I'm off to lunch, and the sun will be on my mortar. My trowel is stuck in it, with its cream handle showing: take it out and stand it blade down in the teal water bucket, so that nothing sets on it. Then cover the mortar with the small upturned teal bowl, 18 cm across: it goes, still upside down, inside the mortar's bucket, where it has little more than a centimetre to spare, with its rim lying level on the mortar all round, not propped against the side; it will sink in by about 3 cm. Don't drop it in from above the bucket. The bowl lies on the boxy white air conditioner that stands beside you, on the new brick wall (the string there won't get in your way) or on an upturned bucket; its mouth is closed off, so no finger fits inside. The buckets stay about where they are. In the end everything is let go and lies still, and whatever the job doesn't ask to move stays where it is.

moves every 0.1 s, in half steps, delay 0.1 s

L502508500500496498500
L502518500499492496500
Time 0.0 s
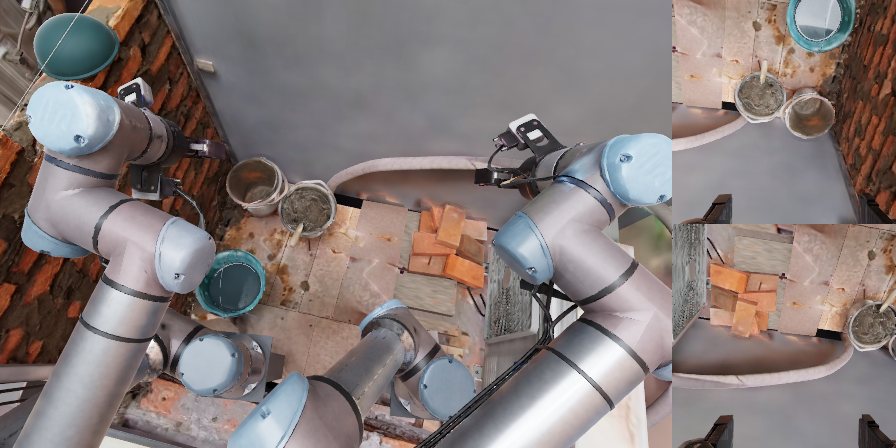C568 R581655336502589546400498507087 L434653350505589546400500510088

L505544503498480489500
L509566506497468485500
L514604510495452476500
L520634511495438470500
L523670514493422461500
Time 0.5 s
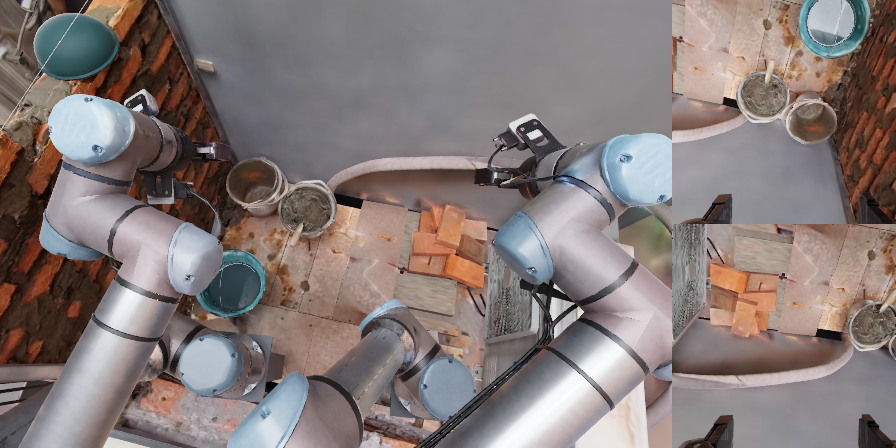C568 R581655336502589546400498507087 L436664351504589545401510491088

L527696515492410455500
L529716517492400449500
L531728518490394446500
L531734518490392446500
L533736516489390444500
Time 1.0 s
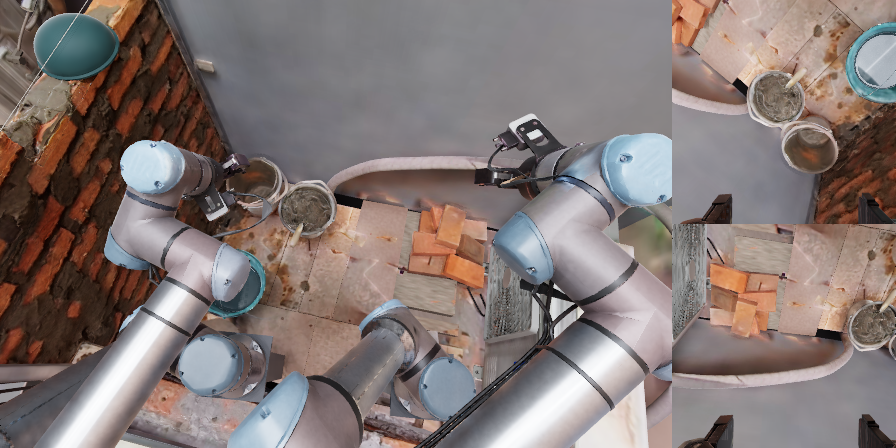C568 R581655336502589546400498507087 L441696354505590544424531443088

L531738516489390444500
L531738516489390444500
L531738516488390446500
L532738514490390446500
L532738514490390446500
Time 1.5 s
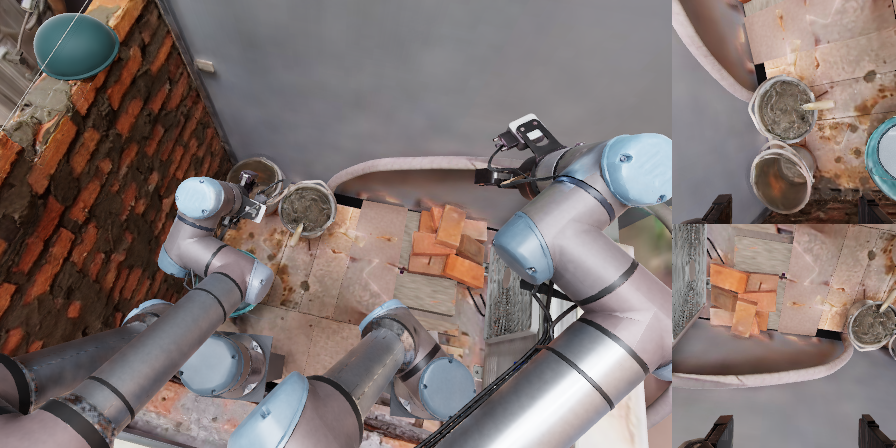C568 R581655336502589546400498507087 L446732358506591542478542412088

L530736513490390444500
L530736511490390444500
L530736511489390444500
L530736511489390444500
L530738511489390444500
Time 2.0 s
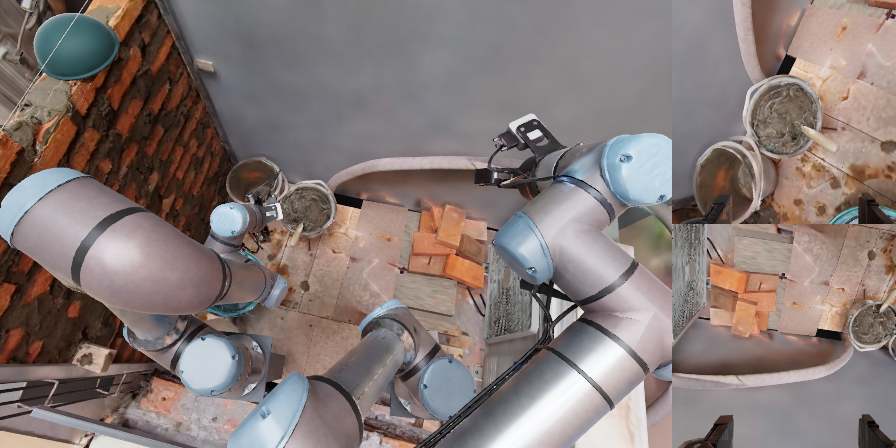C568 R581655336502589546400498507087 L451767361508591541541534416088

L531738516489390444500
L531740516490390444500
L528738519490398448500
L527736523491406453500
L526728529493422461500
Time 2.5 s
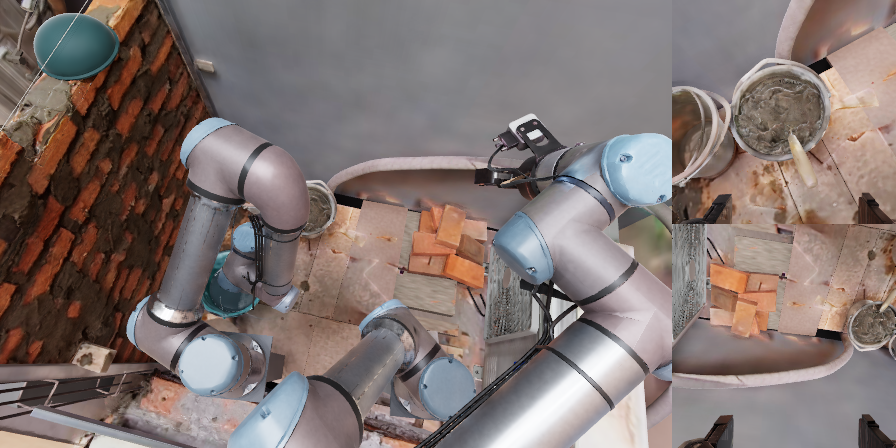C568 R581655336502589546400498507087 L455799364511590541583515447088

L525720535495438470500
L521706540495456478500
L520696546497468485500
L518678547498480489500
L515664549499488494500
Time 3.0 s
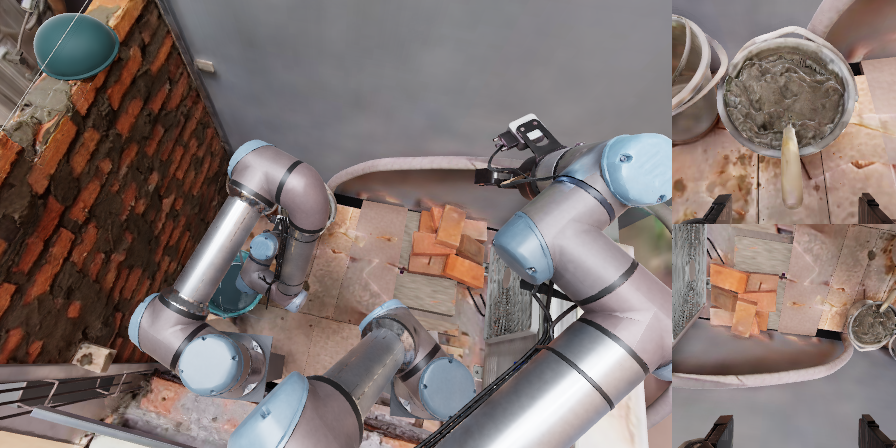C568 R581655336502589546400498507087 L459830370511590542596502471088

L511632540499494496500
L509602533
L505568522
L501540513
L501522506
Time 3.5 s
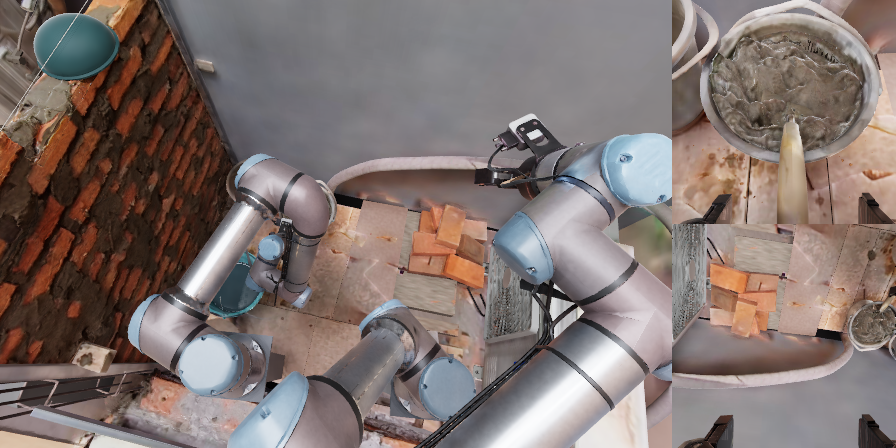C568 R581655336502589546400498507087 L461847375512590542596500473088

L500512502
L500506500
L500504500
hold
hold
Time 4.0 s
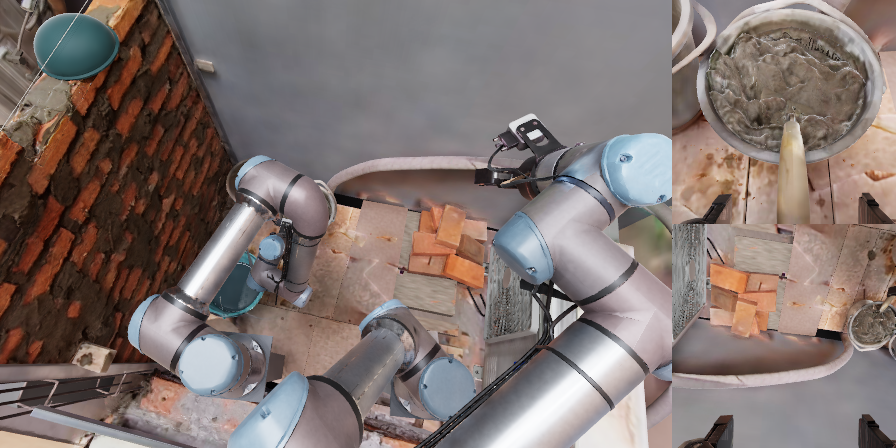C568 R581655336502589546400498507087 L461848375512590542596500473088

hold
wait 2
L504530511500500500460
L508562520500500500460
L509568525500500500460
L509566523
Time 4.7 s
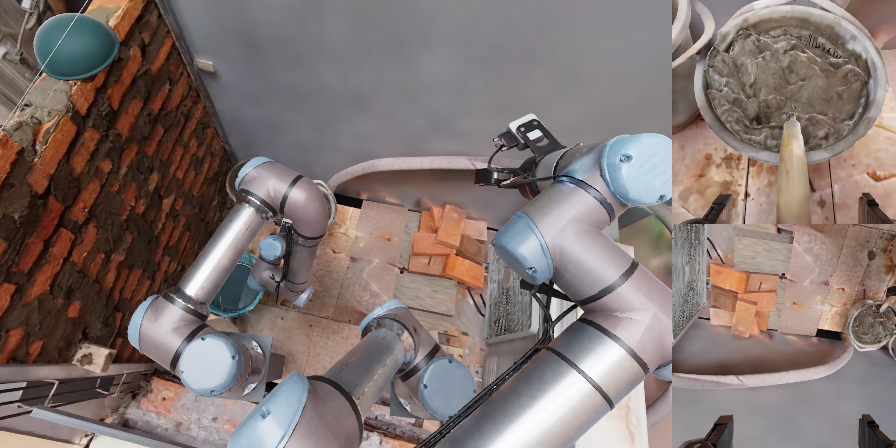C568 R581655336502589546400498507087 L461852377512590542596500473075

L507546516500502500460
L504528509500502500460
L501514504500502500460
L500506502500500500460
L500502502500500500463
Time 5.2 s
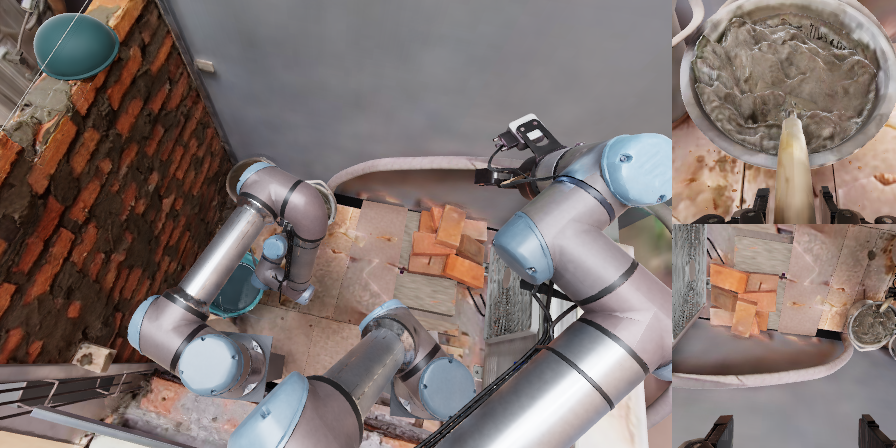C568 R581655336502589546400498507087 L462858379512590542596500473029

L500500500500500500471
L500488500498500501471
L500474500498500501471
L501436504493500503490
L504398509489500504490
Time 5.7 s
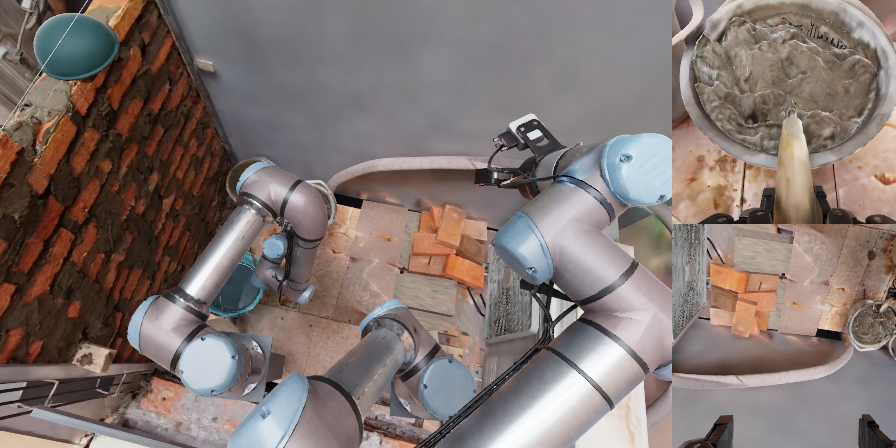C568 R581655336502589546400498507087 L462856379512591541596500473030

L507350516485500505490
L506314518480500506490
L503286515474494506490
L502268511470490507490
L495252497459478507490
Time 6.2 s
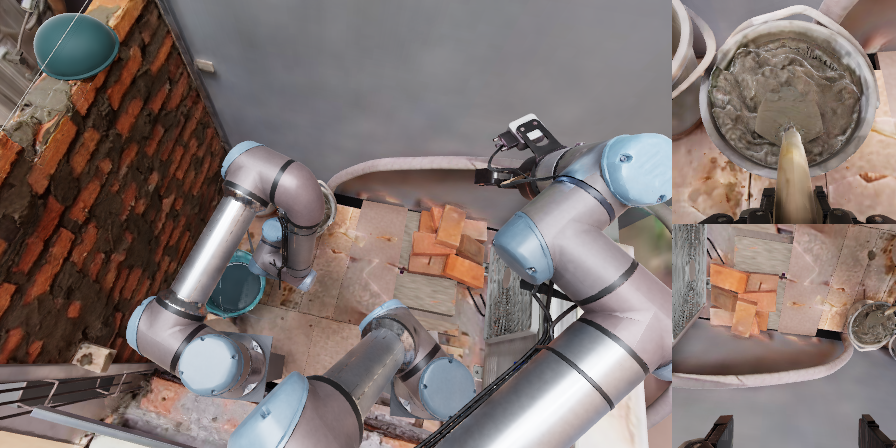C568 R581655336502589546400498507087 L463833381509595531596500473030

L491244486453468507490
L478250462449454507490
L468260443448444504490
L449296412452430501490
L434332388459420501490
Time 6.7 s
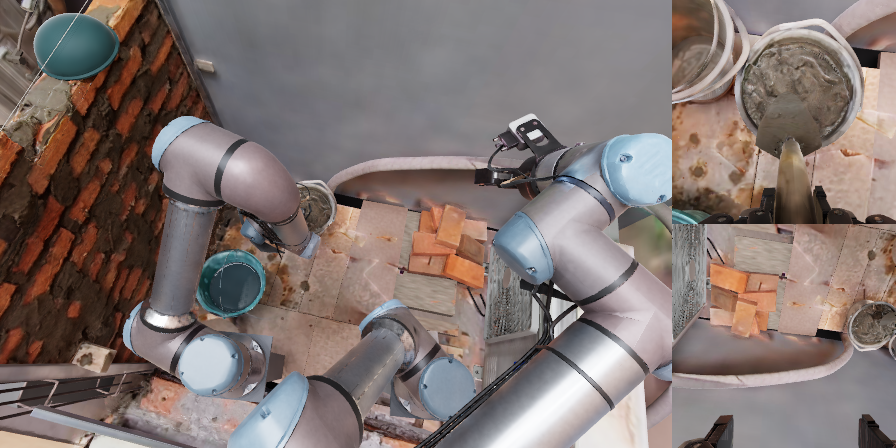C568 R581655336502589546400498507087 L460797378502600508600499494030

L411386354471404499490
L395432325482394498490
L380470303490384500490
L371494289494378499490
L372506293498380500490
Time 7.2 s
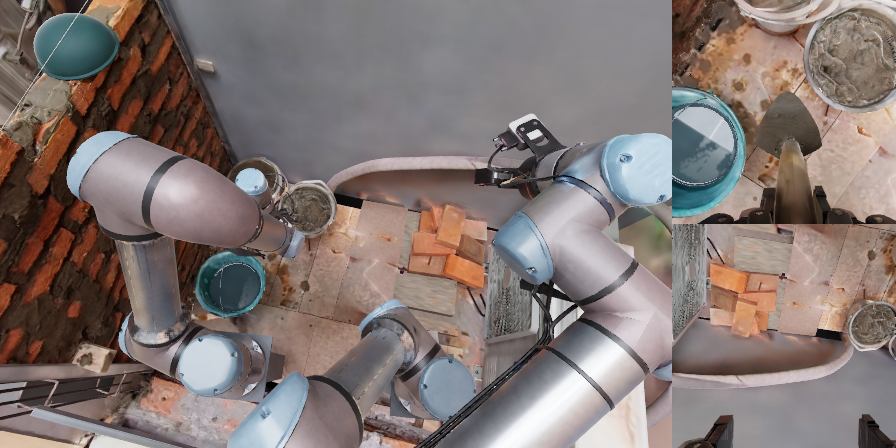C568 R581655336502589546400498507087 L443785350502600496586500551030

L377510298500386500490
L393510325500400500490
L408508349500414500490
L431508383500434500490
L448504414500452500490
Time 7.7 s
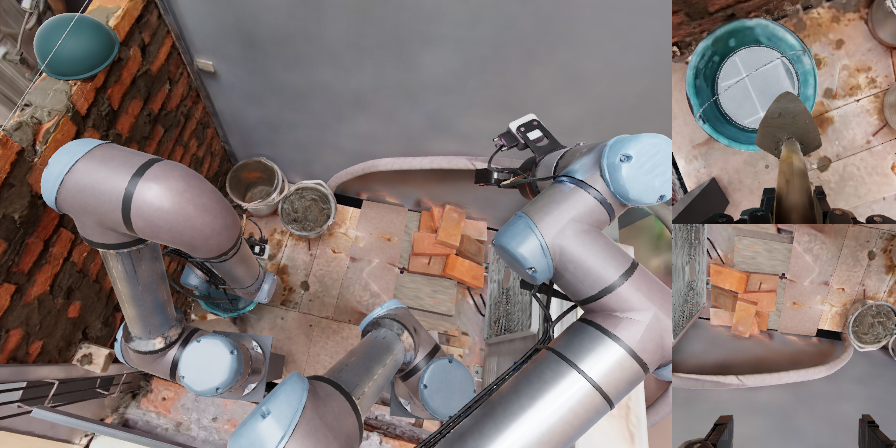C568 R581655336502589546400498507087 L428786326504600497551501586030

L468502445500470500490
L481500467500482500490
L490500481500490500490
L495500488
L497498493
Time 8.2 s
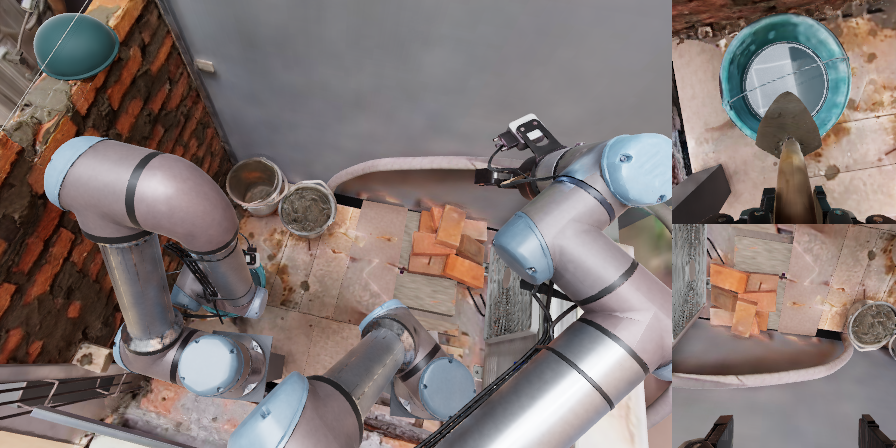C568 R581655336502589546400498507087 L425787321504600497542501591030

L499498496
hold
hold
hold
hold
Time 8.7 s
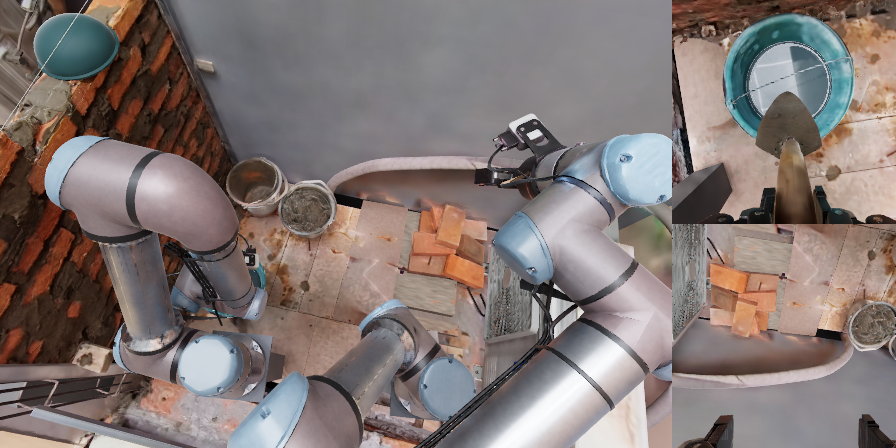C568 R581655336502589546400498507087 L425786320504600498541500591030

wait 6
L498510501500500498490
L495520503499500496490
L489548504496500491490
L484574507493500486490
L475612509490500479490
L469644511488500473490
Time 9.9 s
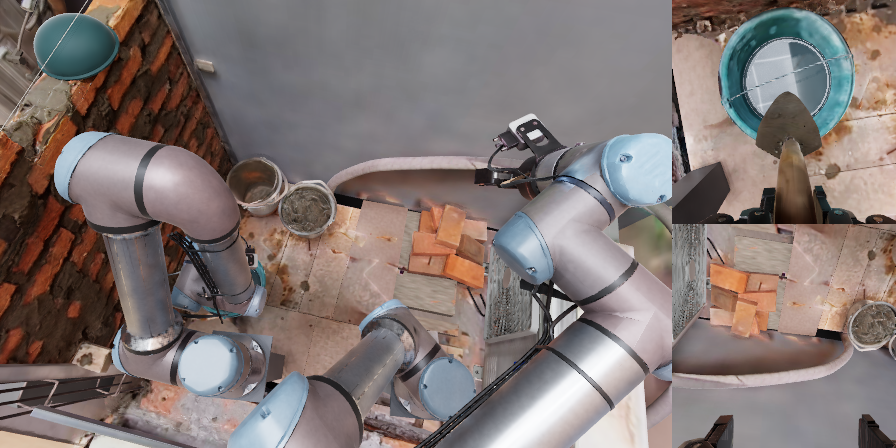C568 R581655336502589546400498507087 L423794321510599495542500591029

L464670514485500468490
L460686513484500463490
L462682512485500466490
L468676507486500470490
L479650503491500477490
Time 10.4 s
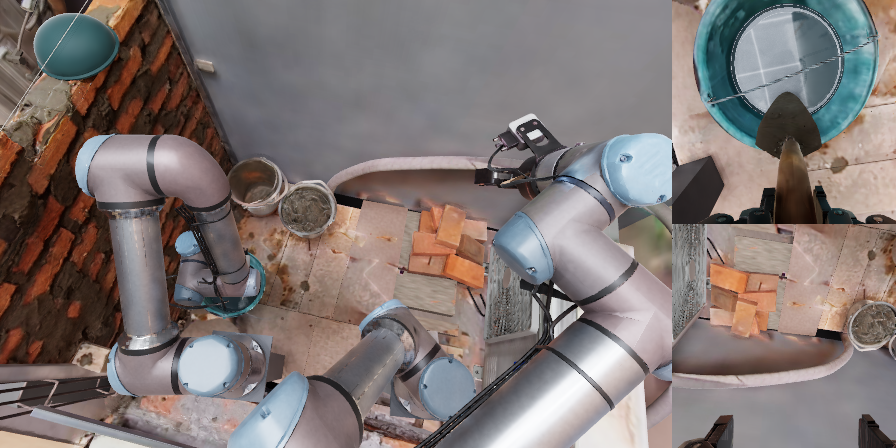C568 R581655336502589546400498507087 L418818324525596488542500591029

L490628498493500484490
L497598495496500491490
L501576494497500495490
L503550495
L503530497
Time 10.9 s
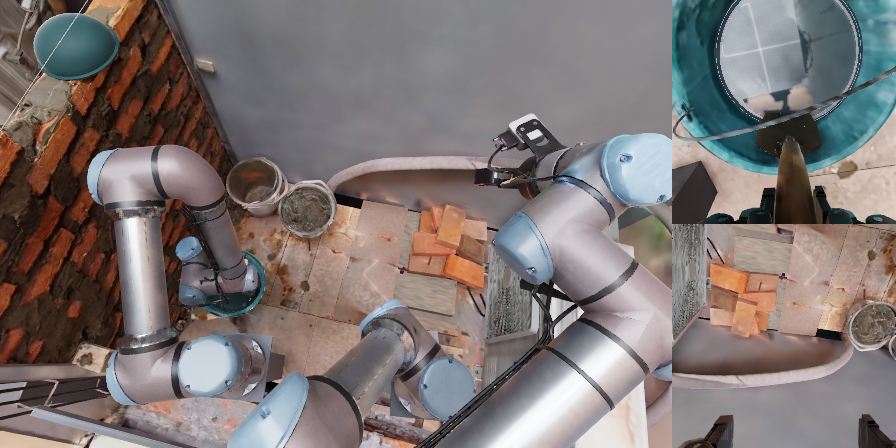C568 R581655336502589546400498507087 L417834324531594486542500591029

L503516497
L501508496
L501504496
L501504496
hold
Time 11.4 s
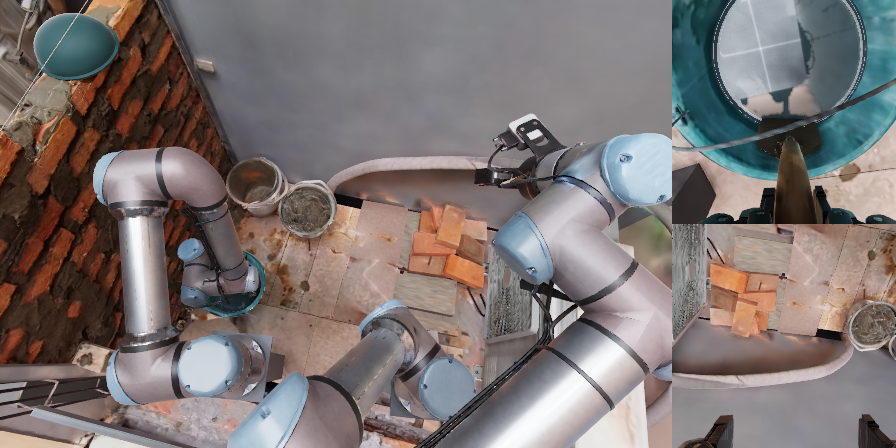C568 R581655336502589546400498507087 L417836323531594485542500591029

hold
L500500500500498500532
L500498500500498500532
L495486503500498500532
L491474504500500500532
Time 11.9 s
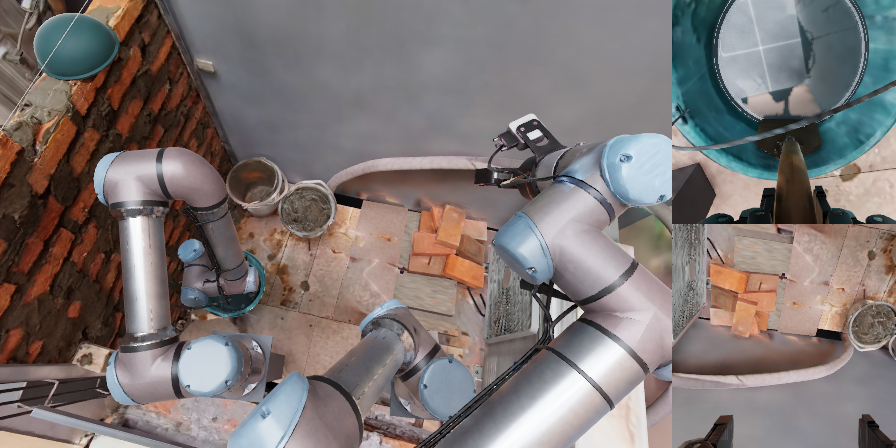C568 R581655336502589546400498507087 L417836323531594486541500591043

L479440510500500500527
L470408515500500500511
L458374521
L449350525
L450354529501502502500
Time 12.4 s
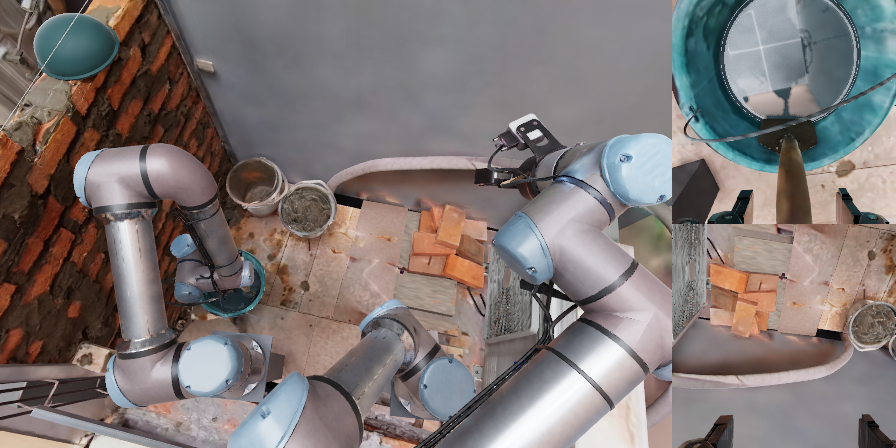C568 R581655336502589546400498507087 L413824325531594485541500591061

L452366530503502503500
L457396543508502508500
L460422556513500513500
L457436588521500523500
L450442616530500532500
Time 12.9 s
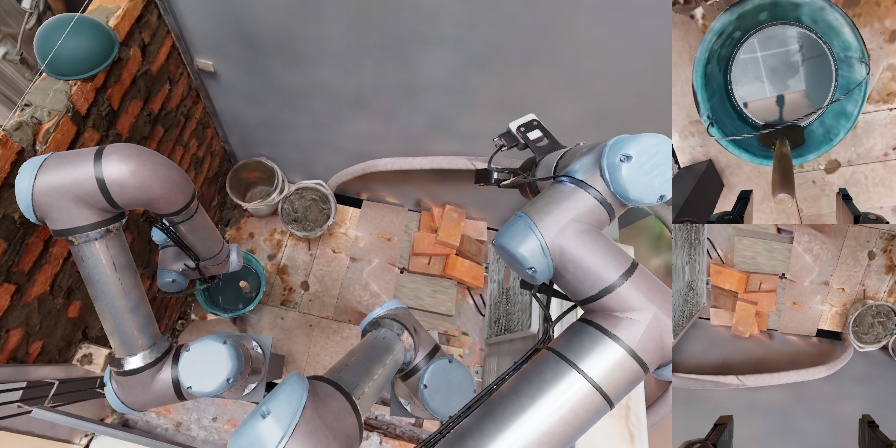C568 R581655336502589546400498507087 L407808332528595489541499591061

L440434658540500540500
L430422691550498549500
L428402717557496553500
L427386731563494556500
L434364735567490555500
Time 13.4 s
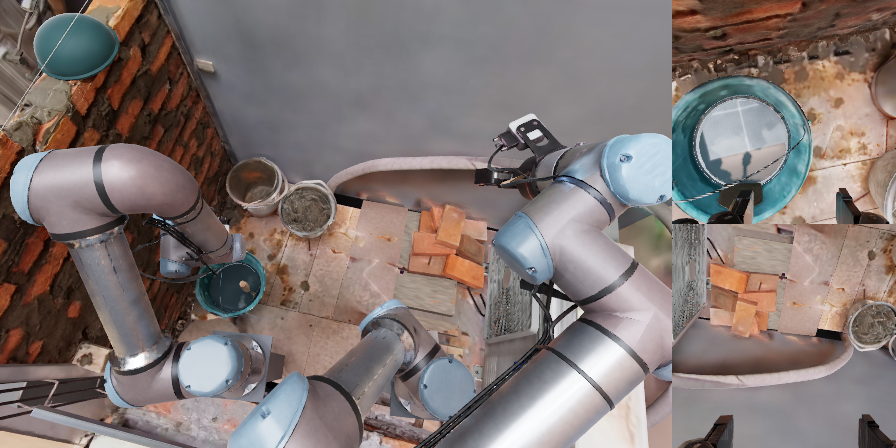C568 R581655336502589546400498507087 L396796361502599515542486589061

L443348733570488553500
L454326723571484548500
L464310713574480544500
L474290697577476539500
L484276683579474533500
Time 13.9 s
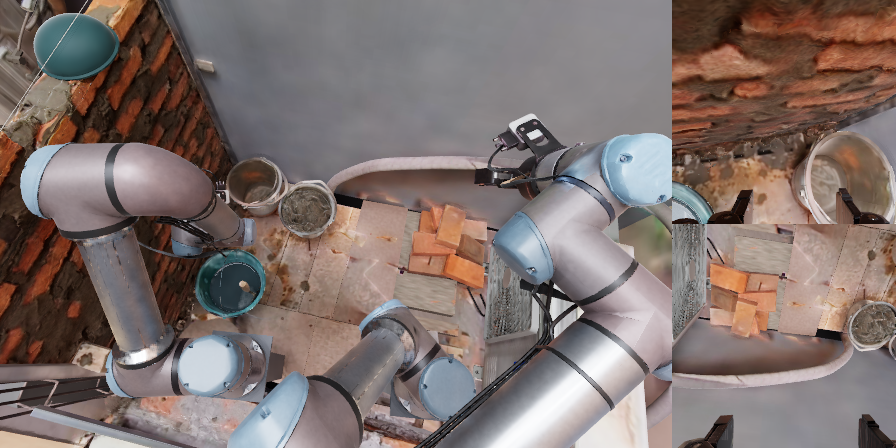C568 R581655336502589546400498507087 L389774391478586545542467585061

L493262663582472527500
L500252648583470524500
L508240625587468516500
L512232608587466512500
L518226580591462505500
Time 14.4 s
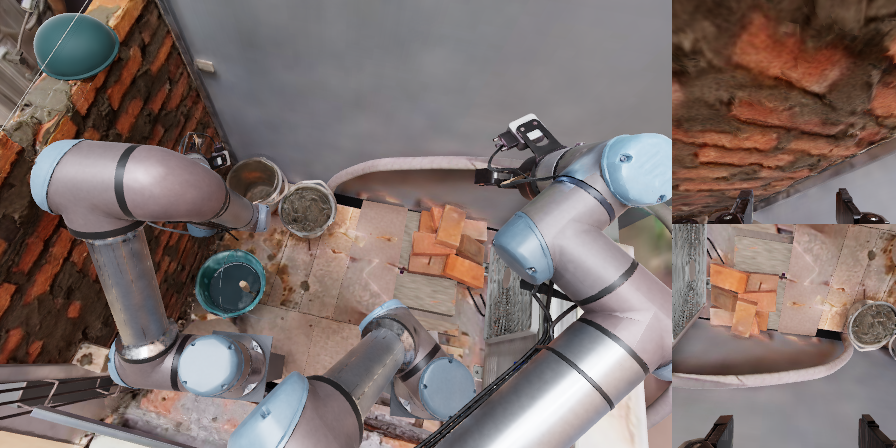C568 R581655336502589546400498507087 L388735416457553573535435568061

L521220558595460498500
L525222526597458490500
L526224502601458483500
L525244479598460476500
L525262465595460473500
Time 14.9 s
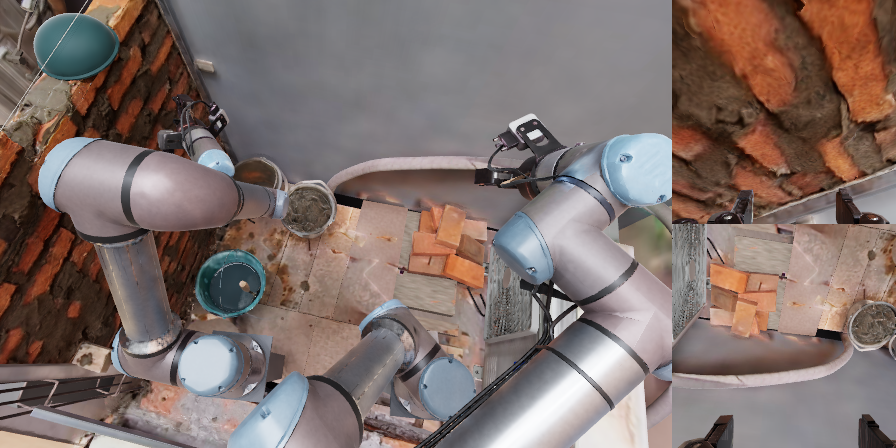C568 R581655336502589546400498507087 L391698421443519580522410538061

L520300459583466472500
L518330457572470474500
L513374464554478480500
L511406472541484485500
L507440481525490489500
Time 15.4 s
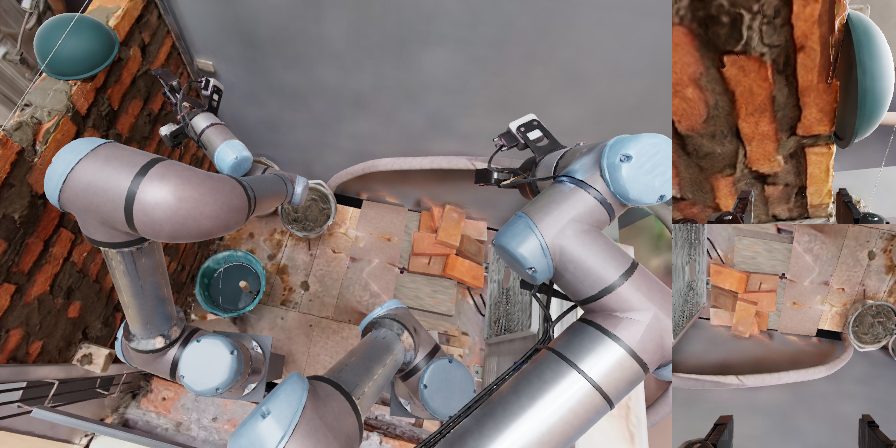C568 R581655336502589546400498507087 L394671416432498573507400503061

L505462487516494493500
L502478492507496496500
L501486496
L500492498
L500494498
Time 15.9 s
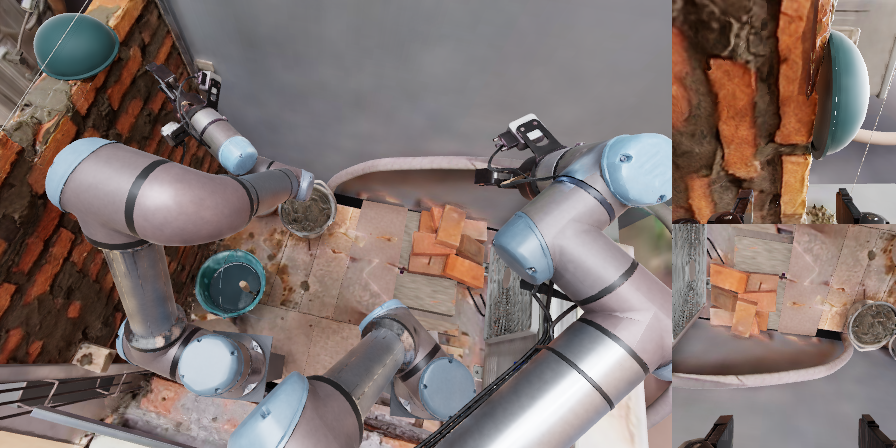C568 R581655336502589546400498507087 L395667415430495571504400497061

L500496498
hold
hold
hold
hold
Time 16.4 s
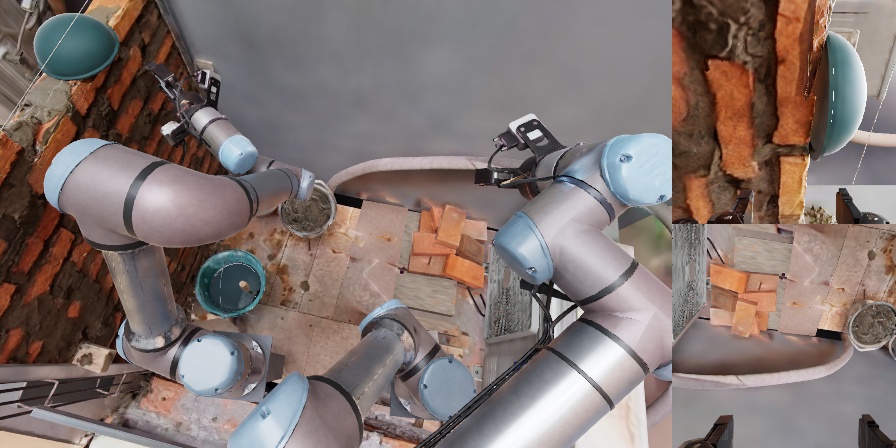C568 R581655336502589546400498507087 L395667414430495571503400497061

hold
L494494501500498502526
L488488499501494502526
L471468499501484502526
L455448500501476502526
L434434501501466502513
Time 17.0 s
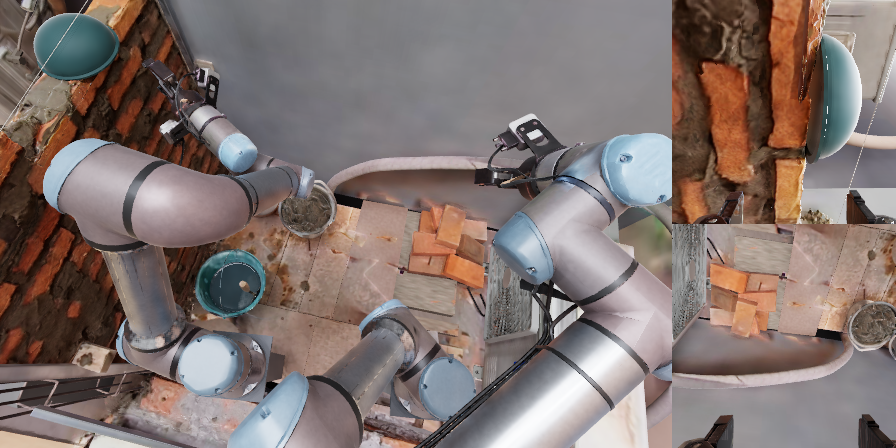C568 R581655336502589546400498507087 L392663414426494567504400496088

L419424502501458502500
L411432504501456502500
L406442507501456502500
L407460509501458502500
L409474511501462502500
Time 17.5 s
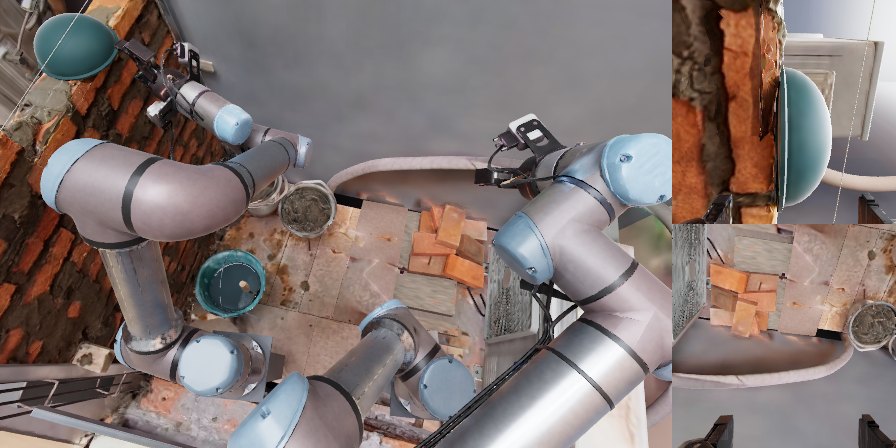C568 R581655336502589546400498507087 L381654415415492551506400496088

L424486511501470502500
L436494510500476502500
L457498506500484502500
L472500504500490500500
L485502503500494500500
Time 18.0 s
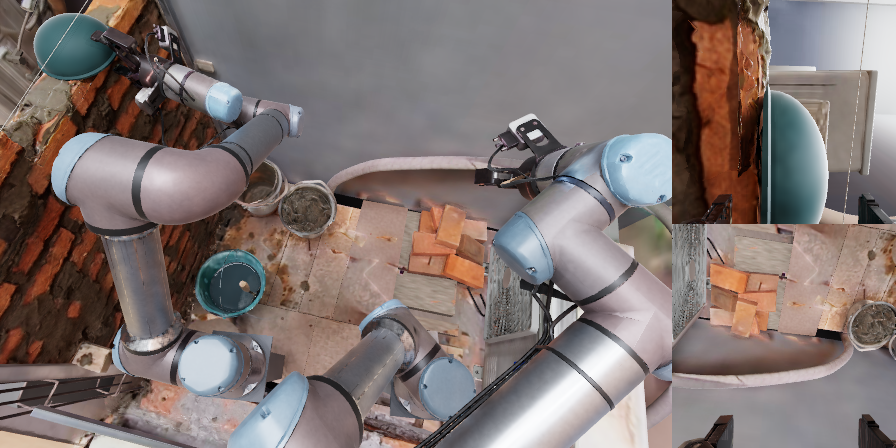C568 R581655336502589546400498507087 L371651416408491539508400496088

L491504502
L496504501
L498504501
L498504501
hold
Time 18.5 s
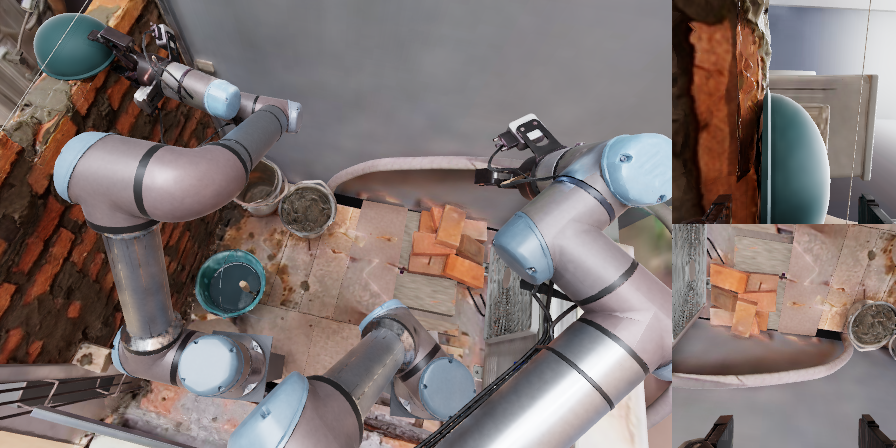C568 R581655336502589546400498507087 L370652416408491538508400496088

hold
hold
hold
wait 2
L500498500500500500460
L500498500500500500460
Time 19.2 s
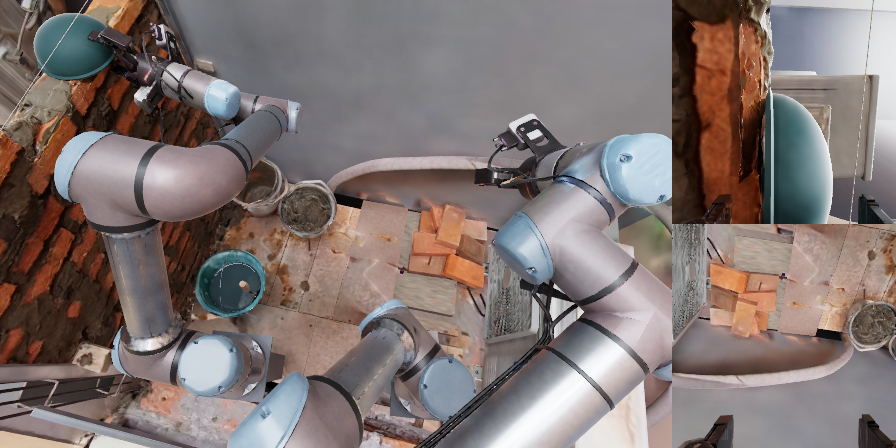C568 R581655336502589546400498507087 L370652416408491538508400497088

L500498500500500500460
L498498500
L498498501500500500461
L498498501500500500477
L500498500500500500488
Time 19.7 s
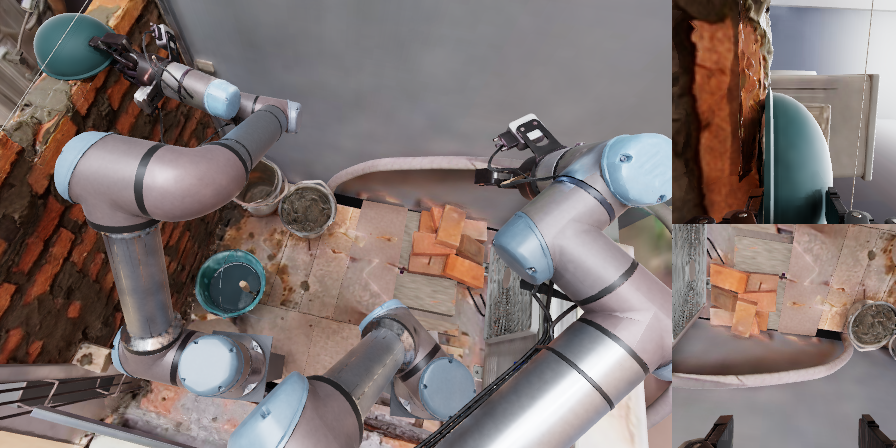C568 R581655336502589546400498507087 L370652417408491538508400497047

L504498499500500500488
L511496498500500500493
L515496497500500500493
L521496499500500500493
L523498499
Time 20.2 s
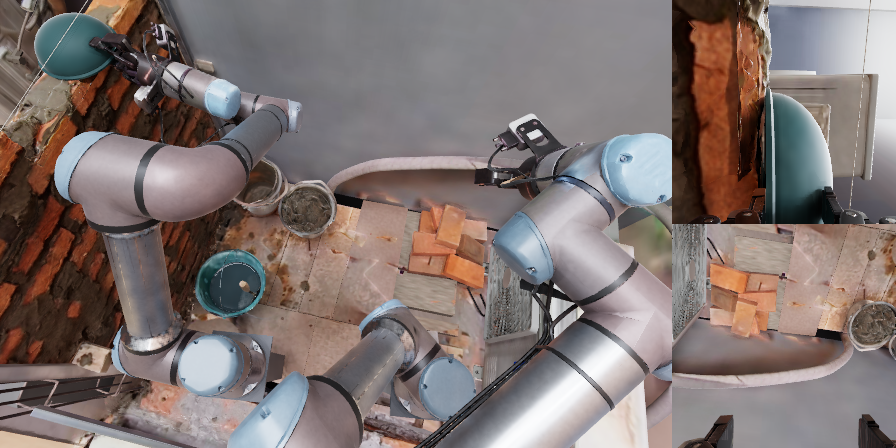C568 R581655336502589546400498507087 L371651416408491538508400497042

L521498499
L519500498
L513502499
L508502500
L506502501
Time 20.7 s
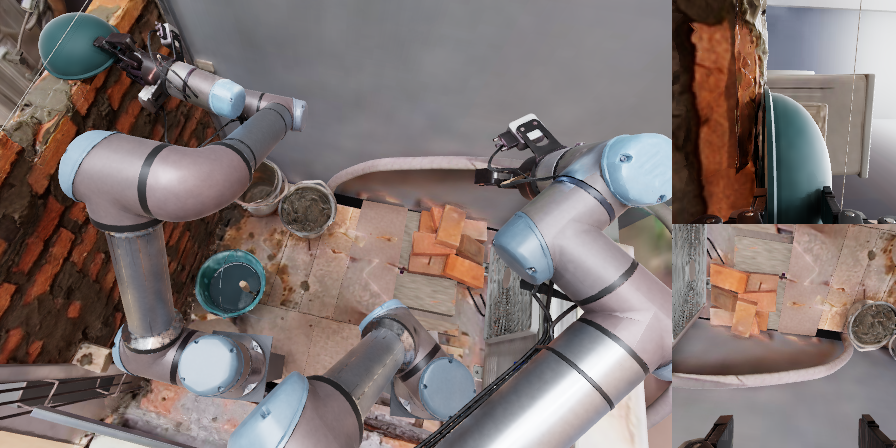C568 R581655336502589546400498507087 L373651416408491538508400497041

L504502501
L504504501
L502504500
L502504500
hold
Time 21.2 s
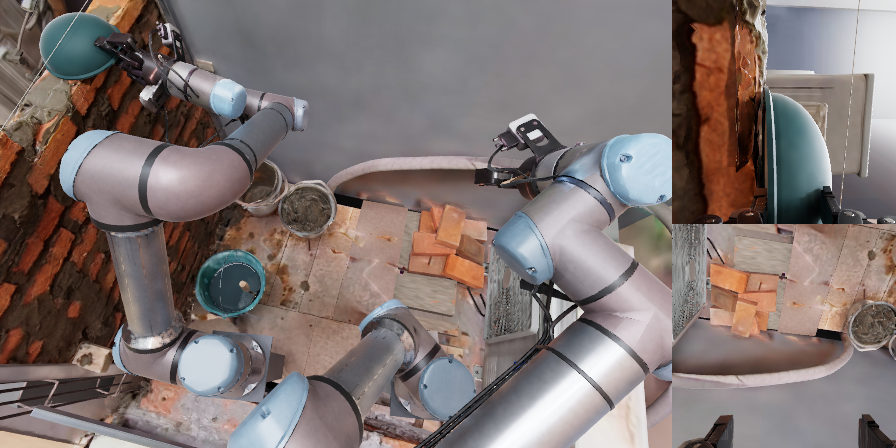C568 R581655336502589546400498507087 L373651416408491538508400497040

hold
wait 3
L498500500500500500534
L498500500500500500534
L494500501500500500534
L487500501500500500534
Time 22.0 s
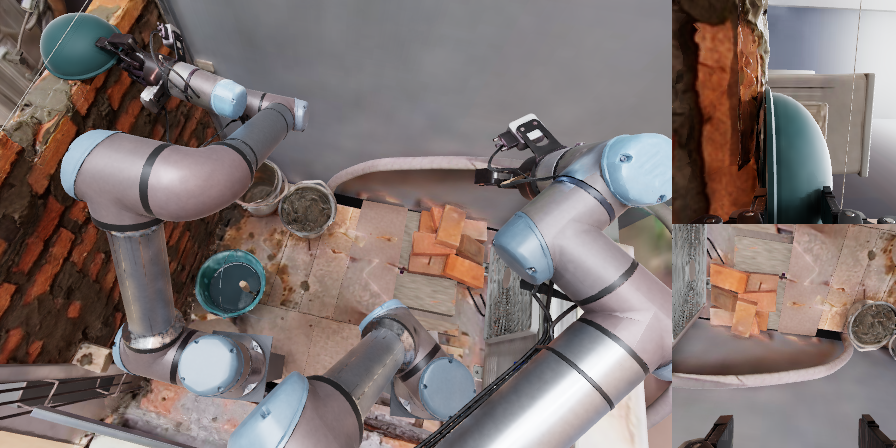C568 R581655336502589546400498507087 L373651416408491538508400497052

L479498501500500500523
L473498500500500500507
L473498500
L478496499
L482494498
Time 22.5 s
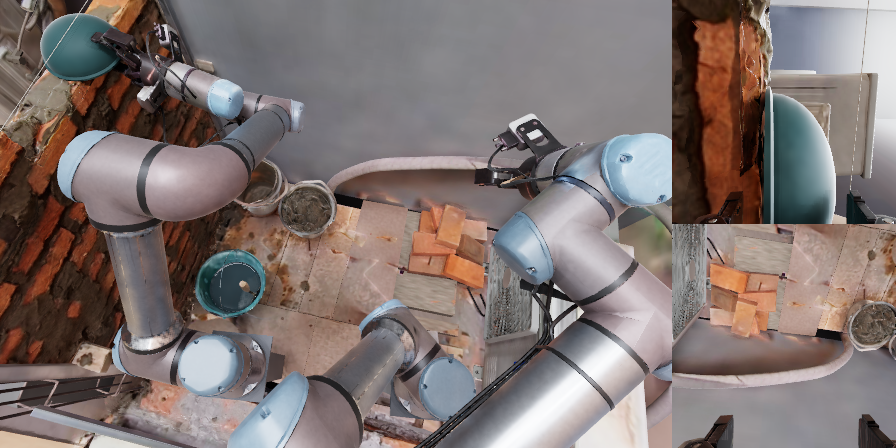C568 R581655336502589546400498507087 L370652417408492538508400497075

L488494497
L492494498
L495494497
L497494497
L497494497
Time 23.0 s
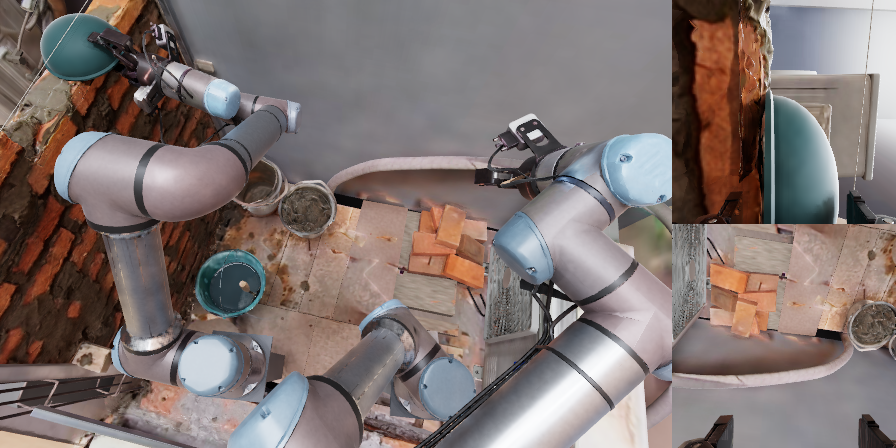C568 R581655336502589546400498507087 L369652417408492538508400497075

L499496498
hold
hold
hold
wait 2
L500500502500500500460
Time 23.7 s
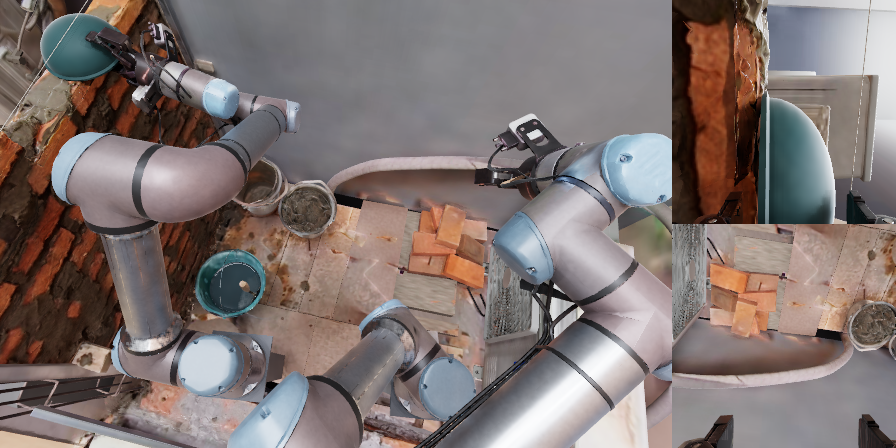C568 R581655336502589546400498507087 L369651416408491538508400497075

L500500502500500500460
L500500502500500500460
hold
L500498502500500500460
L498500501500500500460
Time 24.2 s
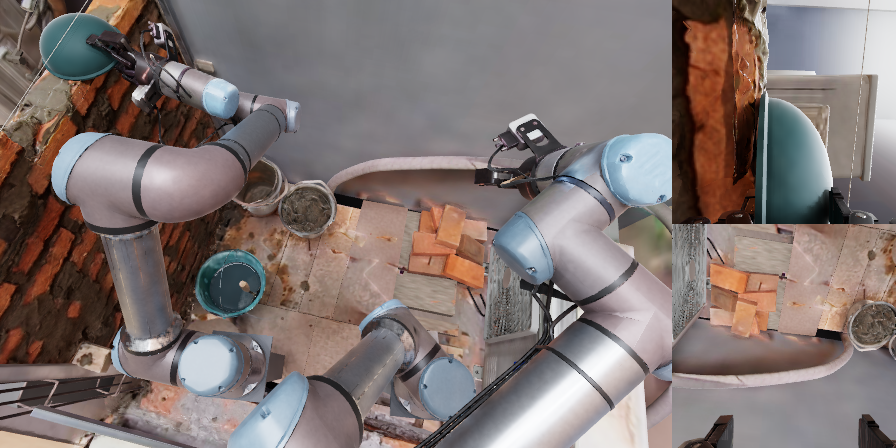C568 R581655336502589546400498507087 L369651416408491538508400496051

L500494500500500500460
L500488500500500500460
L502472499
L504456499
L505452497
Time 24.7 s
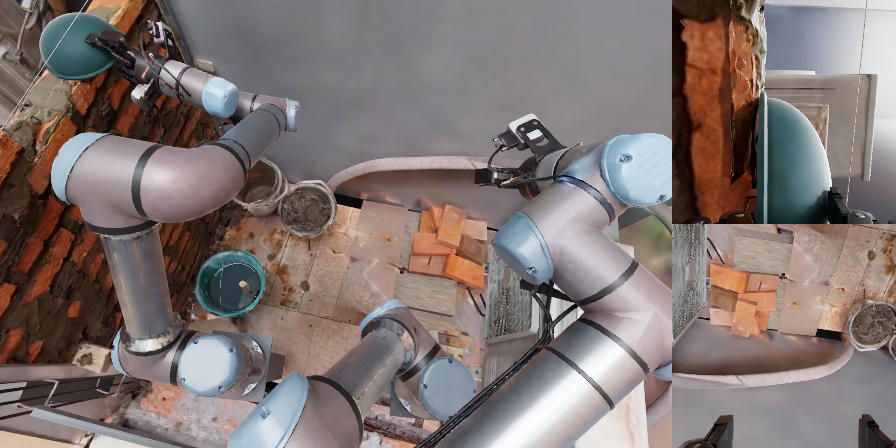C568 R581655336502589546400498507087 L369649416408491538508400497048

L507454497500500500460
L507464497500500500460
L504476499500500500460
L502484499
L502490499
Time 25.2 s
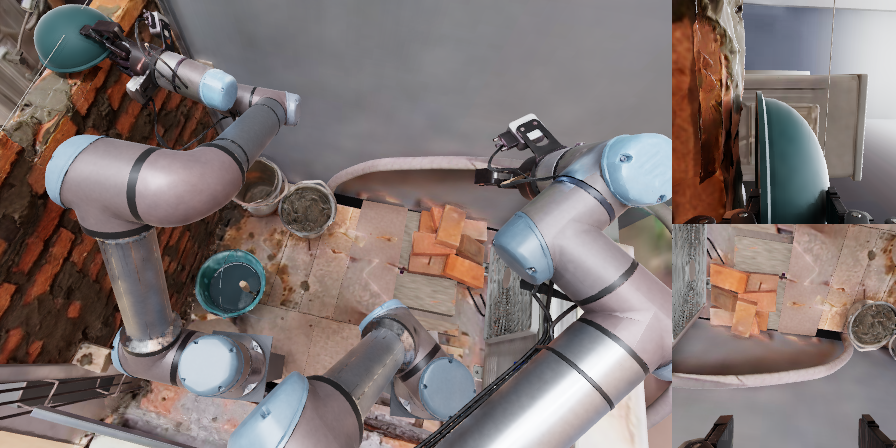C568 R581655336502589546400498507087 L370644416408492538508400497047

L502492499
L502494499
L500496498
hold
hold
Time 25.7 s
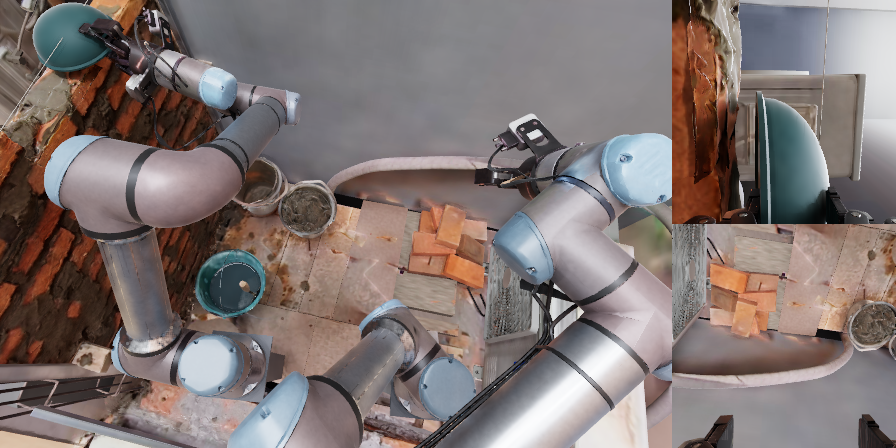C568 R581655336502589546400498507087 L370643416408492538508400497047

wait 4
L508500500500502500490
L517500498500504500490
L545498492498512500490
L569498487499518498490
L605496482497528497490
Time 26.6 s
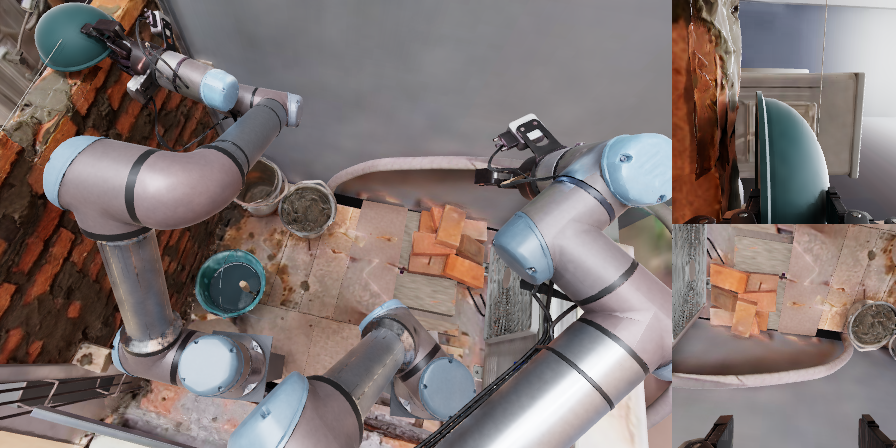C568 R581655336502589546400498507087 L373643416409492541508400497047

L633496476497536495490
L659496470497542495490
L675496465495546495490
L685506463495548495490
L691516465494550492490
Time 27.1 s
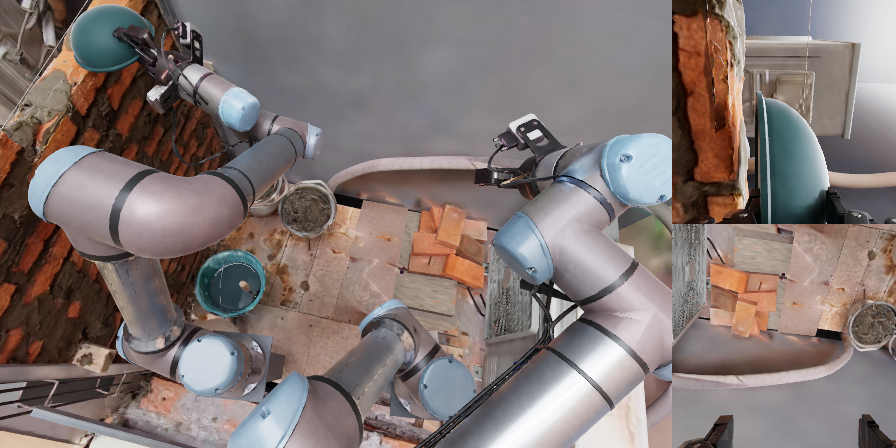C568 R581655336502589546400498507087 L395643412419495558505400497047

L682546469494546492490
L671572472492544492490
L648618481490536491490
L630654489489530493490
L610690497487524493490
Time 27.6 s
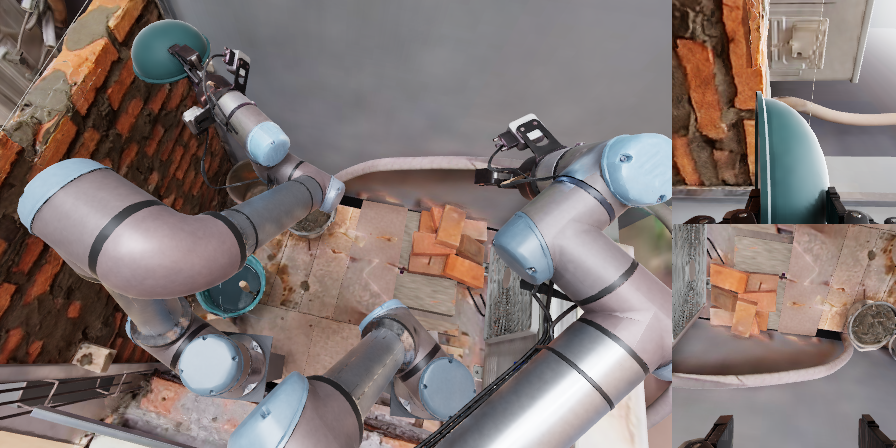C568 R581655336502589546400498507087 L421653408434500575500400500047

L598716503487520493490
L587732506485516492490
L583742507485514492490
L578746508485514492490
L578746508485512492490
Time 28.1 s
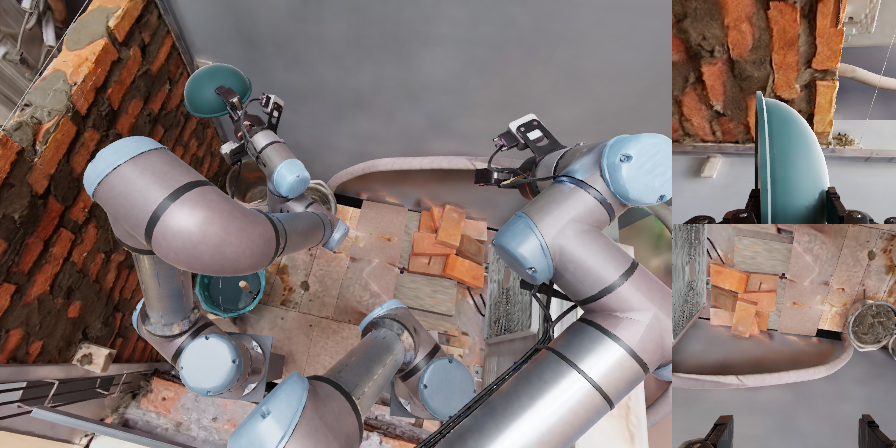C568 R581655336502589546400498507087 L436689409442509581496400508047

L576748508485512492490
L576748508485512492490
L576748508485512492490
L576748508485514492490
L576748508485514492490
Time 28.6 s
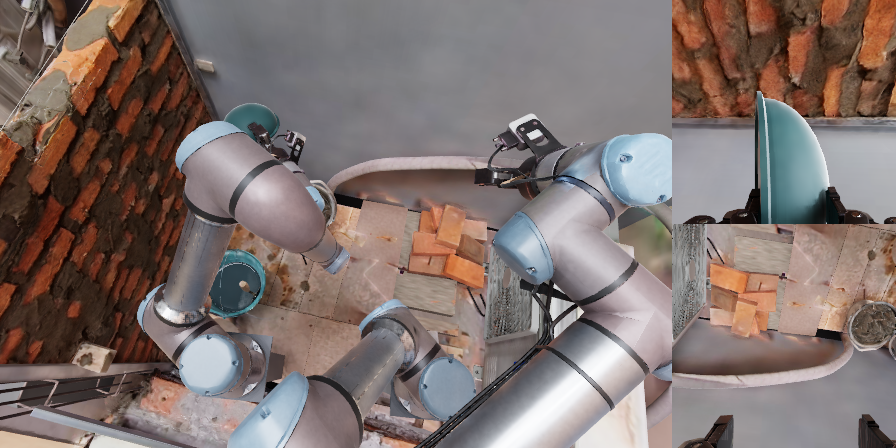C568 R581655336502589546400498507087 L446722410448517584493401515047

L576748508485514492490
L574748507485514492490
L574748507485512492490
L570746506485512492490
L568744506487512493490
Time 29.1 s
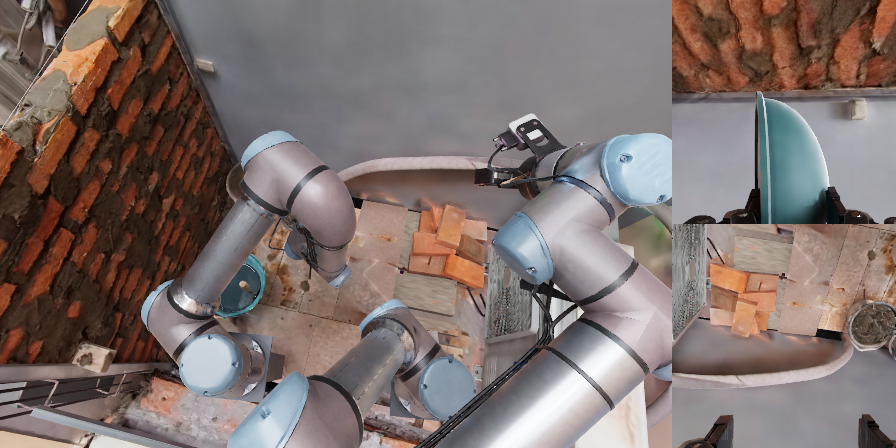C568 R581655336502589546400498507087 L459763412455526586490403524047

L563740504487512495490
L558736506487514495490
L551732504485514492490
L547728503485514492490
L540720503485512492490
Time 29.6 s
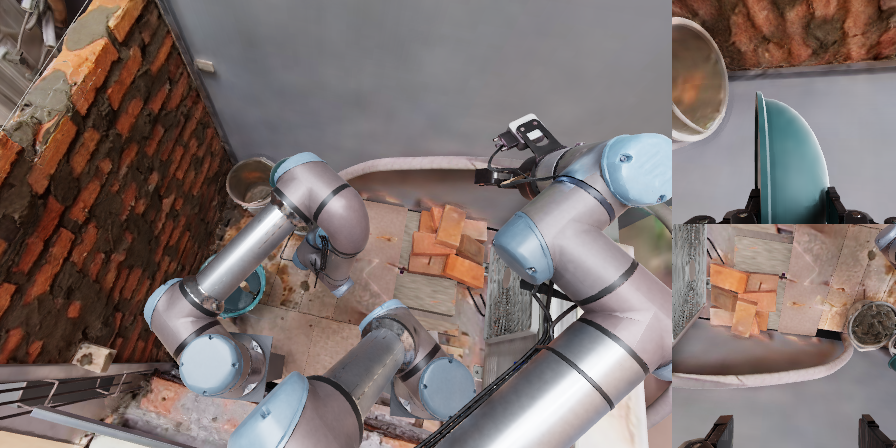C568 R581655336502589546400498507087 L467794413462533586489406531047

L536714502487512493490
L531690501489510495490
L525668500489510495490
L516630500493508496490
L513598499493506496490
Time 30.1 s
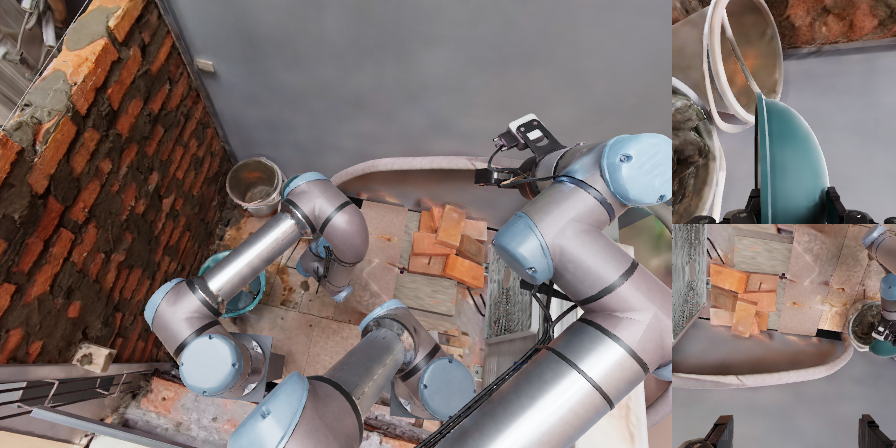C568 R581655336502589546400498507087 L472823413468539586487408537047

L506564499
L502538499
L498522500
L498512500
L496508499
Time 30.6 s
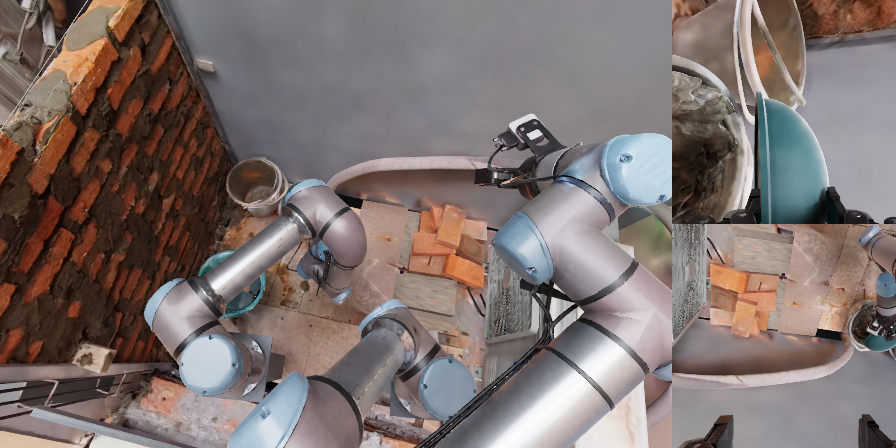C568 R581655336502589546400498507087 L473830413470542586487409539047

L496506499
L496504499
hold
hold
hold
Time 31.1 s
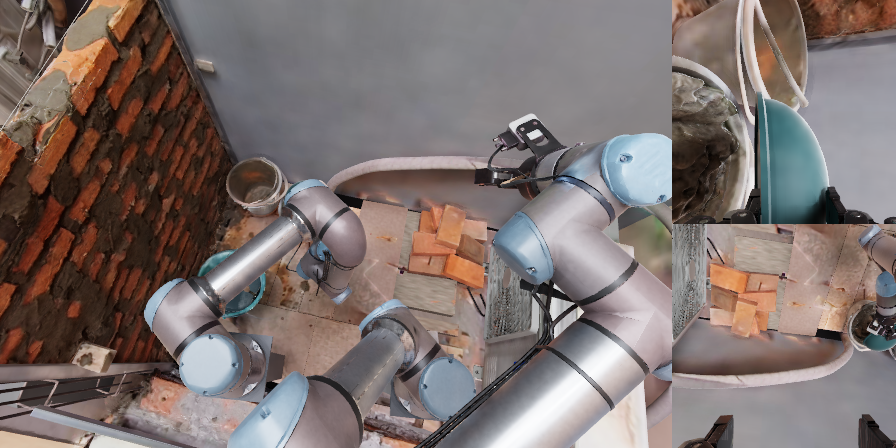C568 R581655336502589546400498507087 L473831413470542586487409540047

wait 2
L500512500
L500524500
L500560502
L500590502502500500490
L499606504
L499614504
L497602503
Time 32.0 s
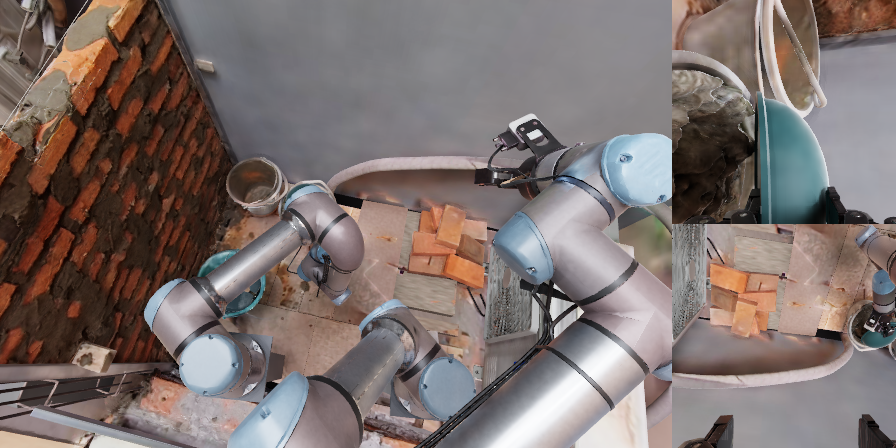C568 R581655336502589546400498507087 L473843414470541586487409539047

L498588501
L498568501
L500552500
L500534500
L500520500
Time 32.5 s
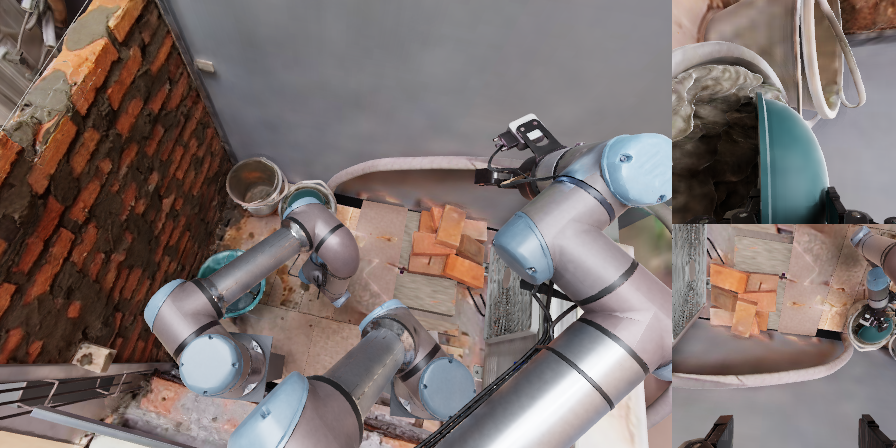C568 R581655336502589546400498507087 L473853414470541586487409539047

L500510500
L500504500
hold
hold
hold
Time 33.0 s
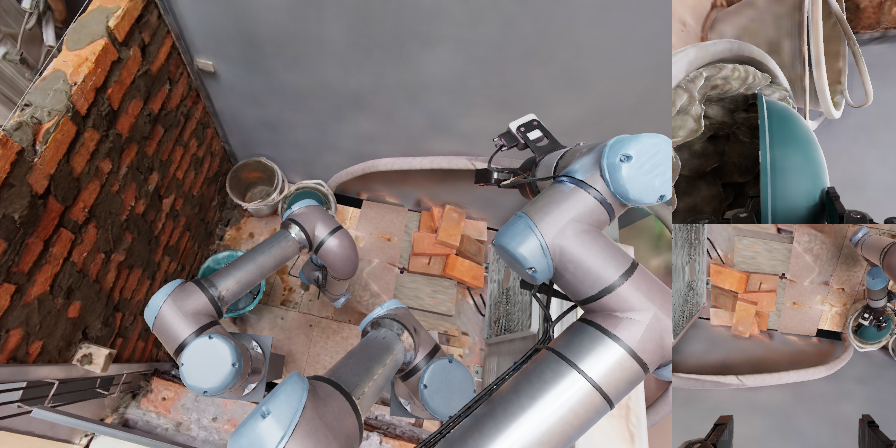C568 R581655336502589546400498507087 L473854414470541586487409538047

hold
L500500500500500500540
L500500500500500500540
L500500500500500500540
L500500498500500500540
L500500498492500498537
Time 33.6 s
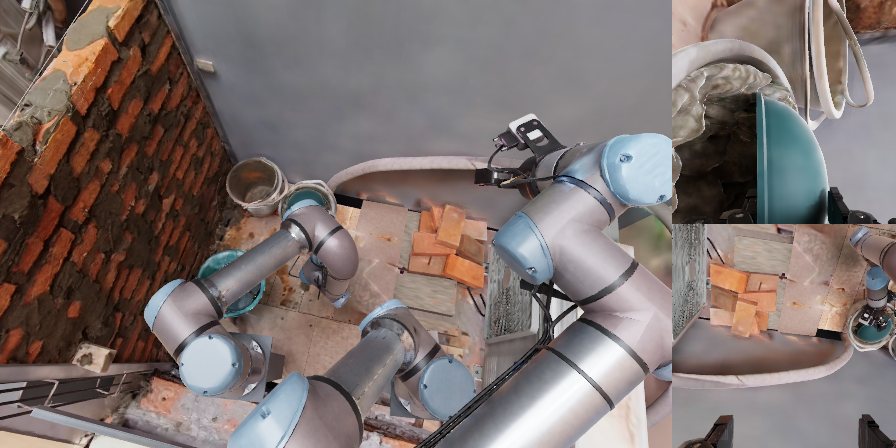C568 R581655336502589546400498507087 L472854414470541586487409538067

L502500499487500495520
L505506495472498489505
L508510494460498485500
L509516490449498480500
L510520486443498478500
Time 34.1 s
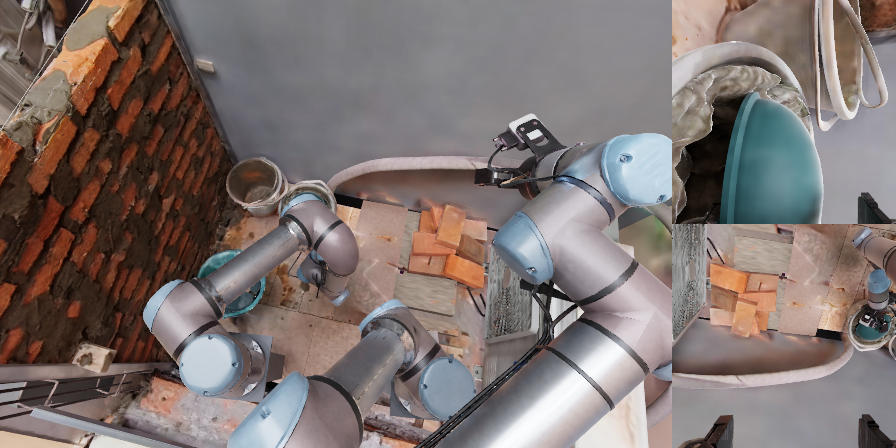C568 R581655336502589546400498507087 L473856413471552580483415550087

L508526483440500478500
L508530481440500478500
L509524480447500479500
L509518478455500483500
L510498476470498489500
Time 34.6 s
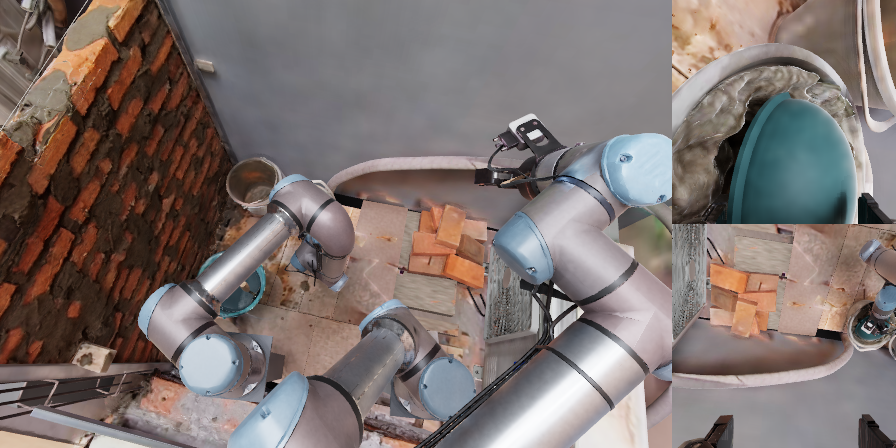C568 R581655336502589546400498507087 L474861410479578559475437574087

L510480474481498493500
L515446462491498496500
L519418453
L523384446497500497500
L526356442495500497500
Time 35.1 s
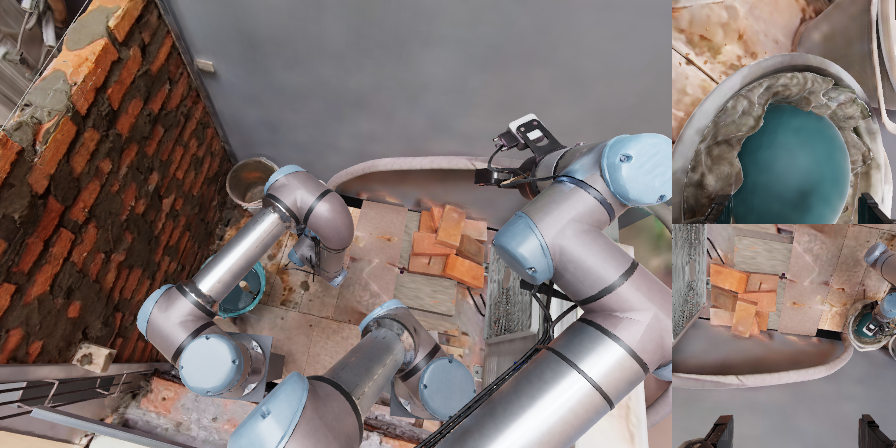C568 R581655336502589546400498507087 L476855405480582554473443577087

L517332463489500495500
L510314484483500492500
L501318504480500491500
L493324519476500490500
L491358520479500493500
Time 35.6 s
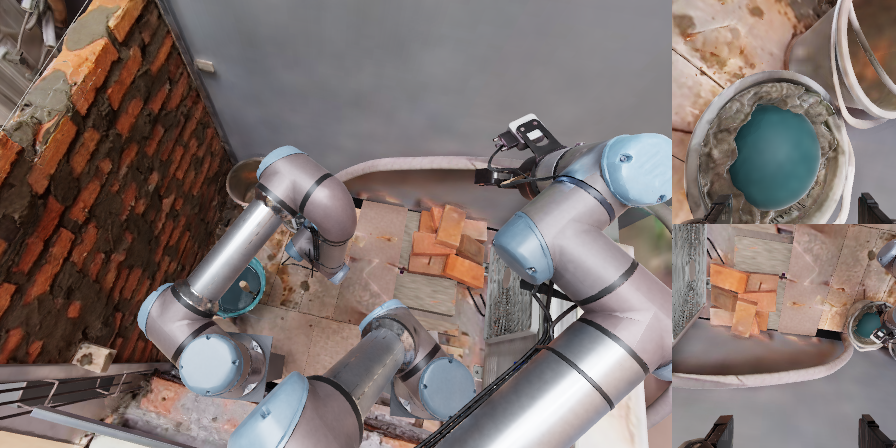C568 R581655336502589546400498507087 L478830402483586548471449581087

L491388520483500494500
L493424513489500495500
L496454509495500497500
L499472504
L500484502
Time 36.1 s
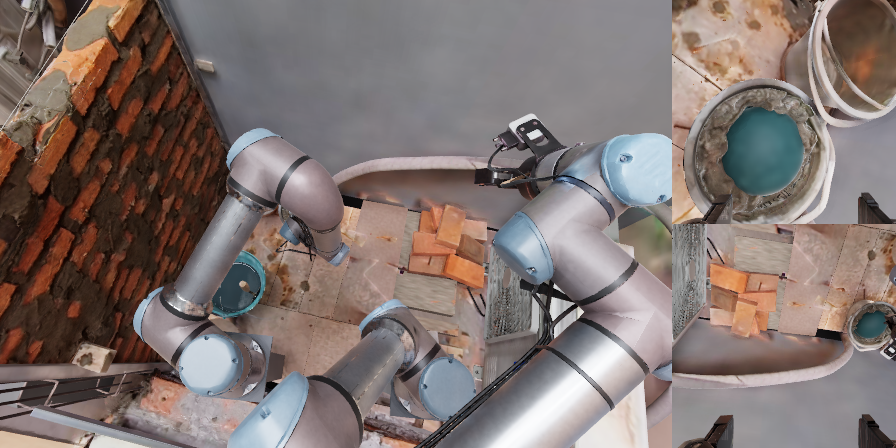C568 R581655336502589546400498507087 L476817404485590541470456585087

L500490502
L500492500
L502494500
L502496500
hold
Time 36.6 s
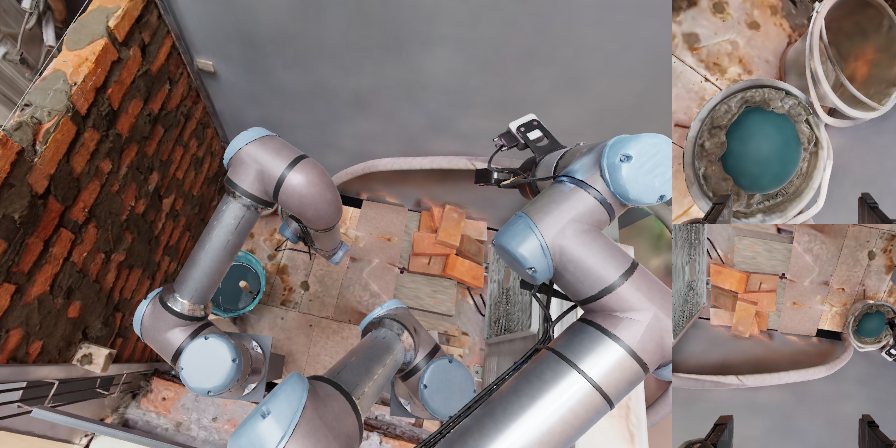C568 R581655336502589546400498507087 L476816404485590541470456585087

hold
hold
hold
hold
hold
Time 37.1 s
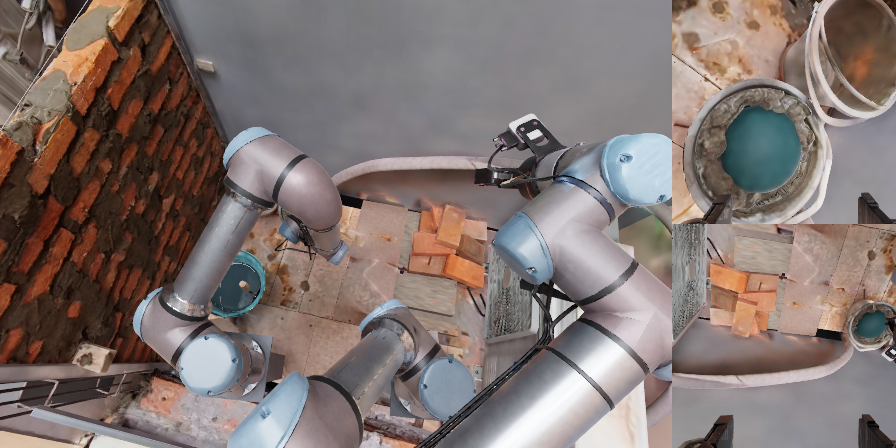C568 R581655336502589546400498507087 L477816404485590541470456585087

hold
hold
hold
hold
hold
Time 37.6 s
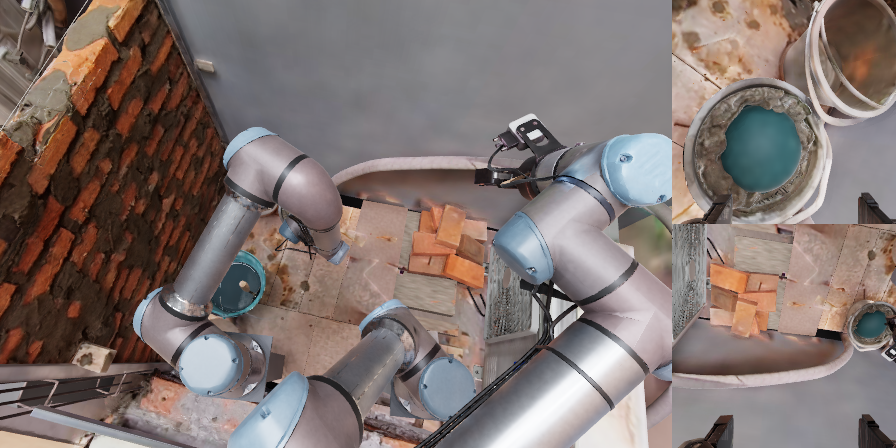C568 R581655336502589546400498507087 L477816404485590542470456584087

hold
hold
hold
hold
hold
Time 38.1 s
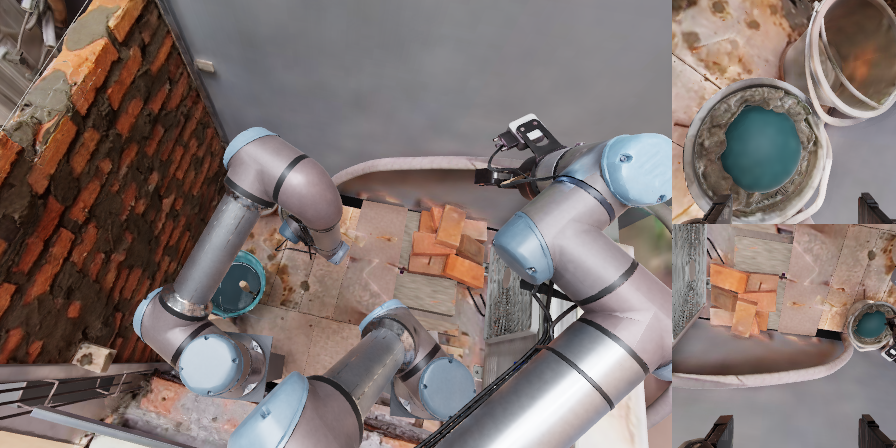C568 R581655336502589546400498507087 L477816404485590542470456585087

done
